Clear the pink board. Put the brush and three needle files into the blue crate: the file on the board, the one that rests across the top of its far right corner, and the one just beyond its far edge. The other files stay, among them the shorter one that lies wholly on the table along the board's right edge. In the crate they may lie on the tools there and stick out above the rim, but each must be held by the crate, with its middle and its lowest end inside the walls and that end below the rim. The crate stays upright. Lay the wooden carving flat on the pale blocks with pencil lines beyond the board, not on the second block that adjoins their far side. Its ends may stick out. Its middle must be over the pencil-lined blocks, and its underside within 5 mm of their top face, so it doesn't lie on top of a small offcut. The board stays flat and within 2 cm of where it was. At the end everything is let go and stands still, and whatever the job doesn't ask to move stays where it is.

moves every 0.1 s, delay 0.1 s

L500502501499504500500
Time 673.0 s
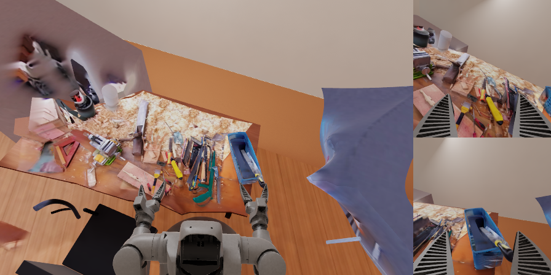C558 R566804369504533594600500496119e540757208 L434810373502536593595472509119e443757210

L500503503498509501500
L502503506497514501495e454517508
L503503507496517501495e442520513
L504506507495520502495
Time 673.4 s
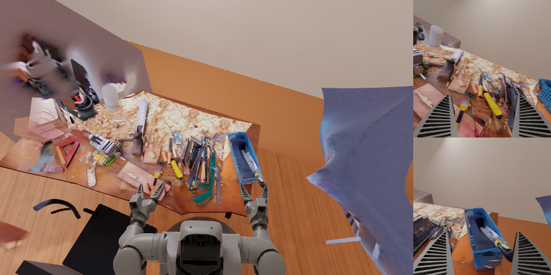C558 R566804369504533594600500496119e540757208 L433811374514540591596473497115e433761213

L504506508495520502500
L503506509496520503495
L503506508496520503500
L501506507495520503495
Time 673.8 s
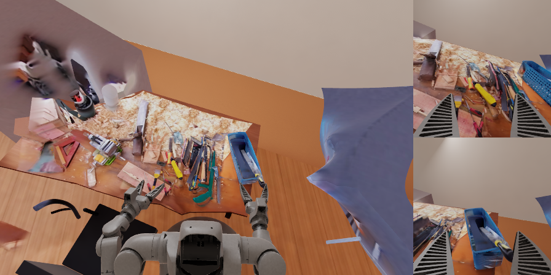C558 R566804369504533594600500496119e540757208 L435815376536547581593475473109e411768223

L501506507495520504500
L500506507496521504495
L499506507497521504500
L496506508497520506495
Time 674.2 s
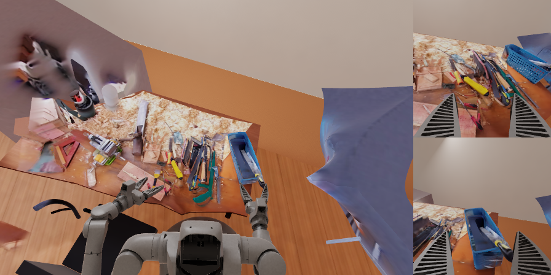C558 R566804369504533594600500496119e540757208 L436818378555553564583476450102e391766239

L497506508497519506500
L498506508498520506495
L497506508498520506500
L496506508498520506495
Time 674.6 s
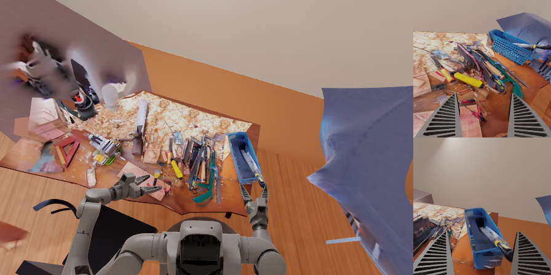C558 R566804369504533594600500496119e540757208 L436821379566560545568478430096e376757257

L496505508499519506500
L496504509500519507500
L496504510500520507500e488461554
L494503511500520507494e492458557
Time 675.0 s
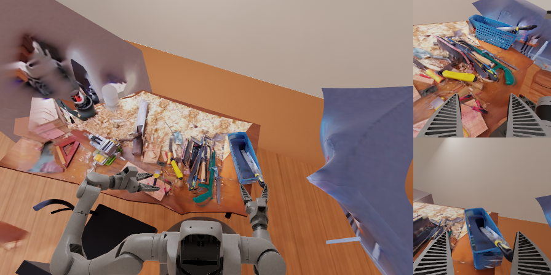C558 R566804369504533594600500496119e540757208 L436825380571566524548480414092e370748277

L493503510501520507494
L494499512502519507494
L494496516503519507500
L493491521505520507495e504498542
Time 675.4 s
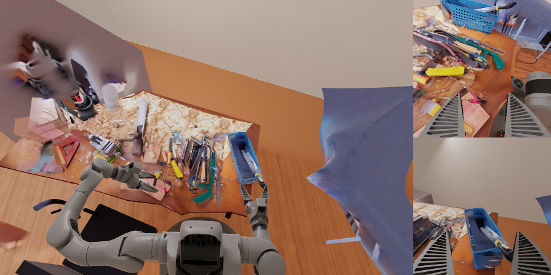C558 R566804369504533594600500496119e540757208 L436831379569572502524479405083e370735298

L494490525507521507500e505491547
L497489527507523506495e507477554
L495490526507525507500e510464562
L492489527508528508495e516457567
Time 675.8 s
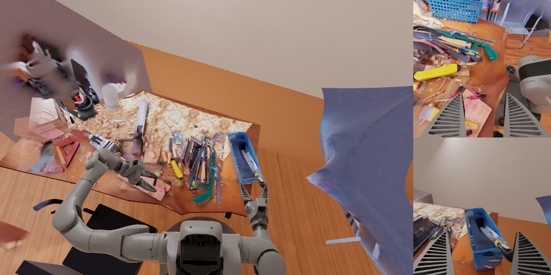C558 R566804369504533594600500496119e540757208 L436835380565576489506480402076e372733312

L490490527509531509500e523450574
L487490526510535511495e530448577
L482490526511538512500e537446577
L477490527512539514495e543447574
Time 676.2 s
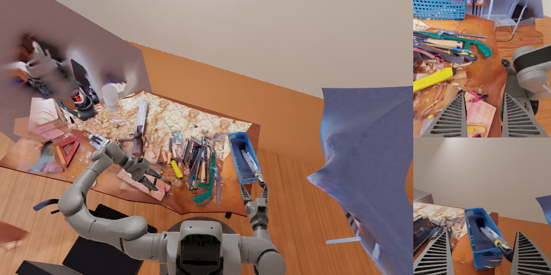C558 R566804369504533594600500496119e540757208 L439838381561577478487483402070e377729326

L473490528513539515500e546451567
L472489530513537514495e545459557
L480488531513533510500e540472543
L495492525510525505495
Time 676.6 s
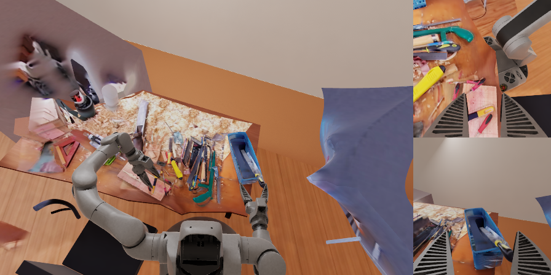C558 R566804369504533594600500496119e540757208 L432839386538586466450489414063e389719345

L500503511506521504500
L499507507505520504495
L500507506505520503500
L500508506506520502495e522494515
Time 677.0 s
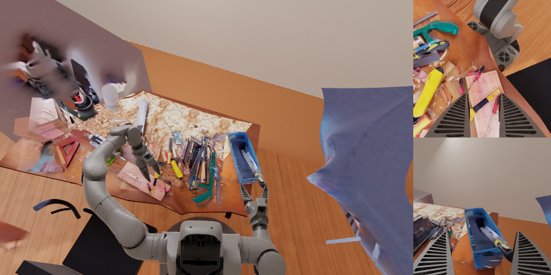C558 R566804369504533594600500496119e540757208 L431839391522591466427492432057e399716353

L501508506506520501500e523492515
L501502511507520501495
L501504510506520501500
L500506507506520501495
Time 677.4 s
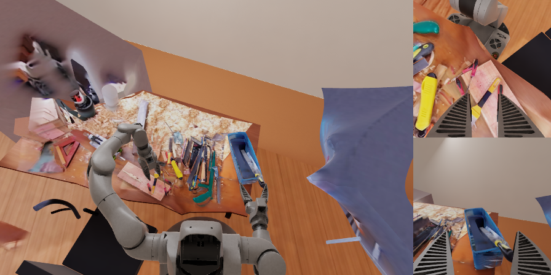C558 R566804369504533594600500496119e540757208 L430843393511594469411496454050e406715357

L501507506506520501500
L502507505506520500495e508494504
L502507505505519499500e506495502
L502502503503512499500
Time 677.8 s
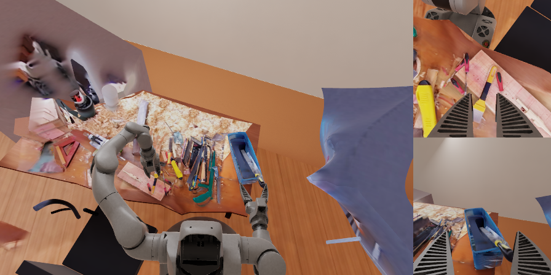C558 R566804369504533594600500496119e540757208 L429846396502597476402497479043e408714358

L503502501503510499500
L500504502503511499500
L501504502503512499500
L501503500502507499500
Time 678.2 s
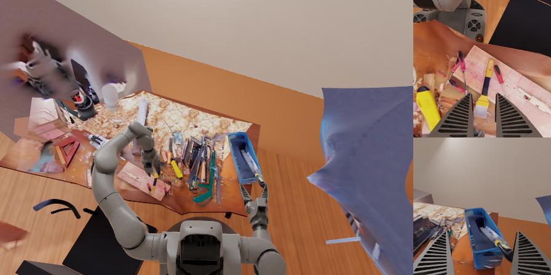C558 R566804369504533594600500496119e540757208 L429847398500598481400499495042e408713358

L502503500502507499494
L500504502503510499494
L501505501502511498500
L501503498500506499500
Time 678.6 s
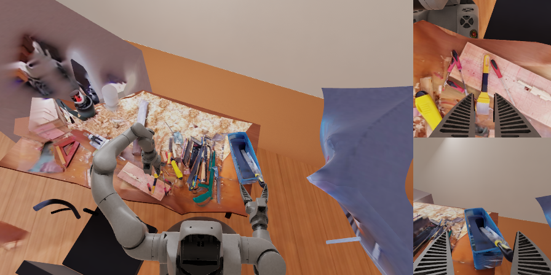C558 R566804369504533594600500496119e540757208 L429849400499599485400500508036e407713357

L501502497
hold
hold
hold
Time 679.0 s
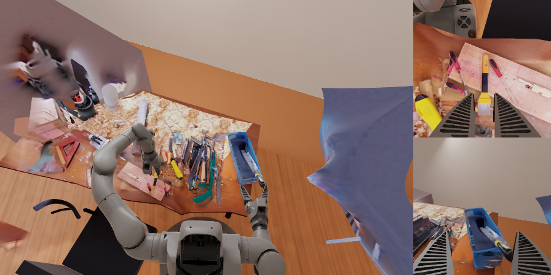C558 R566804369504533594600500496119e540757208 L429849399499599485401500511036e406714357

hold
L500508495
L499516492
L498522491500501500500
L498521492
L499518494500501499500
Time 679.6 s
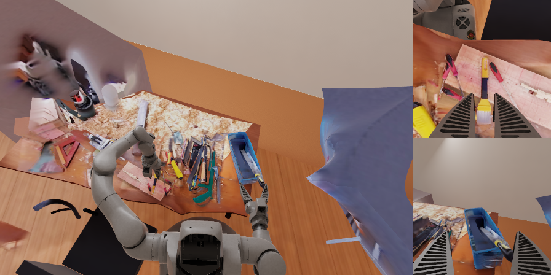C558 R566804369504533594600500496119e540757208 L428855396498599484401500512036e405717357

L500511497
L500509498
L499509500
L500509500
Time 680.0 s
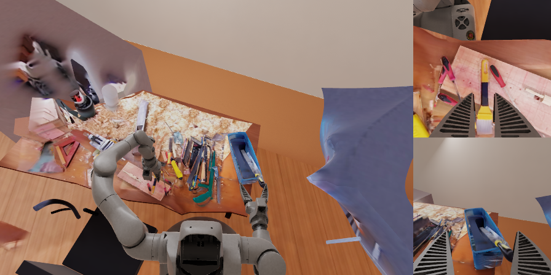C558 R566804369504533594600500496119e540757208 L428860394499599484401501513036e405719357

L500508500
L500507501
L500504501
L500504502
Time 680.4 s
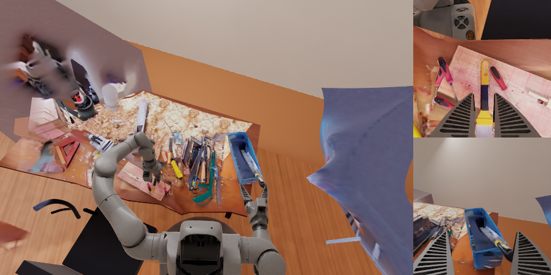C558 R566804369504533594600500496119e540757208 L428863393499599484401501513036e405721357

L500505502e504498502
L500506502e504498502
L500502505502500500464
L500500504501500500464
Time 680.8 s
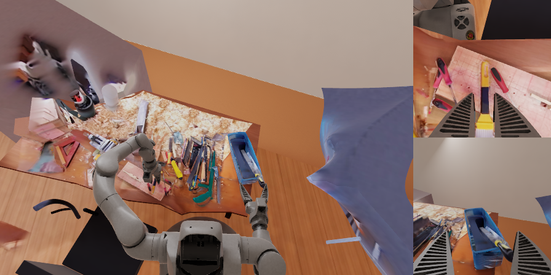C558 R566804369504533594600500496119e540757208 L428865393499599484401501513030e406721358

L501500502501500500477
L500500502501500500477
L500500501500500500477
hold
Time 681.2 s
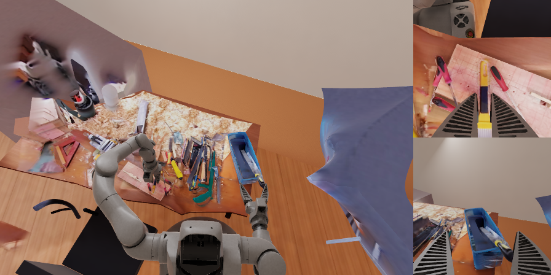C558 R566804369504533594600500496119e540757208 L428865394499599485401501513024e406721358

hold
hold
hold
L500494499
L500487499
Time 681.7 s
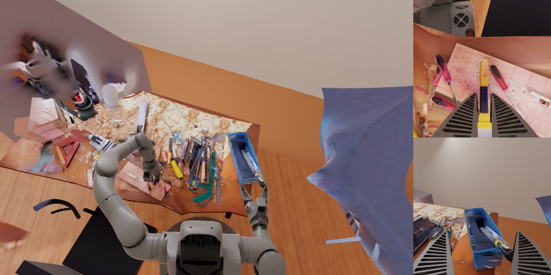C558 R566804369504533594600500496119e540757208 L428865394499599485401501513024e406720358

L501478501
L502472502
L509468504501496501490
L514466506501491501490
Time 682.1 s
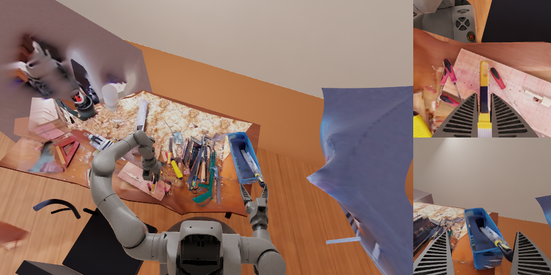C558 R566804369504533594600500496119e540757208 L429857393499599484401501512024e405716357

L520469510501486501490
L523473511500484501490
L525475511500483502490
L526476511500483502490
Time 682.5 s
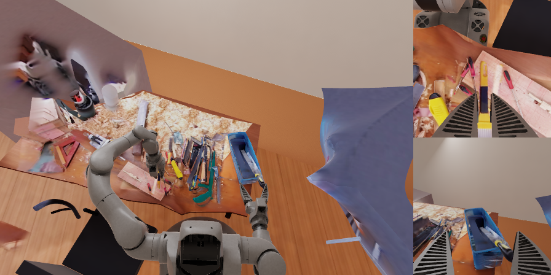C558 R566804369504533594600500496119e540757208 L437846394501598483400500492024e405709356

L527476510500484502490
L527477510500484502490
L528479509500483502490
L529480509500482502490
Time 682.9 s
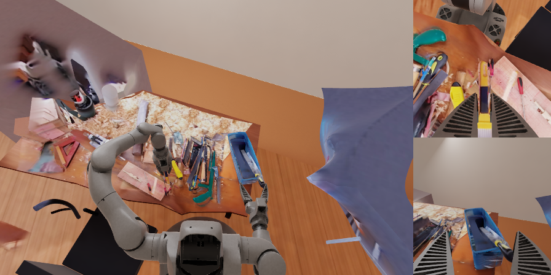C558 R566804369504533594600500496119e540757208 L448837397503598482405497469024e409704357

L530482509500482501490e519482504
L530485509499482501490e523482505
L528487512500482502490
L527490510500481502490
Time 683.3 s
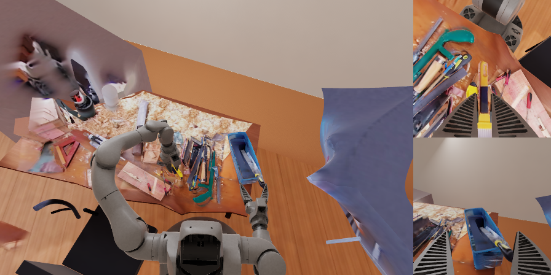C558 R566804369504533594600500496119e540757208 L460831399507598481416495445024e415699358

L527494508499480501490
L527496507498480501490
L527498507498481501490e522495505
L527500507499481501490e523495505
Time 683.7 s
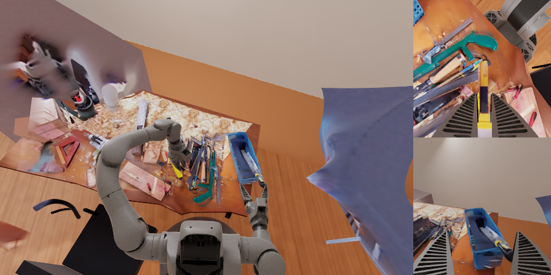C558 R566804369504533594600500496119e540757208 L472829401511598481435493425024e421697359

L527499509499481501490
L528498509499480501490
L528500508499480500490
L528501507498480500490
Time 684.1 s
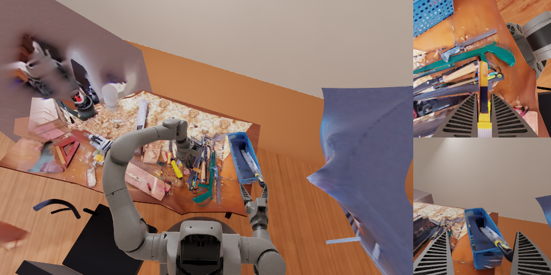C558 R566804369504533594600500496119e540757208 L483828404515597483458491410024e428696361

L527501506498480500490
L527501506498480500490
L527501506498480500490
L527501507498480500490
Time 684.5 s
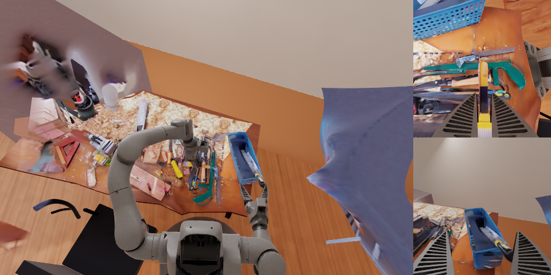C558 R566804369504533594600500496119e540757208 L494828406521597485485489402024e434698362

L527501506498481500490
L527502506498481500490
L527502505498480500490
L527502504498480500490
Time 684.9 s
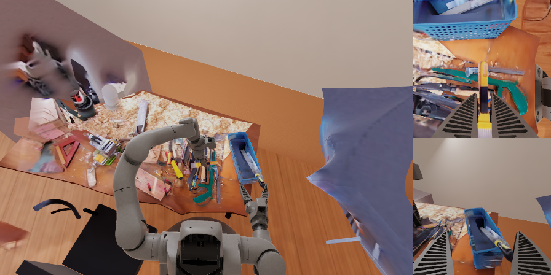C558 R566804369504533594600500496119e540757208 L506828409525596490512486402024e440701363

L526502504498480500490e509516504
L526502504498481499490e509517504
L524505502497480499490
L526504504498480499490
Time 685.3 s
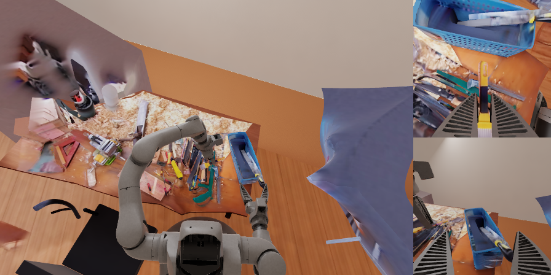C558 R566804369504533594600500496119e540757208 L517828411529596496539484409024e444706364

L526504503498481499490
L526504503498481499490
L526503504499481499490e516507500
L527503504499481499490e515505499
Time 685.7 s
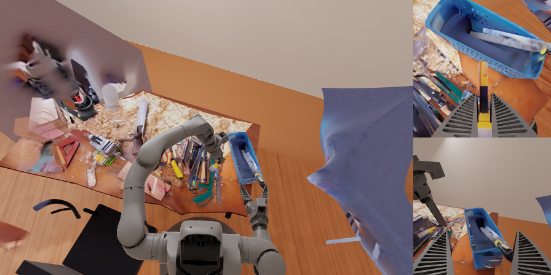C558 R566804369504533594600500496119e540757208 L528829412531595502562481424024e448711365

L529498510501480499490
L530499508500480498490
L529500507500481498490
L530500507500481498490
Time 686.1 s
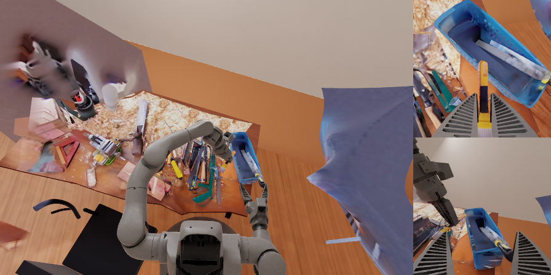C558 R566804369504533594600500496119e540757208 L538829415531595510580480444024e453714365

L531500506500481497490
L531500505500480497490
L531500504500480498490
L531500503500481498490
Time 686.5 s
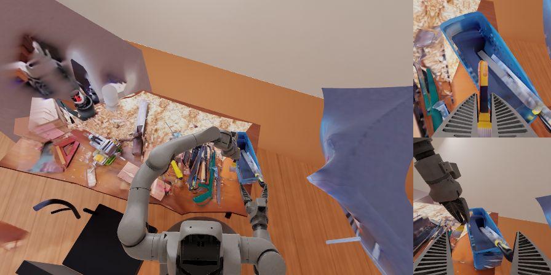C558 R566804369504533594600500496119e540757208 L549829417529594519592478468024e457718364

L529503503500481497490
L526506504500480497490
L523513502500484498490e527510491
L520517501500489499490e528510490
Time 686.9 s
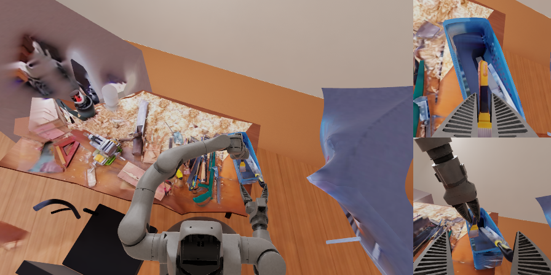C558 R566804369504533594600500496119e540757208 L559831419525593527597476493024e465722362

L513511501500494499490
L508512499
L504513501
L503513501
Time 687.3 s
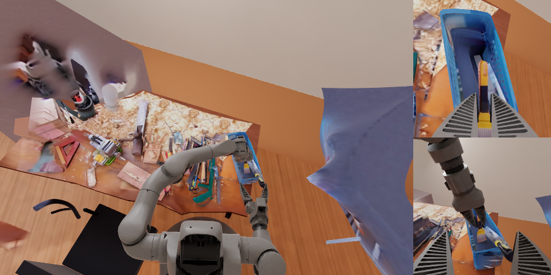C558 R566804369504533594600500496119e540757208 L563836419524593529597475501024e471725359

L503511500
L502508499
L501507499
L501506500
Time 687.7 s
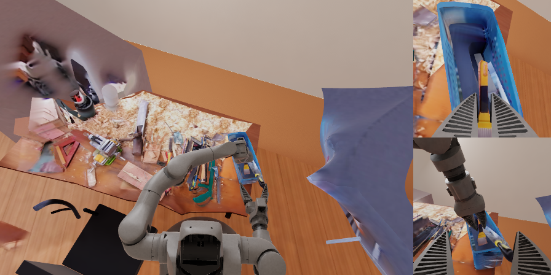C558 R566804369504533594600500496119e540757208 L564840419524593529597475501024e474728358

L501506500
L501506500
L501506500
L501503500500500500514
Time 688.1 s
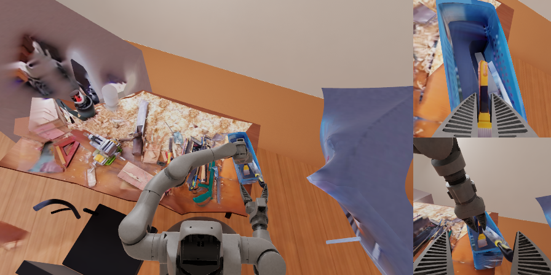C558 R566804369504533594600500496119e540757208 L564843419524593529597474501024e474729357

L501501500500500500507
L500500500500501500506
hold
hold
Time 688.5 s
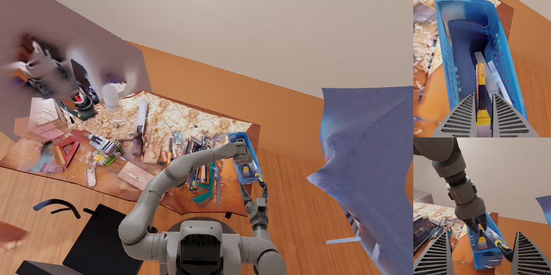C558 R566804369504533594600500496119e540757208 L564843419524593529597474501030e475729357

hold
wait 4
L500492501
L500485501
L495477499
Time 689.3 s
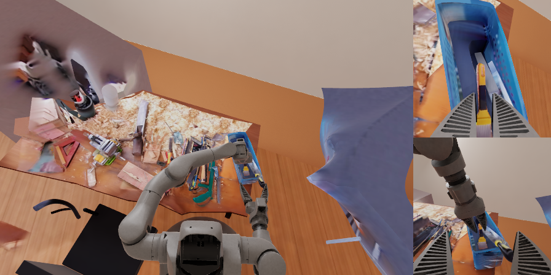C558 R566804369504533594600500496119e540757208 L564842419524593529597475500030e474728358

L488473498500501500500
L476478500500507501500
L469486499499512501500
L465493498498513501500
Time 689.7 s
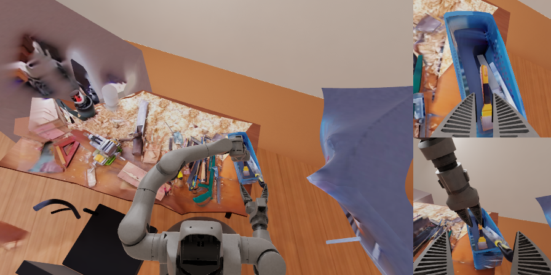C558 R566804369504533594600500496119e540757208 L558834418525593526597476494030e465723362

L463497498498512502500
L463498499499512502500
L464497498499512501500
L463497498499512501500
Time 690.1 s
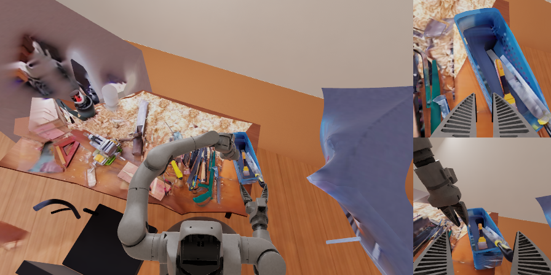C558 R566804369504533594600500496119e540757208 L544833417527594519595478477030e453719365

L463498498499512502500
Re506500499 L464498497499512502500
Re506500499 L464498497499512502500
L464498497500512502500e482489499
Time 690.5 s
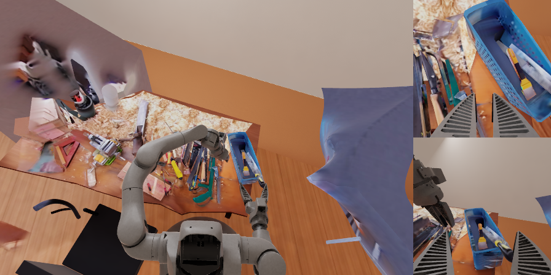C558 R566804370504533594600500496119e541758208 L529833416527595513590480461030e444716366

L464498497500512502500
R494501504498496500496 L465496497499512502500
R487502509495493500496 L464497496499512502500
R477502515493488500490 L464499497499511502500
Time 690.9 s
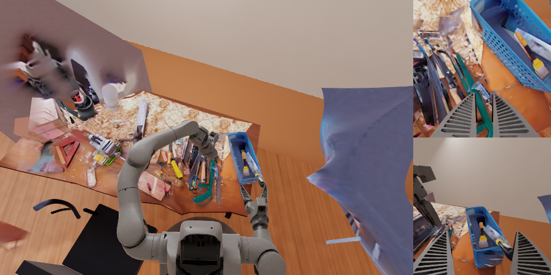C558 R565805370501536593600500499117e543761209 L515833416526596508582482446030e437713366

R471501519492485501492 L466498496499511501500
R468500522491484500488 L466499495499511501500
R467499524491483499492 L466499495500512502500
R466498523492482498487e548565597 L467499495500512502500
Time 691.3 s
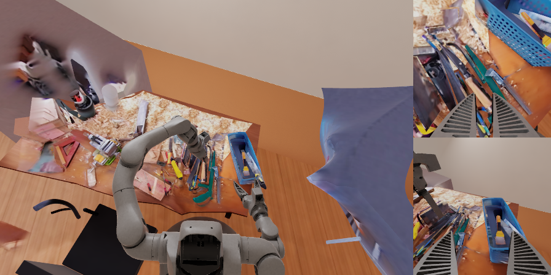C558 R554809376482548586598503519101e556782225 L500833415524597503573484433030e430711365

R467497523493482497492e560543600 L468499495500511501500
R470501521492483495488 L467500495500511501500e488484494
R473504519492483493493 L466501495499511502500e491481494
R470509516490481492488e590470594 L471494502501512501500
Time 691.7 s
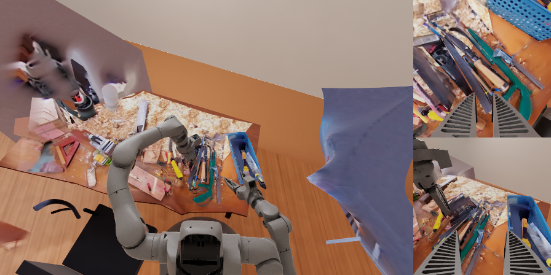C558 R540809383464557574592506540084e578796258 L485835412520598498561486422030e424708363

R468511516488478491492e580462601 L471497500501512500500
R469511516489478489488e564455601 L469500498501512500500
R478508520492482488493e544453591 L470500498501512501500
R482503520497492491492 L471500498501512501500
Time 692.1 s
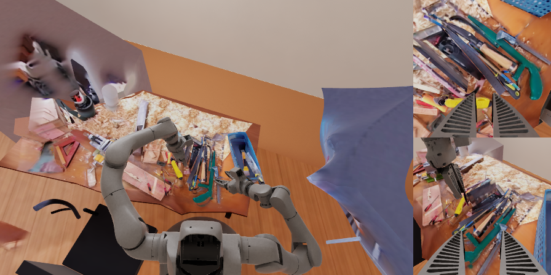C558 R523816384450570551577509563068e601787287 L471835412517598496547488413030e419704361

R478501518499500493500 L470500498502512501500
R472504512499504495494e499483543 L470500498502512500504
R472502513500506495500e495485541 L470501498501512500500
R473503511499507495495 L470502498501513501500
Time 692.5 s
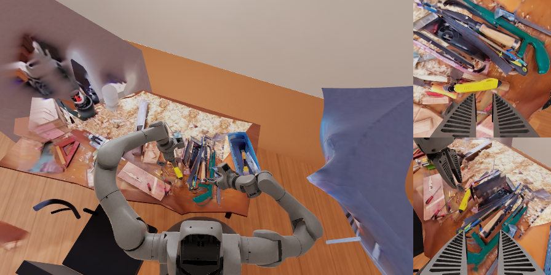C558 R512821387456578545577507564059e604779307 L456837411514599494533490406032e413701358

R470502509499507496500 L471502498501513501500
R468503507500506496495e512434558 L471502498502512500500
R473501511501508496500e507412569 L470503498502512500500
R472502513501509495495e490401577 L470503497501512500500
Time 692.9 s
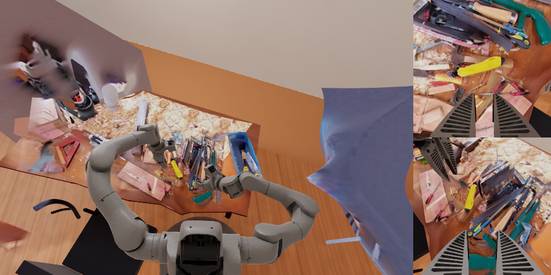C558 R498827384461582542580507560053e603769323 L442839411510599494516492402033e408700355

R470505513501510494500e471395582 L471503497501513500500
R471508512500511493495e452398581 L470504498502512501500e481506489
R473510514501511491500e437408572 L469504498502512501500e480507488
R474509516503510491495e429427557 L470507494501512500500
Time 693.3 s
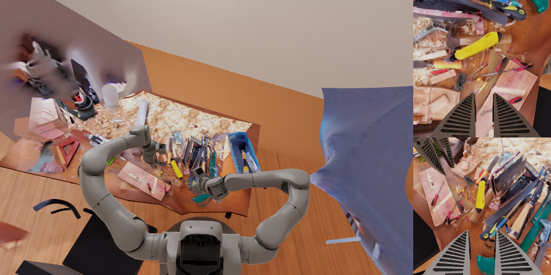C558 R486832380467586539585509552046e596748343 L429841411507600495499495400033e401701351

R468503513504506495500e433455536 L469508494501512500500
R466507499500504497500 L469506497501511500500
R468512493498504497500 L469505497501511500500
R468514492497504497495e447495508 L468505497502512500500
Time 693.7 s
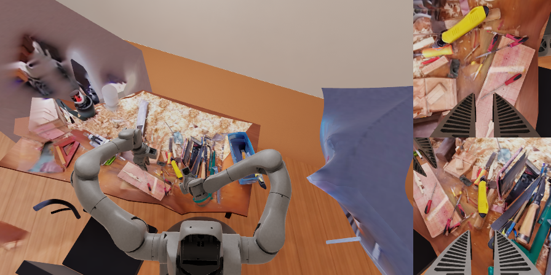C558 R474836382478588541590502544042e572731359 L415844409504600495483496402033e395704348

R468515490497504497495e447497504 L468505497502512500500
R468514492498505497494 L468506497502512500500
R470515492497505497500 L469506498502511500500
R481510493498503498500e469498497 L482503498501507500500
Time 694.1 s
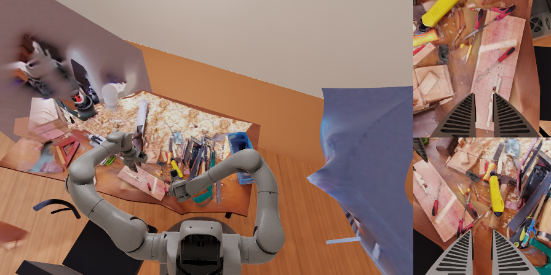C558 R461841379483591539593501538035e553731361 L401846408502600497467498406033e391706344

R484509494498502498500e472493497 L485503498501506500500
R484508498499503498500 L484504499501507500500
R484507498499503498500 L483504498501507500500
R490507496e482498496 L488503498501505500500
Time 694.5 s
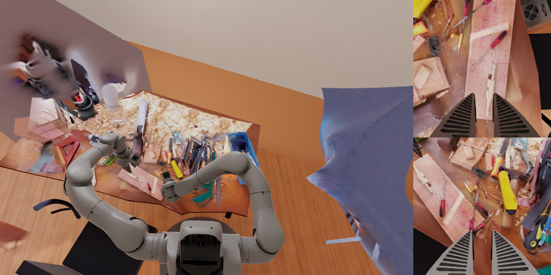C558 R453845377487592537594500534034e541732360 L393848408501600499458499409033e389707343

R492506496499501499495e485496496 L491503498501504499500
R494504500500501499494 L492502499500504499500
R495504501 L493502498500503500500
R496504500499502499500 L495502499
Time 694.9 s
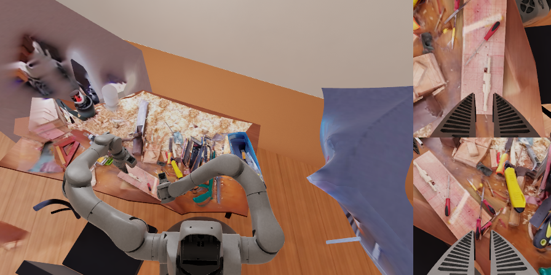C558 R449846376488593536594500533028e535732359 L389849408501600499454500411033e388708342

R498504498 L496502499500503500500
R497504498 L496501500500503499500
R497504498499501499500 L496501499500503499500
R497503498 L496501499
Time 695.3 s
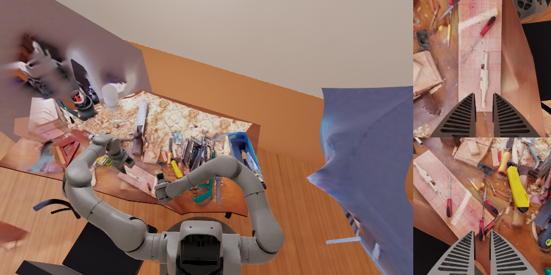C558 R447848375489593535595500531028e533734358 L386849407501600499451500413033e388709342

R499502498
R501501499
R502501500
R502501500
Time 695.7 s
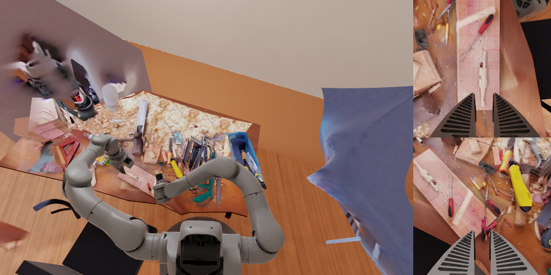C558 R445848375489593535595500531028e532735357 L385849407501600499450500413033e388709342

R503500500
R503500500
hold
hold
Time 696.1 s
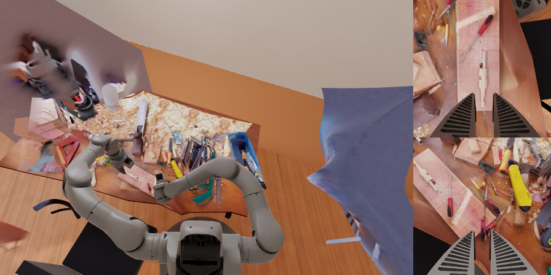C558 R446849375489593535595500531028e532735357 L386850407502600499450500413033e388709342

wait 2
R499507504499501500500 L504508499
R498515509 L508516497
R498521510500502500500 L510522495
R499521509 L509521495
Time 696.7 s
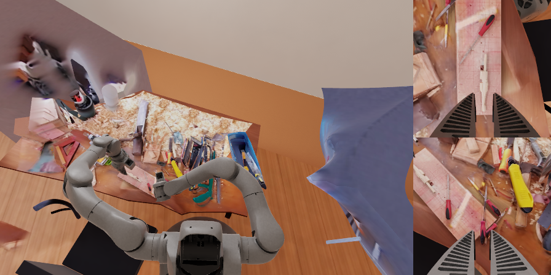C558 R446852377490594534596500529028e531737357 L387853407502600500450501413033e389710343

R498518507 L507519496
R499512505e500516496 L505512497
R500510504e501516497 L503509498e499505500
R500510502 L502509500
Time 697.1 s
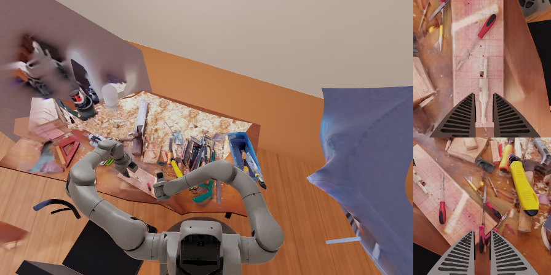C558 R445857380490593534596499529028e530742355 L390859406502600500450501414033e390713345

R499510503 L500511496
R499508503 L499509498
R500508502 L500507500
R500506502 L500505500
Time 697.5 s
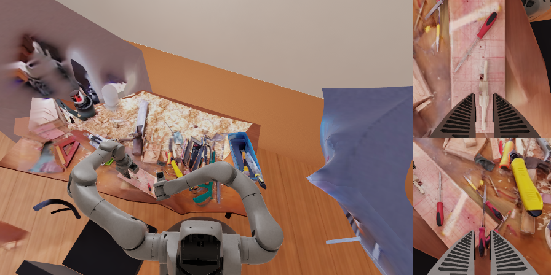C558 R445860381490594534596500528028e530745354 L390863405502600499450500414033e390716345

R500506502 L500504500
R500507502 L500505501
R500507502 L500506501
R501505502500500499472 L500504501501499501467
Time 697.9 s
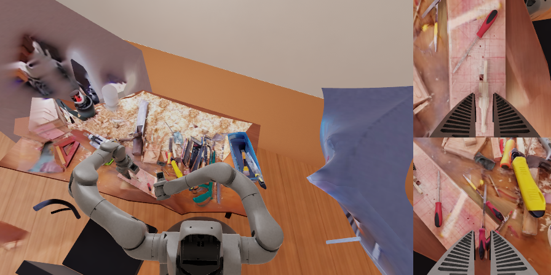C558 R444862381490594534596500528028e530746354 L390865405502600499450500414033e391717346

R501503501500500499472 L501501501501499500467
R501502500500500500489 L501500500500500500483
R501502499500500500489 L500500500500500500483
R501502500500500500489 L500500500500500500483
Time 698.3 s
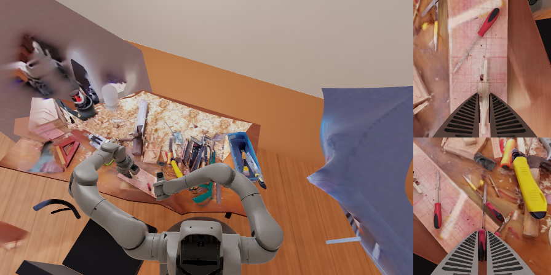C558 R444862382491594534596500528012e529746354 L390865405502600500450501413018e390717346

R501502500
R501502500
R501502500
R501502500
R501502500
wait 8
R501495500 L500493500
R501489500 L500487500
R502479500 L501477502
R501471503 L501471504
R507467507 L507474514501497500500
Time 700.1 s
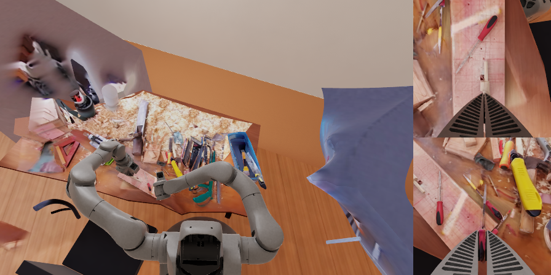C558 R445858380491594533596499528012e531744355 L391859405502600500450501413000e390714345

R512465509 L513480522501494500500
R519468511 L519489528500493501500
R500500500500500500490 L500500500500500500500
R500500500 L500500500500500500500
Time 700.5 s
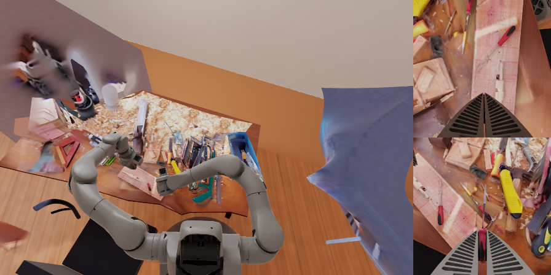C558 R450848382491594533596499528012e536736358 L396853412502600501455501411000e392711346

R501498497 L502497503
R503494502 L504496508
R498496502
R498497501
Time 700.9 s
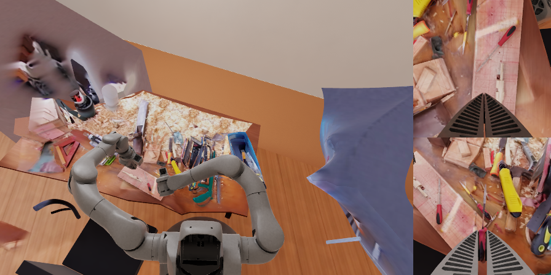C558 R450849381491594533596499529012e536736358 L396852412502600501455502411000e392711346

R498497501
R498497502 L495499497500500500514
R499497501 L490498494500500500509
R499498501 L486497493499500500521
L486496493499501500514
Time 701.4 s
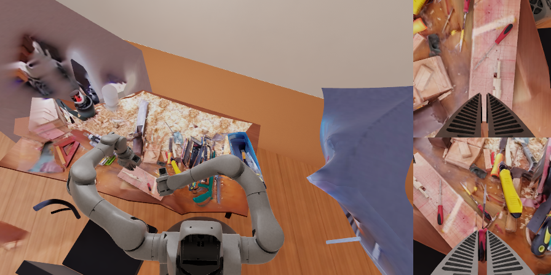C558 R450848381491594533596499529012e536736358 L394852411502600500456501410011e391710345

L487496494500501501509
L491497496
L494497498500500500514
L493498497500500500514
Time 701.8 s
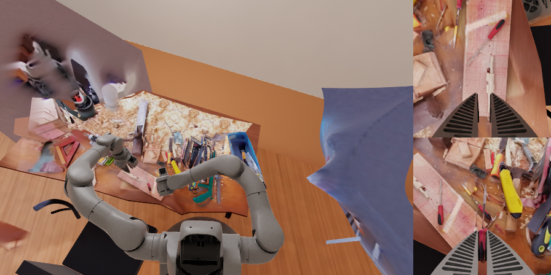C558 R450848381491594533596499529012e536736358 L390851409502600500455501411025e389710343

L493498497500501500508
L493498497
L493498498
L493498497
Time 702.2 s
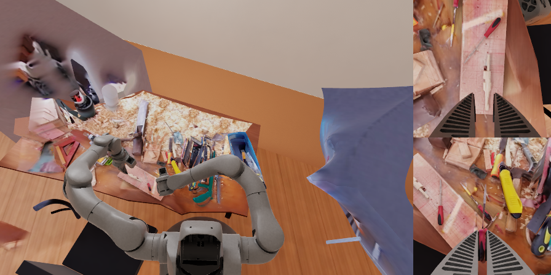C558 R450848381491594533596499528012e536736358 L388851408502600500455501411035e388710342

L494498498
L497499499
hold
hold
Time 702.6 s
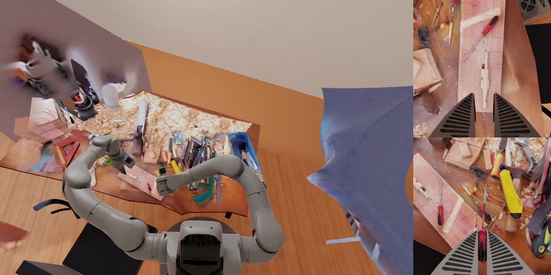C558 R450848381491594533596499528012e536736358 L386850407502600500455501411035e387710342

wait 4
L503507498
L506515495
L509522494
L509521495
L508519495
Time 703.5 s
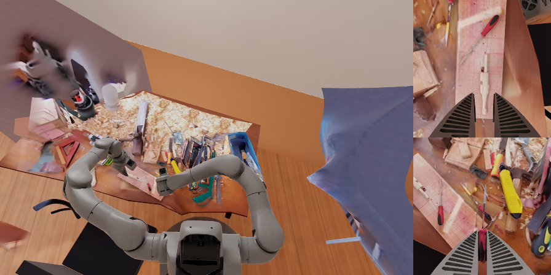C558 R450848381491594533596499528012e536736358 L388856406502600500455501411035e388712342

L505512497
L503510498
L502510499
L501510500
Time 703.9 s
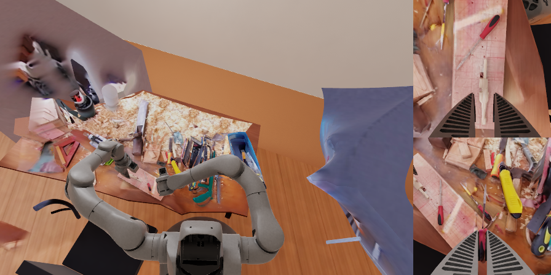C558 R450848381491594533596499528012e536736358 L390860405502600500454501411035e388714344

L501508500
L501507501
L501505502
L502505502
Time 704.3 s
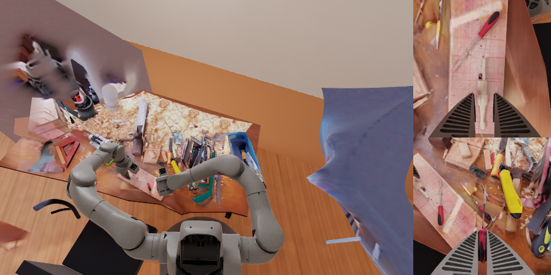C558 R450848381491594533596499528012e536736358 L389863404501600500454500411035e389716345

L502505501
L502506501
L502504501500499500465
L503501501500499500465
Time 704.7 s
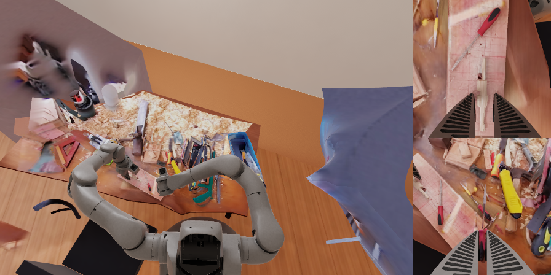C558 R450848381491594533596499528012e536736358 L389865404501600500454500411026e390717345

L503500502500499500483
L503500501500500500483
L502500502500500500483e497502498
L502500501
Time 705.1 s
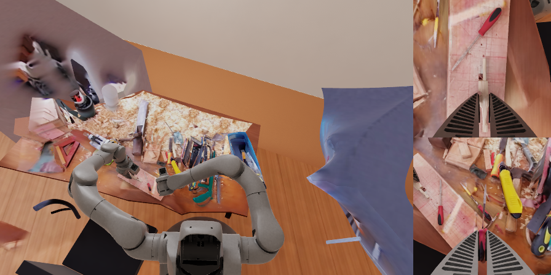C558 R450848381491594533596499528012e536736358 L390865405501600500455500411018e390717346

L499502497
hold
hold
hold
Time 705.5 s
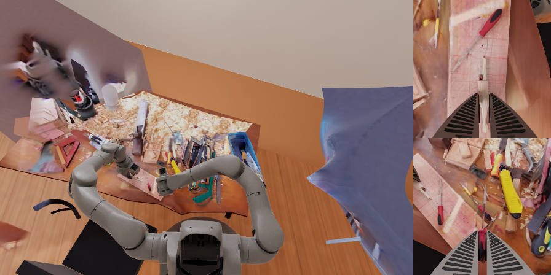C558 R450848381491594533596499528012e536736358 L390865404501600499455500411018e390717345

R505496501 L500493501
R509492503 L500487500
R516485505 L501477503
R521481507 L502472505
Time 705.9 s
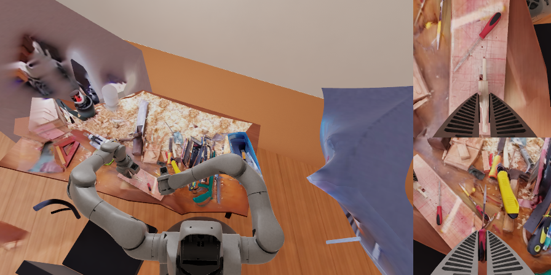C558 R452846382491594533596499529012e539733359 L390862404501600499455499411018e389716344

R525477509501501500490e521469507 L508474515501498500490
R526476510e522465506 L514479524501496500490
R528476514 L520489530501495499490
R531478514502501501490 L520497531501496500490e518508520
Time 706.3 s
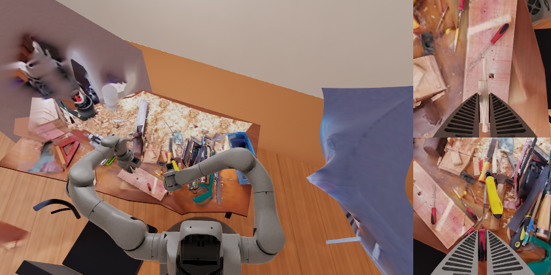C558 R461837384491594533596499528012e547724361 L394853410501600500458500409018e390712345

R534483511 L520502529500496501490
R535485512e530474499 L521504526499495500490
R535489513e529475497 L521504528499495500490
R536490512 L521503529499496500490
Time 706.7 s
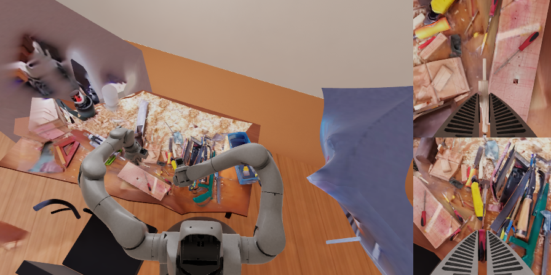C558 R473830387490593534596500528012e559715361 L402853422501600501464501407018e399715353

R537495510 L520512526500496500490
R537498510 L519520522500497500490
R537500509 L512526511
R537500510500501500490 L507527503
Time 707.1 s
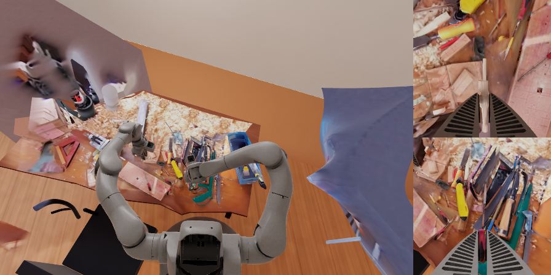C558 R488828391490593534596500528012e571709358 L409857432500600501470501405018e410723360

R537500509 L504521499
R537500509e528487488 L504515499
R537500509e527486486 L504508500
R536498510 L503505501
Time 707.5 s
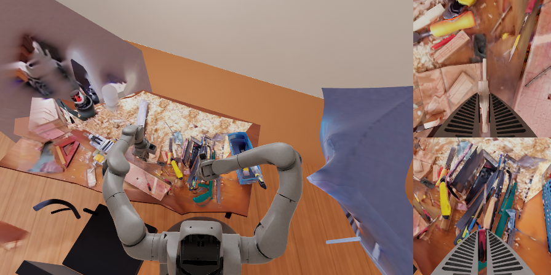C558 R502829394491594534596500527012e582705354 L409864432500600500469500405018e415729362

R536499509 L504502501
R536500509 L503501500
R536500509500501500490 L503500501500500499514
R536500508 L503499501500500499511
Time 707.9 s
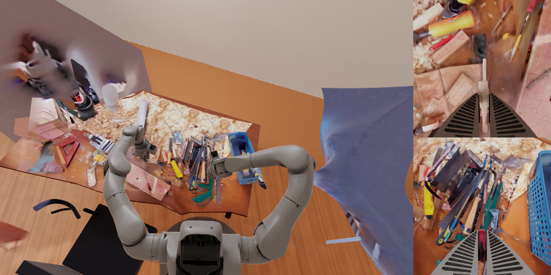C558 R517828397491593534596499527012e592702348 L410865432500600500469500405018e416730362

R536500508 L503500500500500499510
R536500508 L503500500
R536500509 L502495500
R536500509 L501490500
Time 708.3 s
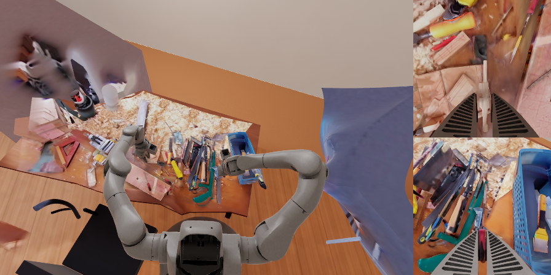C558 R531829399491594534596499527012e601701340 L410865432501600500469500405027e416730362

R537500509500501500490 L499483501
R537500509e522507479 L497478501
R536499510e521509479 L494473498
R537501508 L491470496
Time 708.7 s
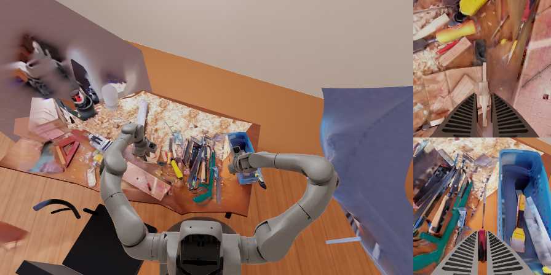C558 R545828403491593535596499526012e609702333 L411859432502600500469500405027e412725361

R537502508500502501490 L484471493
R537503508 L480474491
R532510507 L479478490
R526515506e510518490 L483482491
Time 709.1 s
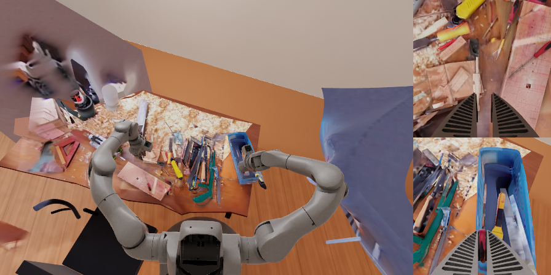C558 R559829406491593535597500525012e614705326 L406849429502600500469500405027e405716357

R518515502e508519493 L487487494
R509518498 L490491496e497489496
R504518498 L491493496e499491498
R502516499 L497491500
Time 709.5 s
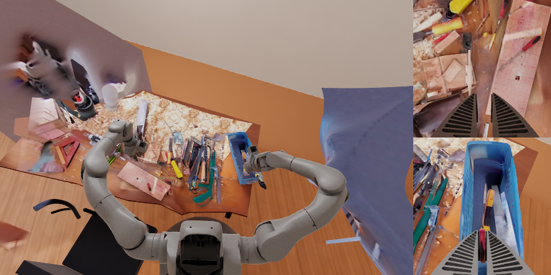C558 R566835407492593535597500525012e617710323 L400845425501600499470500405027e401712354

R501513500 L498493500
R500510500 L497496499
R500509500e501510500 L498498499
R499508500e502511500
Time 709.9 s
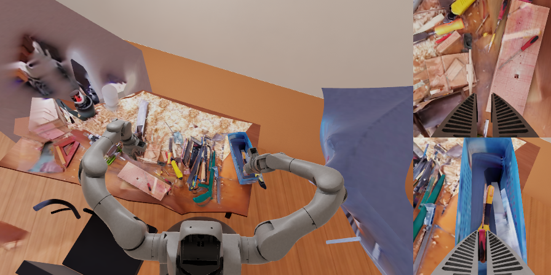C558 R566839407491593535597500525012e617712324 L400843425501600500470501405027e400710353

R501510497 L498500499
R502509497 L498500500
R501508500 L498500500e505497503
R500505501500500500514 Le505497503
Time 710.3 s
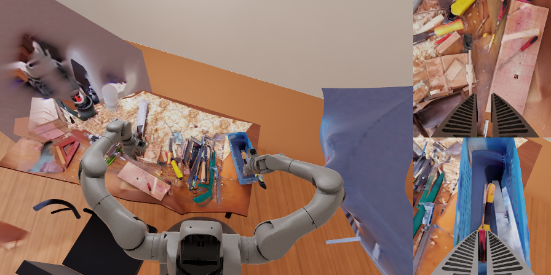C558 R566841406491593534597500525012e617715324 L399843425501600500470500405027e400710353

R499503501500500500509 L502497504
R499501500501500500508 L501499502
L499501499
hold
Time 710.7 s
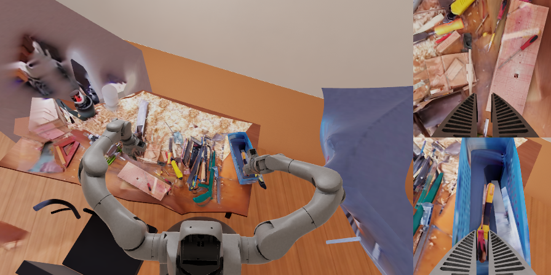C558 R566842407492593535597500524020e617715324 L400842425501600500469501405027e401709353

hold
hold
hold
R500502499
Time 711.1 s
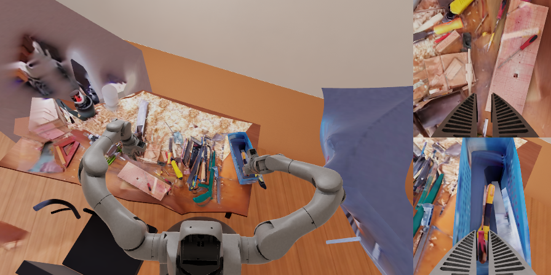C558 R566842407491593535597500524020e617715324 L399843425501600500469500405027e401709353

hold
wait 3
R500492500
R500484500
R493477498
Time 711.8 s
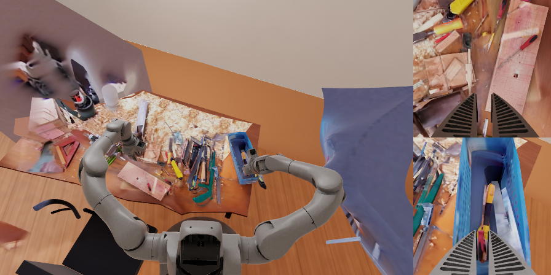C558 R566841407492593535597499525020e617715324 L399843425501600500469500405027e401709353

R487473497
R475480496500498501500
R466488496502497502500
R463497494502497502500e495506510
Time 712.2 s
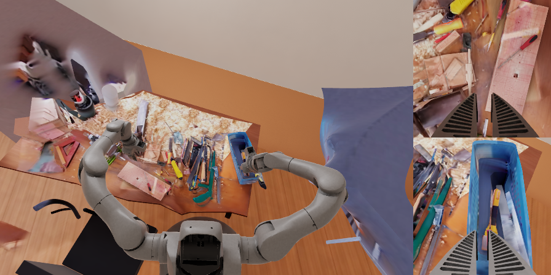C558 R560834405491593535597500525020e616712324 L399843425501600500469500405027e401709353

R462502492501497502500e493509513
R463506490
R462506490500498501500
R462505491501497501500
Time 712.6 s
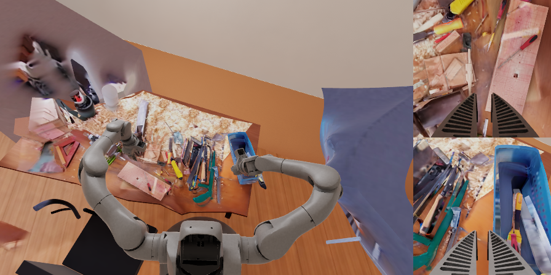C558 R546834403489592537596501528020e614714329 L399843425501600500469500405027e401709353

R462505490501497501500
R462505490501498502500e488511516
R462504491501498502500e487512516
R463506489500498502500
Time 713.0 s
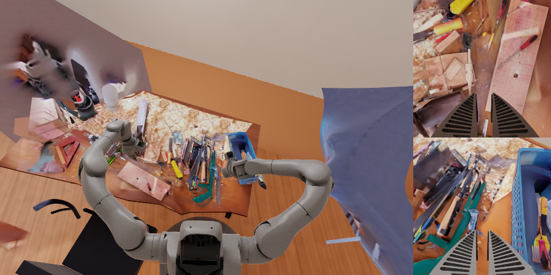C558 R532836401486591539595501531020e609716336 L400843425501600500469500405027e401709353

R462506489500497501500
R462505490500497501500
R462505490500497501500
R462505490501498502505
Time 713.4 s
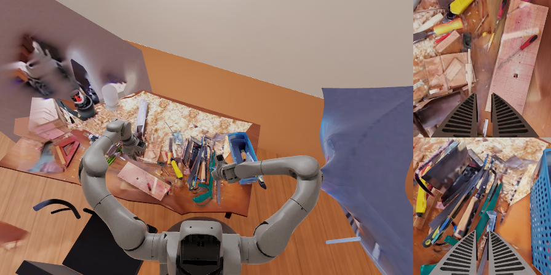C558 R518838399484591539594502534020e602719343 L400843425501600500469500405027e401709353

R462505490501498502505
R462505490500497502500
R462505490
R463504492501498501500e470503517
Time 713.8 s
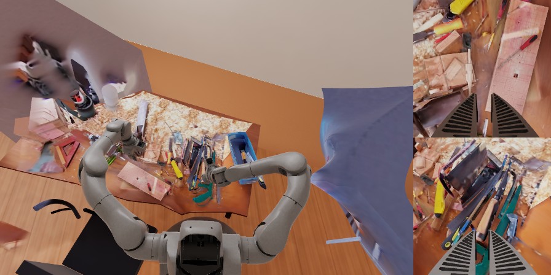C558 R504840396481590540593504537023e594722350 L400843425501600500469500405027e401709353

R462504491501498501500e469502516
R463504491501498501500
R462504491501497502500
R462505491501497502500
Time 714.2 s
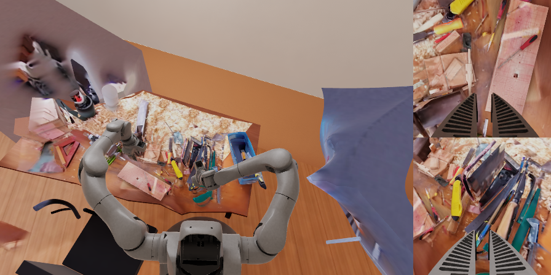C558 R490841393479589541592504540023e582724356 L400843425501600500469500405027e401709353

R463504491e466501510
R462504491501498501500e463499509
R461503492501497502500
R462504492501497502500
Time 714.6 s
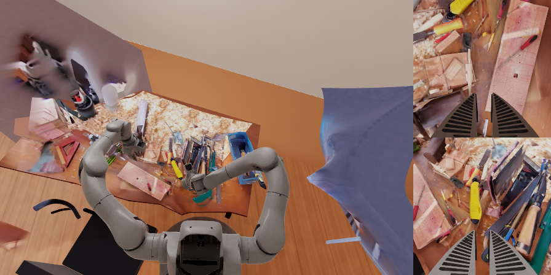C558 R476843391476588541590505543023e570727360 L400843425501600500469500405027e401709353

R461504491
R462504490500498501505e464501502
R462503490501498502505e463498501
R462502492502497502500
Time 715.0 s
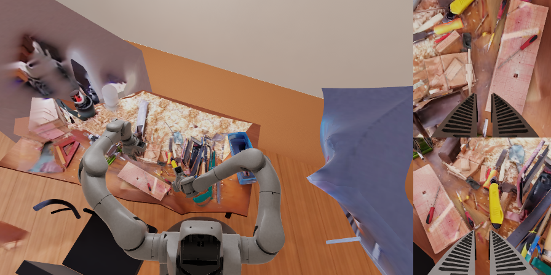C558 R461845388473587541589506545026e558730361 L400843425501600500469500405027e401709353

R463503492
R462504490500498502500
R462504489500497502500
R462505488500497501500e469507493
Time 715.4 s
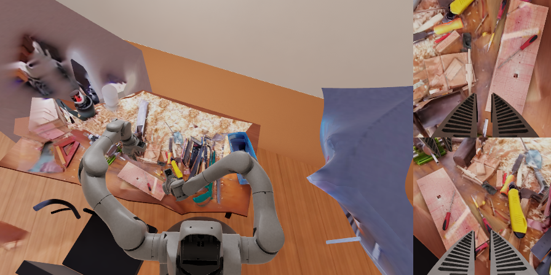C558 R448847387471585543588507547027e547732361 L400843425501600500469500405027e401709353

R462504488500497501500e469507492
R475502491
R479502491
R477502492500499501500
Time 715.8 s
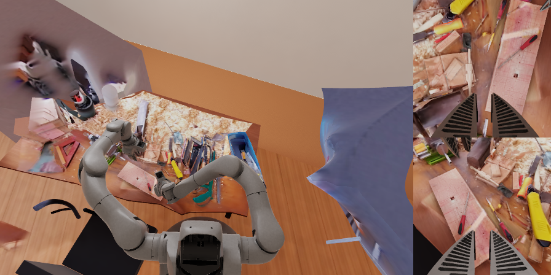C558 R436848385469585543587507550027e537735359 L400843425501600500469500405027e401709353

R477502492
R484501493500499501500
R486500494
R487500495499499501500
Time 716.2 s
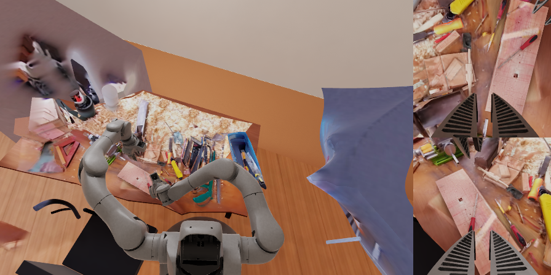C558 R430849383468584543586507550027e532738357 L400843425501600500469500405027e401709353

R488500496
R490500495
R490499495e498508497
R491499495500499501500e499509498
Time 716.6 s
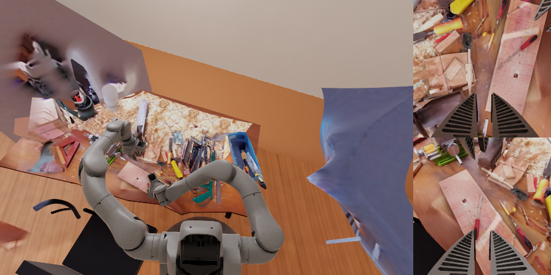C558 R426850383467584543586508551027e530740356 L400843425501600500469500405027e401709353

R493501496
R493501497
R495499498
R497499498
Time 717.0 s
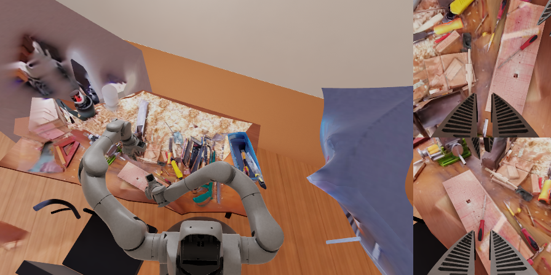C558 R424850382466584543585508551027e529742355 L400843425501600500469500405027e401709353

R498499498
R498499498
R498499498
R498499499
R498499499
hold
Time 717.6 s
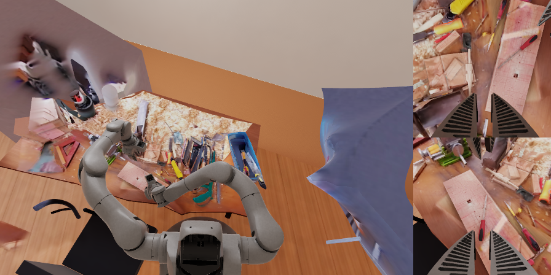C558 R423850382466584543585508552027e529742355 L400843425501600500469500405027e401709353

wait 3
R497506504
R494513508
R492518510
R494518509
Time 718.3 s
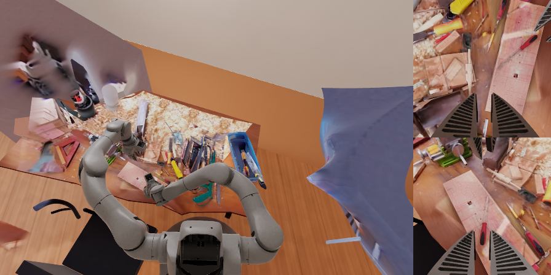C558 R421852384466584543585509551027e527745353 L400843425501600500469500405027e401709353

R495515508e497523491
R497511505e501521493
R500511503
R499509504
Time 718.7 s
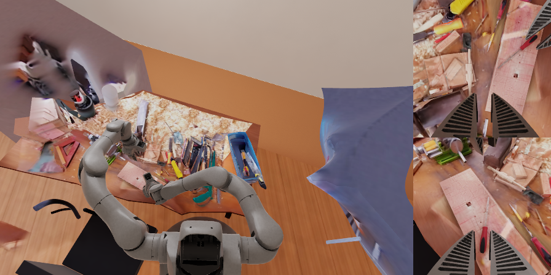C558 R419857387466584543585508552027e526751350 L400843425501600500469500405027e401709353

R497507504
R498507502e499514493
R499508503e500515493
R501509502
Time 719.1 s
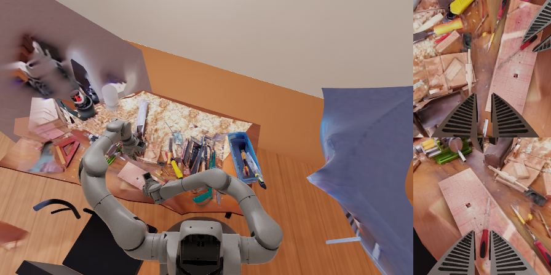C558 R418860388466584543585508552027e525754349 L400843425501600500469500405027e401709353

R500507503
R498504502
R499503501500500500473
R500502500500500500473e501507497
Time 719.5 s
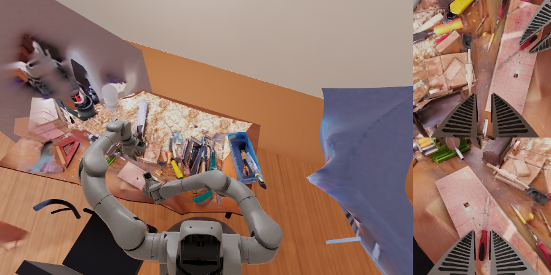C558 R418862389466584543585509551020e525757347 L400843425501600500469500405027e401709353

R501502500500500500489e501506497
R503502500500500499490
R502501501500500499490
R502501501
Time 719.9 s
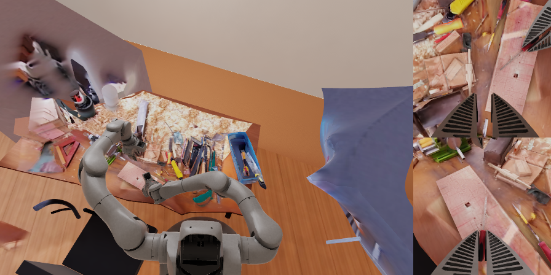C558 R417862388466584542585509551012e525758347 L400843425501600500469500405027e401709353

R502501501
R502501501
R502501501
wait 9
R501494501
R501488501
R501478501
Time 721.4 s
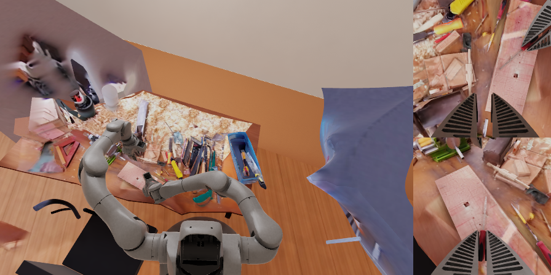C558 R418861389467584542585508551012e525757347 L400843425501600500469500405027e401709353

R500471501
R507467504e514489512
R514466505501502501490e519487514
R522472507500503500490
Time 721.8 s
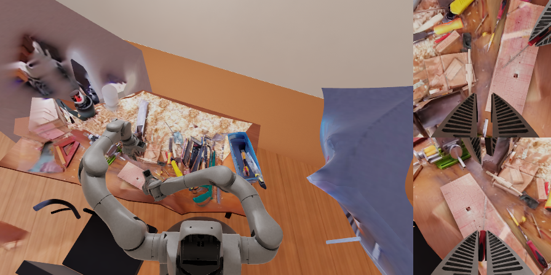C558 R420851388467584542586508551012e529753351 L400843425501600500469500405027e401709353

R524474508500503500490
R527475510501503500490
R527476509501504501490
R527476509500504501490e522468514
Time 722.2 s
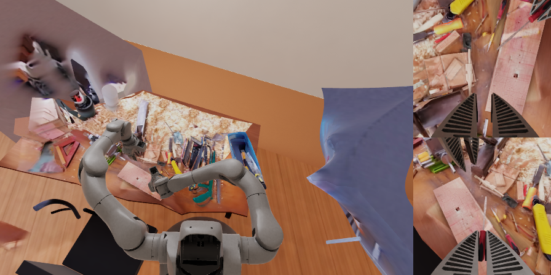C558 R431843390470585543587506548012e539746356 L400843425501600500469500405027e401709353

R527476508500503501490e521462513
R528474512502503500490
R529477510501503500490
R531483509500503500490
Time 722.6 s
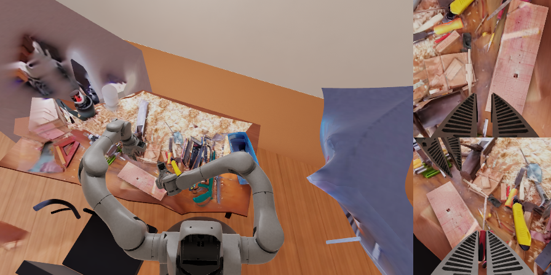C558 R443835391472585544589506545012e548736360 L400843425501600500469500405027e401709353

R531484510500504501490e523470505
R532487510501504500490e521467503
R531485512502504500490
R532490509501504500490
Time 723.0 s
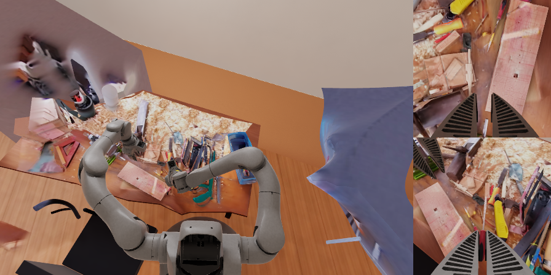C558 R457831393474585545591506541012e557726362 L400843425501600500469500405027e401709353

R534494508500504500490e523477498
R534496509500504500490e521474497
R532493511501504501490
R532494510501504501490
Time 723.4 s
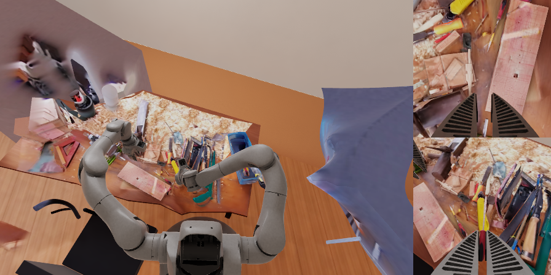C558 R471830395478586546593505536012e566719361 L400843425501600500469500405027e401709353

R532496509501504500490e520479494
R532496509501504500490e517476494
R531493510501503500490
R531494509501503501490
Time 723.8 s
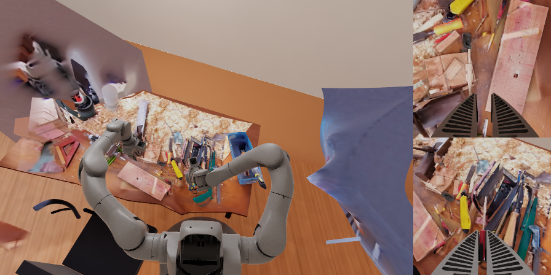C558 R485830396481586547595504531012e574712358 L400843425501600500469500405027e401709353

R532496508501503500490
R532497508500504500490e518483490
R531496509500504501490e517481489
R531494510501504501490
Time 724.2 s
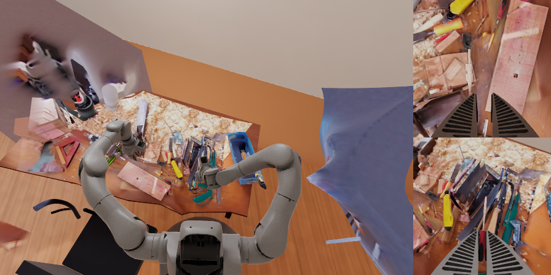C558 R500831398484587547596503527012e583708354 L400843425501600500469500405027e401709353

R531494510501503500490
R531495510501503500490
R532496508501503500490
R531496508501503500490
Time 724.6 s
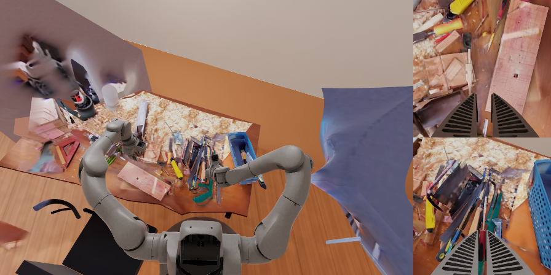C558 R514830400488587548598502521012e591703349 L400843425501600500469500405027e401709353

R531496508500503500490
R531496508500503500490
R532496509501503500490
R531496509501503500490
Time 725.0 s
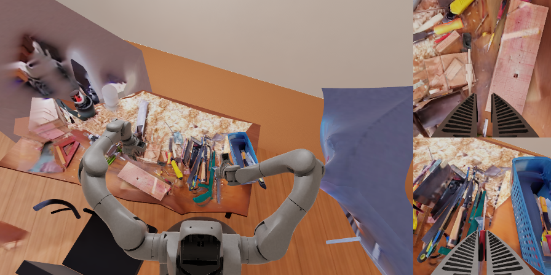C558 R528830402491587548599501516012e599701342 L400843425501600500469500405027e401709353

R531496508501503500490
R532496509501503500490
R532496510501503500490e524508477
R532496511501503500490e525512476
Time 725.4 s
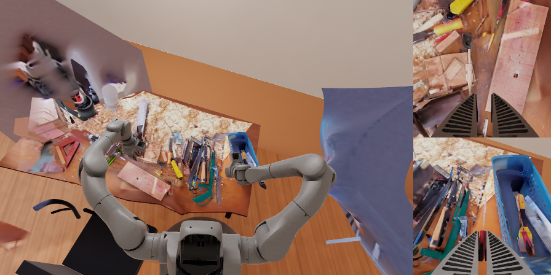C558 R542830403494588548599501512012e606700335 L400843425501600500469500405027e401709353

R535498508500505500490
R535497509500504500490
R533496511501503500490e520514475
R531499511501504500490e520521476
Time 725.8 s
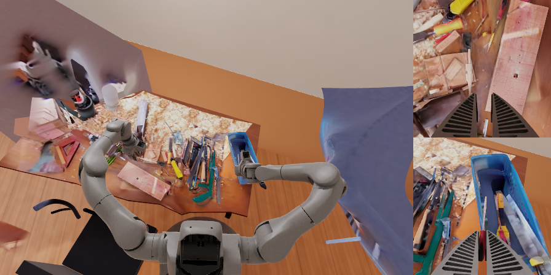C558 R556830404497588547600500507012e614703326 L400843425501600500469500405027e401709353

R527503507500504500490
R519503506500503500490
R513507505e508520490
R508509505e508525491
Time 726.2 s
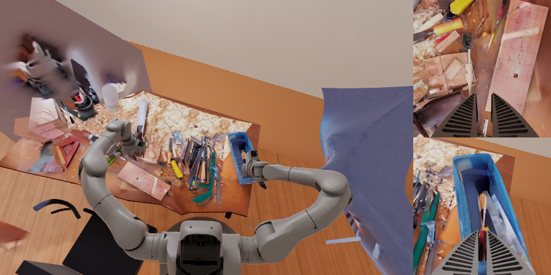C558 R566832406499588547600499503012e618708319 L400843425501600500469500405027e401709353

R506513500
R505510500
R502505504
R500504504e503515496
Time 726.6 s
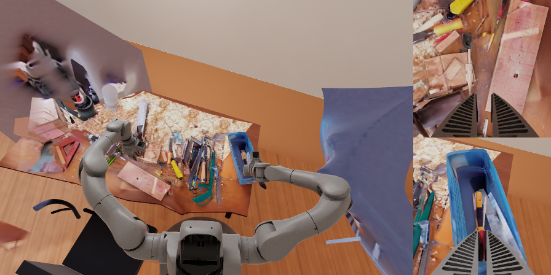C558 R568836406499588547600500502012e620715317 L400843425501600500469500405027e401709353

R499505504e503517496
R501508499
R501507500
R500503503
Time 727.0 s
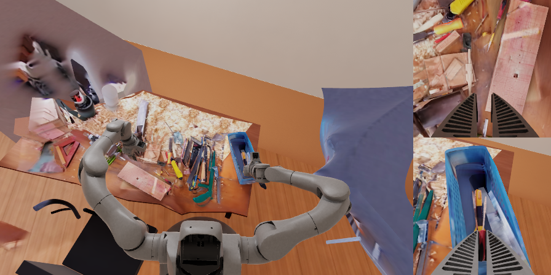C558 R568838406499589547600500502012e621718316 L400843425501600500469500405027e401709353

R499500505501500500514
R498498506502500500509
R498497506502500500507
R499497504
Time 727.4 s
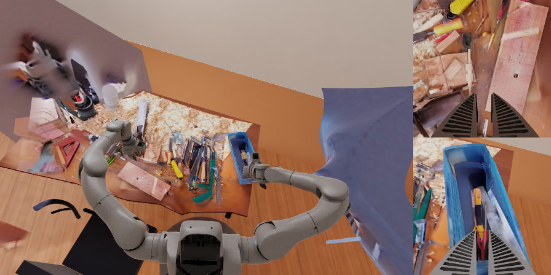C558 R569839406500588547600499502019e621719316 L400843425501600500469500405027e401709353

R499498504
R499498504
R499498503
R499498502
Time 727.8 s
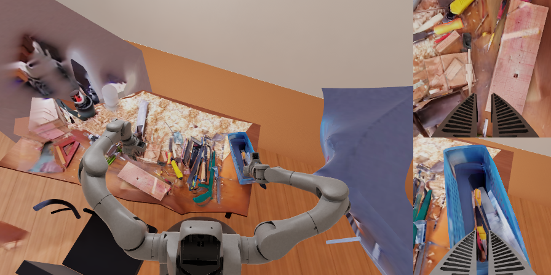C558 R569839407500588547600499502019e621719316 L400843425501600500469500405027e401709353

R499499502
hold
hold
hold
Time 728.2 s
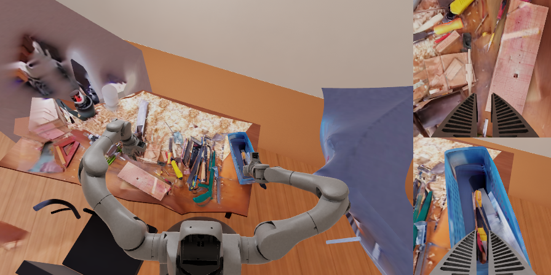C558 R568839407499588548600499502019e621719317 L400843425501600500469500405027e401709353

hold
R500492500
R499485499
R487483497499497500500
R477485496499494500500
R469493495499492500500
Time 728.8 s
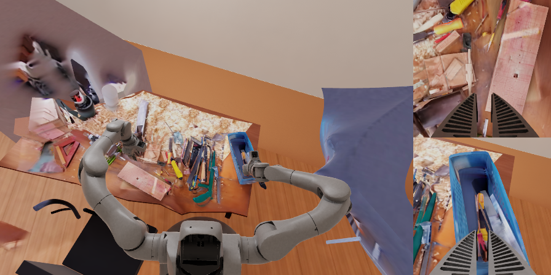C558 R565834407498588548600499504019e620717317 L400843425501600500469500405027e401709353

R466501493498491500500
R464507491498491500500
R463509491498491500500e488504522
R463510491498492500500e487505522
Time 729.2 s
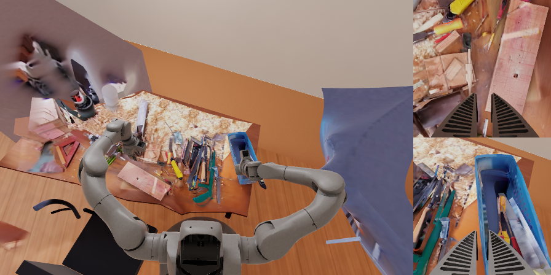C558 R552833407493588547599499516019e617715324 L400843425501600500469500405027e401709353

R465512489497492499500
R465511490497492499500
R465509492498492499500
R465509492498491500500
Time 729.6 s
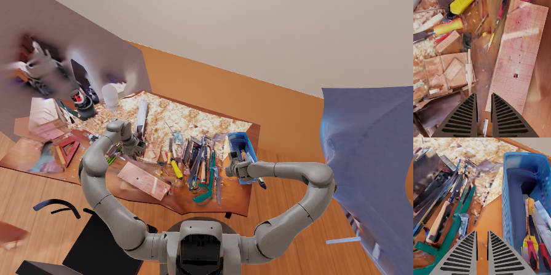C558 R538836405489589544596499527019e611716333 L400843425501600500469500405027e401709353

R465509492498491500500
R465509492498492499500
R465509490498492499500e480509519
R465509491498491499500e481511517
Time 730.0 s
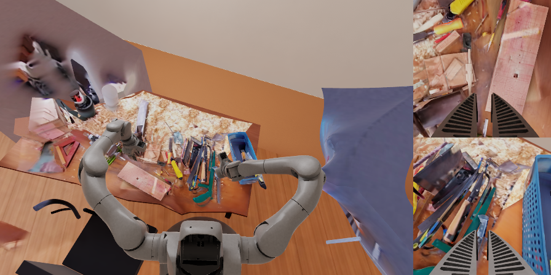C558 R523838404484590541593499538019e603717342 L400843425501600500469500405027e401709353

R468511490497491499500
R467511490498491499500
R465510490498491499500
R465509490498491499500
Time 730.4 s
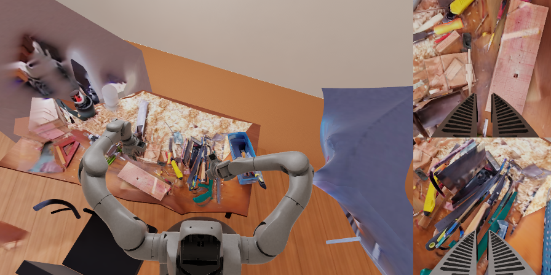C558 R509841402480591538588499548019e595720349 L400843425501600500469500405027e401709353

R465509491498492499500
R465509491498492499500
R465509490498491499500e475513511
R466509490498491499505e475515510
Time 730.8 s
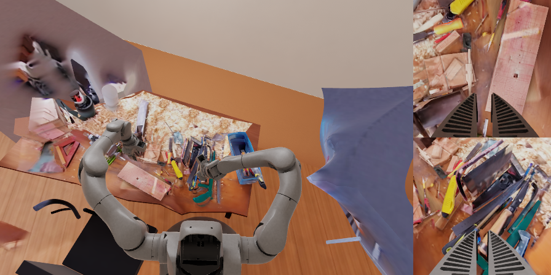C558 R495843401477591534582499558019e584722355 L400843425501600500469500405027e401709353

R467511490498491498505
R466510491498491499500
R465508491498491499500
R465508492499491499500
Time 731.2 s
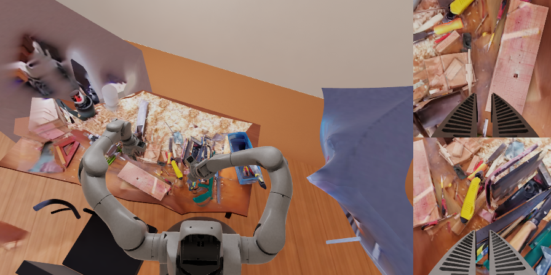C558 R481846399474592529574500567023e574726359 L400843425501600500469500405027e401709353

R464508492499491499500e469514504
R465508491499491498500e469516502
R468510490498492498500
R480507492498494499500
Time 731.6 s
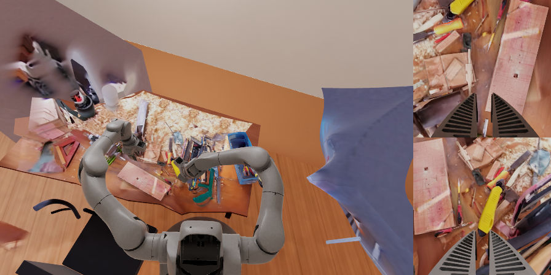C558 R467848398472593526566499575023e562731361 L400843425501600500469500405027e401709353

R483505494499495499500
R482504495499495499500
R480504494499495499500
R486504496500496499500
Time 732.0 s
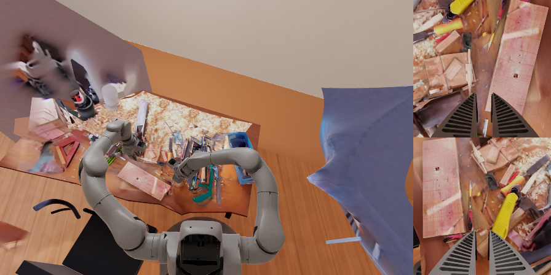C558 R459850396471593522561500579023e554733361 L400843425501600500469500405027e401709353

R489503496500497500500
R491503496499497500500
R492502497
R493502497499498499500
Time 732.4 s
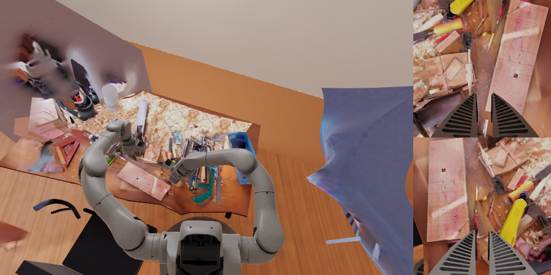C558 R454851396471593521558500581023e549734361 L400843425501600500469500405027e401709353

R494502497
R494502497500498499500
R494502497
R495502497499498500500e496507498
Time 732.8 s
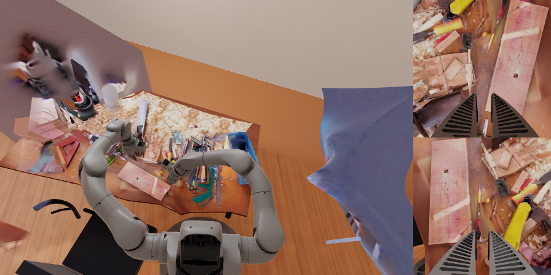C558 R451851396471593521557499582023e546735361 L400843425501600500469500405027e401709353

R498501497e499506499
R502502497
R502501499
R501501499
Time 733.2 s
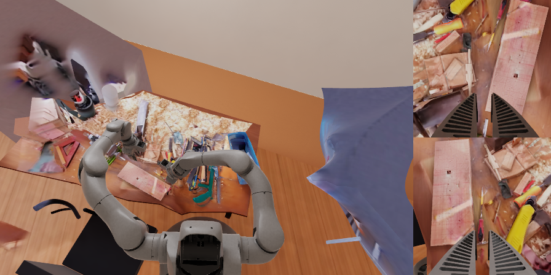C558 R450851395470593520556500583023e546736360 L400843425501600500469500405027e401709353

R501501498
hold
hold
R496507502
R492515504500502500500
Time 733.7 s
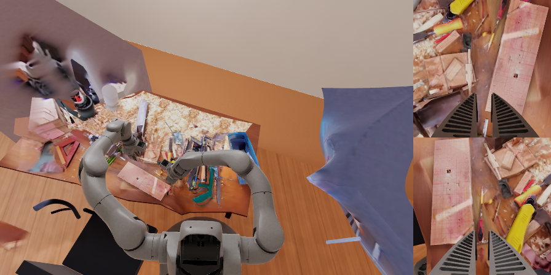C558 R450852395470593520556500583023e545737360 L400843425501600500469500405027e401709353

R491520505500503499500
R493521504
R494518503500502499500
R498513501e496517495
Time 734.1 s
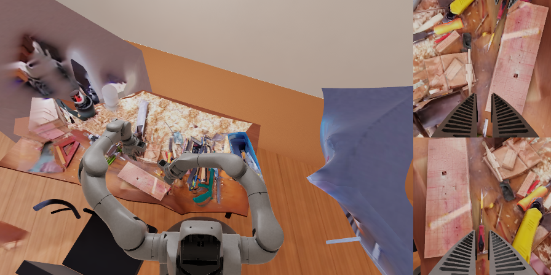C558 R446858398471593521558500581023e540742358 L400843425501600500469500405027e401709353

R499511501e498516495
R500511501
R499510501
R498508500
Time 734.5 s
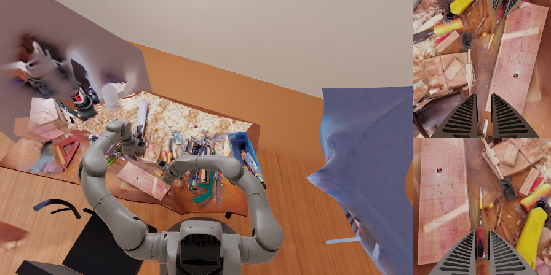C558 R445862399472594521559500581023e537747356 L400843425501600500469500405027e401709353

R500508500
R502506500
R501506501e501509497
R501507502e500511496
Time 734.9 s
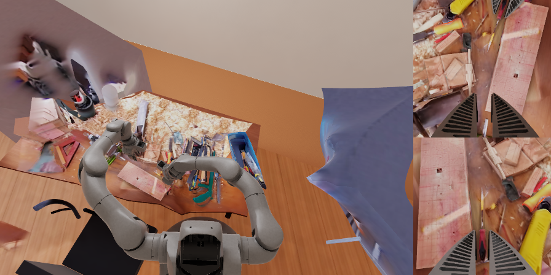C558 R444864399472594521559500581023e536749355 L400843425501600500469500405027e401709353

R500507500
R501504500500500500478
R500501499500500500477
R500501500500500500489
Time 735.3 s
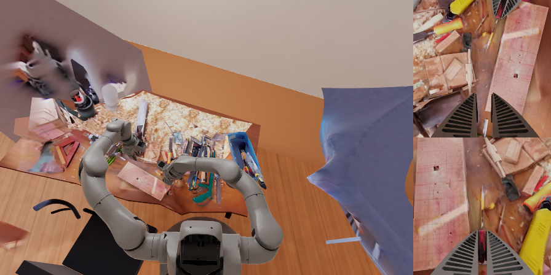C558 R444865399472594521559500581012e535751354 L400843425501600500469500405027e401709353

R500501500500500500489
R500501500500500500489
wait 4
R500494500
R500488500
R502477501
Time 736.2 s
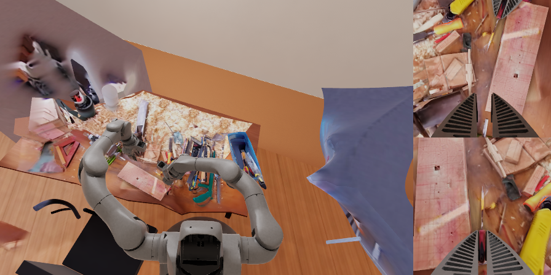C558 R444865399472594520558500581012e536751354 L400843425501600500469500405027e401709353

R503470503
R509466505501502500490e518488509
R515465505e523489509
R524470504500503500490
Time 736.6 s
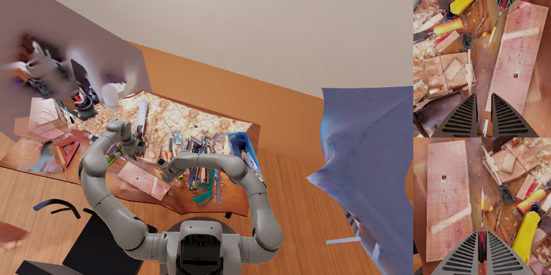C558 R446854398472594521559500581012e540746357 L400843425501600500469500405027e401709353

R527472506500504500490
R528472508501505500490
R527472508501505500490
R527472508501505500490
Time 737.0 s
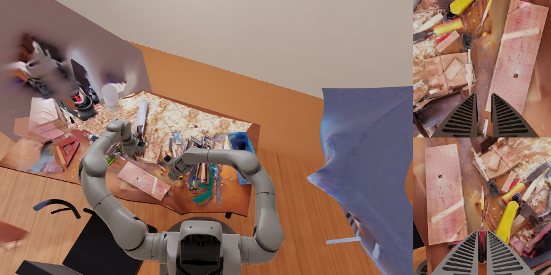C558 R456844398473594522563500578012e552741360 L400843425501600500469500405027e401709353

R527472509501505501490
R529475508501505501490e531489501
R531477508501505500490
R533481507501505500490
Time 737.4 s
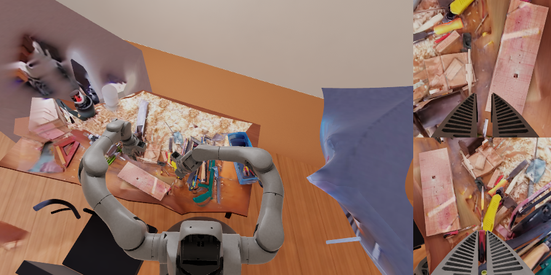C558 R467836399475594523568500574012e563737360 L400843425501600500469500405027e401709353

R534483508501506501490
R535487508501507501490
R535490508501507500490
R536493507500507500490e529487492
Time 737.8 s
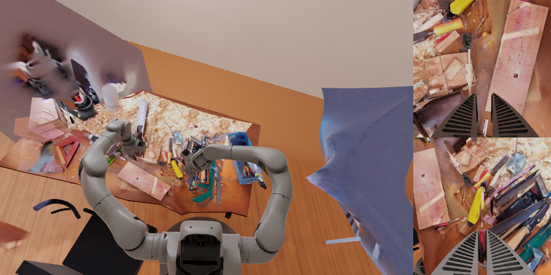C558 R481831400476594526573500568012e576734358 L400843425501600500469500405027e401709353

R538496507500507500490e530486491
R537495508501507500490
R536496507501507500490
R537498506500507500490
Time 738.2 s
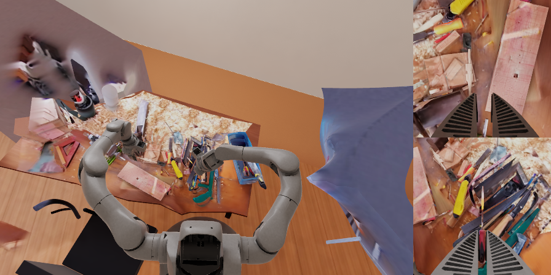C558 R495830401479594528579500562012e587731354 L400843425501600500469500405027e401709353

R538498507500507500490
R539498507501507500490
R539498507501507500490e527491483
R538498507501507500490e525490483
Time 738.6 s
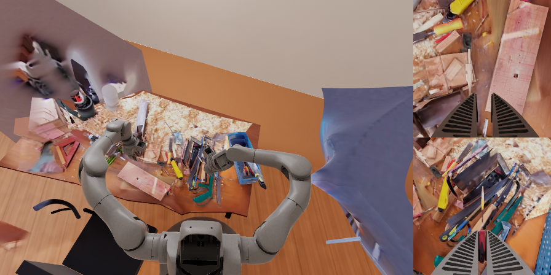C558 R509831401481594529584500554012e597730348 L400843425501600500469500405027e401709353

R536494509502506500490
R536495507501506500490
R537497506500507500490
R538498505500507500490
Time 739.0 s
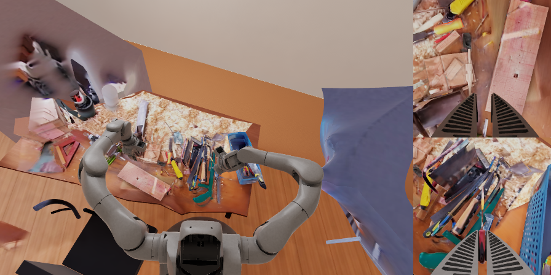C558 R524830403484594531588500547012e605728340 L400843425501600500469500405027e401709353

R538498505501506500490
R538498504501506500490
R538499504500506500490
R538499504500506500490
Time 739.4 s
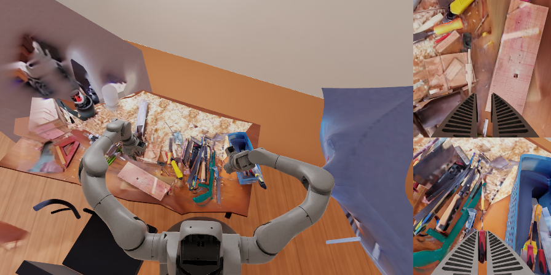C558 R538830404486594532592500539012e612729332 L400843425501600500469500405027e401709353

R538498505500506500490
R538498505500507499490
R539498505501507499490
R537501504501507500490
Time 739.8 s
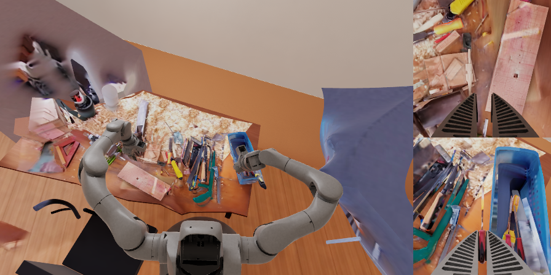C558 R552831405489594533595500531012e617730324 L400843425501600500469500405027e401709353

R532503503500506500490
R524503502500505500490
R517506502
R512509501
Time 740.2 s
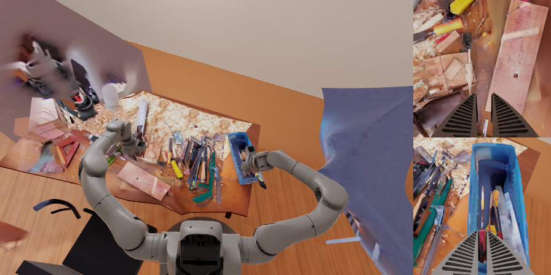C558 R563832406491593535597500524012e620731318 L400843425501600500469500405027e401709353

R510511500
R508509499
R506507500
R504506500
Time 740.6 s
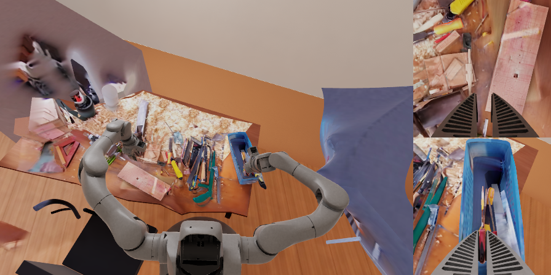C558 R566835406492593535597500524012e620732317 L400843425501600500469500405027e401709353

R502507500
R501507500
R501506500
R501505500
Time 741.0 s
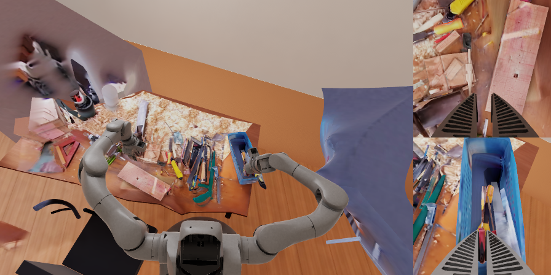C558 R567837405492594534597500524012e620733317 L400843425501600500469500405027e401709353

R501503501500501500514
R501502501500501500508e499496503
R501501500500501499507e499495502
R499495505
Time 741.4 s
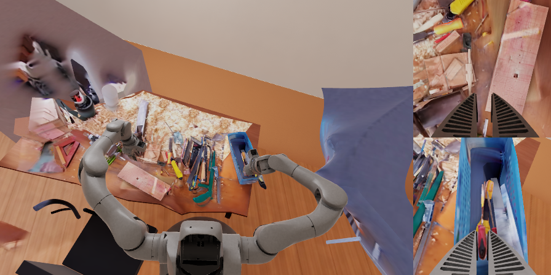C558 R567840404492594533597500523019e620733317 L400843425501600500469500405027e401709353

R499496504
R500497502
R500498502
R500498501
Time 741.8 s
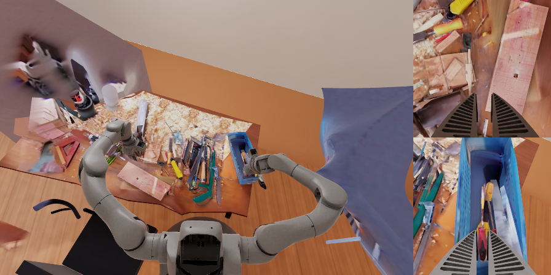C558 R567839405493594534597499523019e620732318 L400843425501600500469500405027e401709353

hold
hold
hold
hold
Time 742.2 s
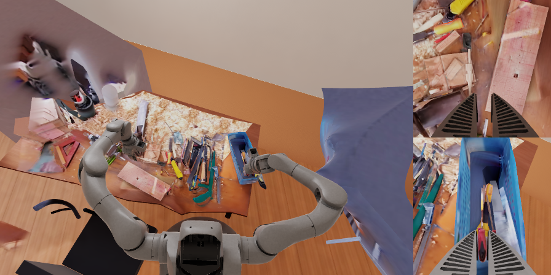C558 R567839406493594534597499523019e620732318 L400843425501600500469500405027e401709353

R500494500
R500488500
R501481500
R501476500
R501470499
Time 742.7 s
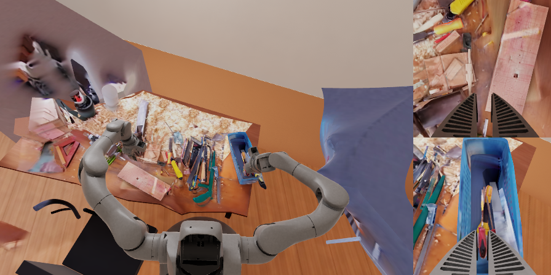C558 R567834405493594534597499522019e620730317 L400843425501600500469500405027e401709353

R502468497
R502470496
R503472495
R502477495
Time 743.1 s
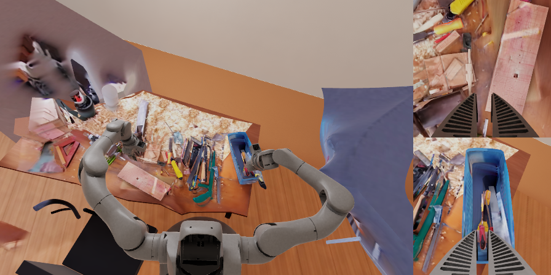C558 R567823403493594534597499522019e621727315 L400843425501600500469500405027e401709353

R502481497
R501489499
R501495500
R500498500
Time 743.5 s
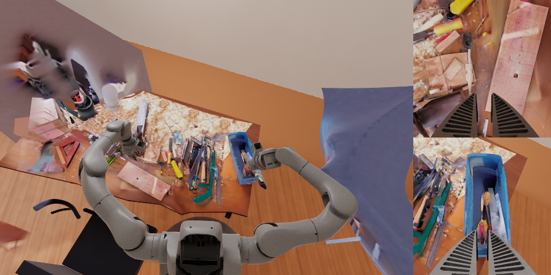C558 R568818402493594534597499522019e622726313 L400843425501600500469500405027e401709353

hold
hold
hold
hold
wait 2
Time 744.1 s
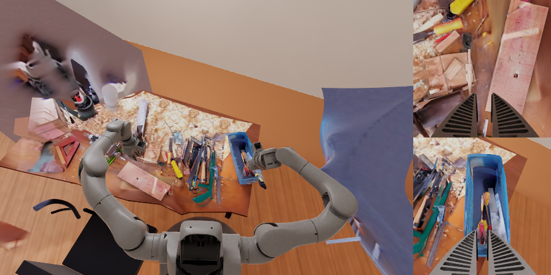C558 R568817402493594534597499523019e622726313 L400843425501600500469500405027e401709353

hold
hold
hold
hold
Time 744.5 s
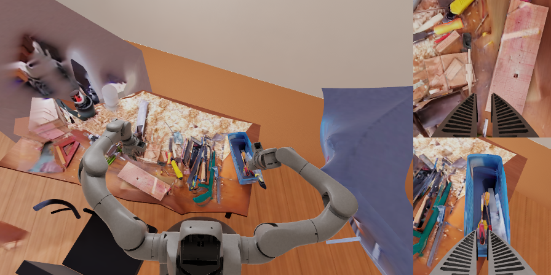C558 R568817402493594534597499523019e622726313 L400843425501600500469500405027e401709353

hold
hold
hold
hold
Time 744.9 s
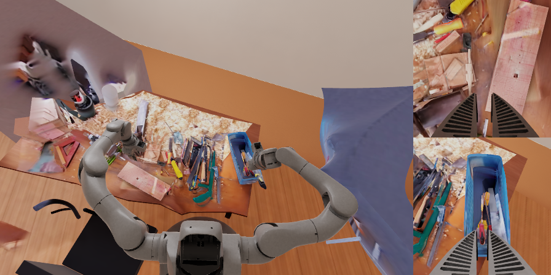C558 R568817402493594534597499523019e622726313 L400843425501600500469500405027e401709353

hold
hold
hold
hold
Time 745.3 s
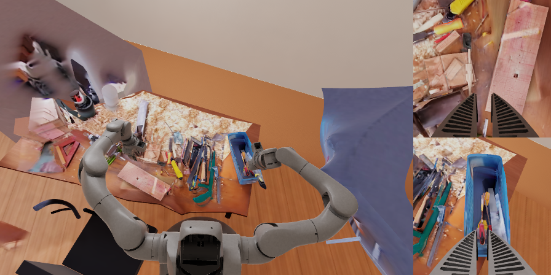C558 R568817402493594534597499523019e622726313 L400843425501600500469500405027e401709353

done
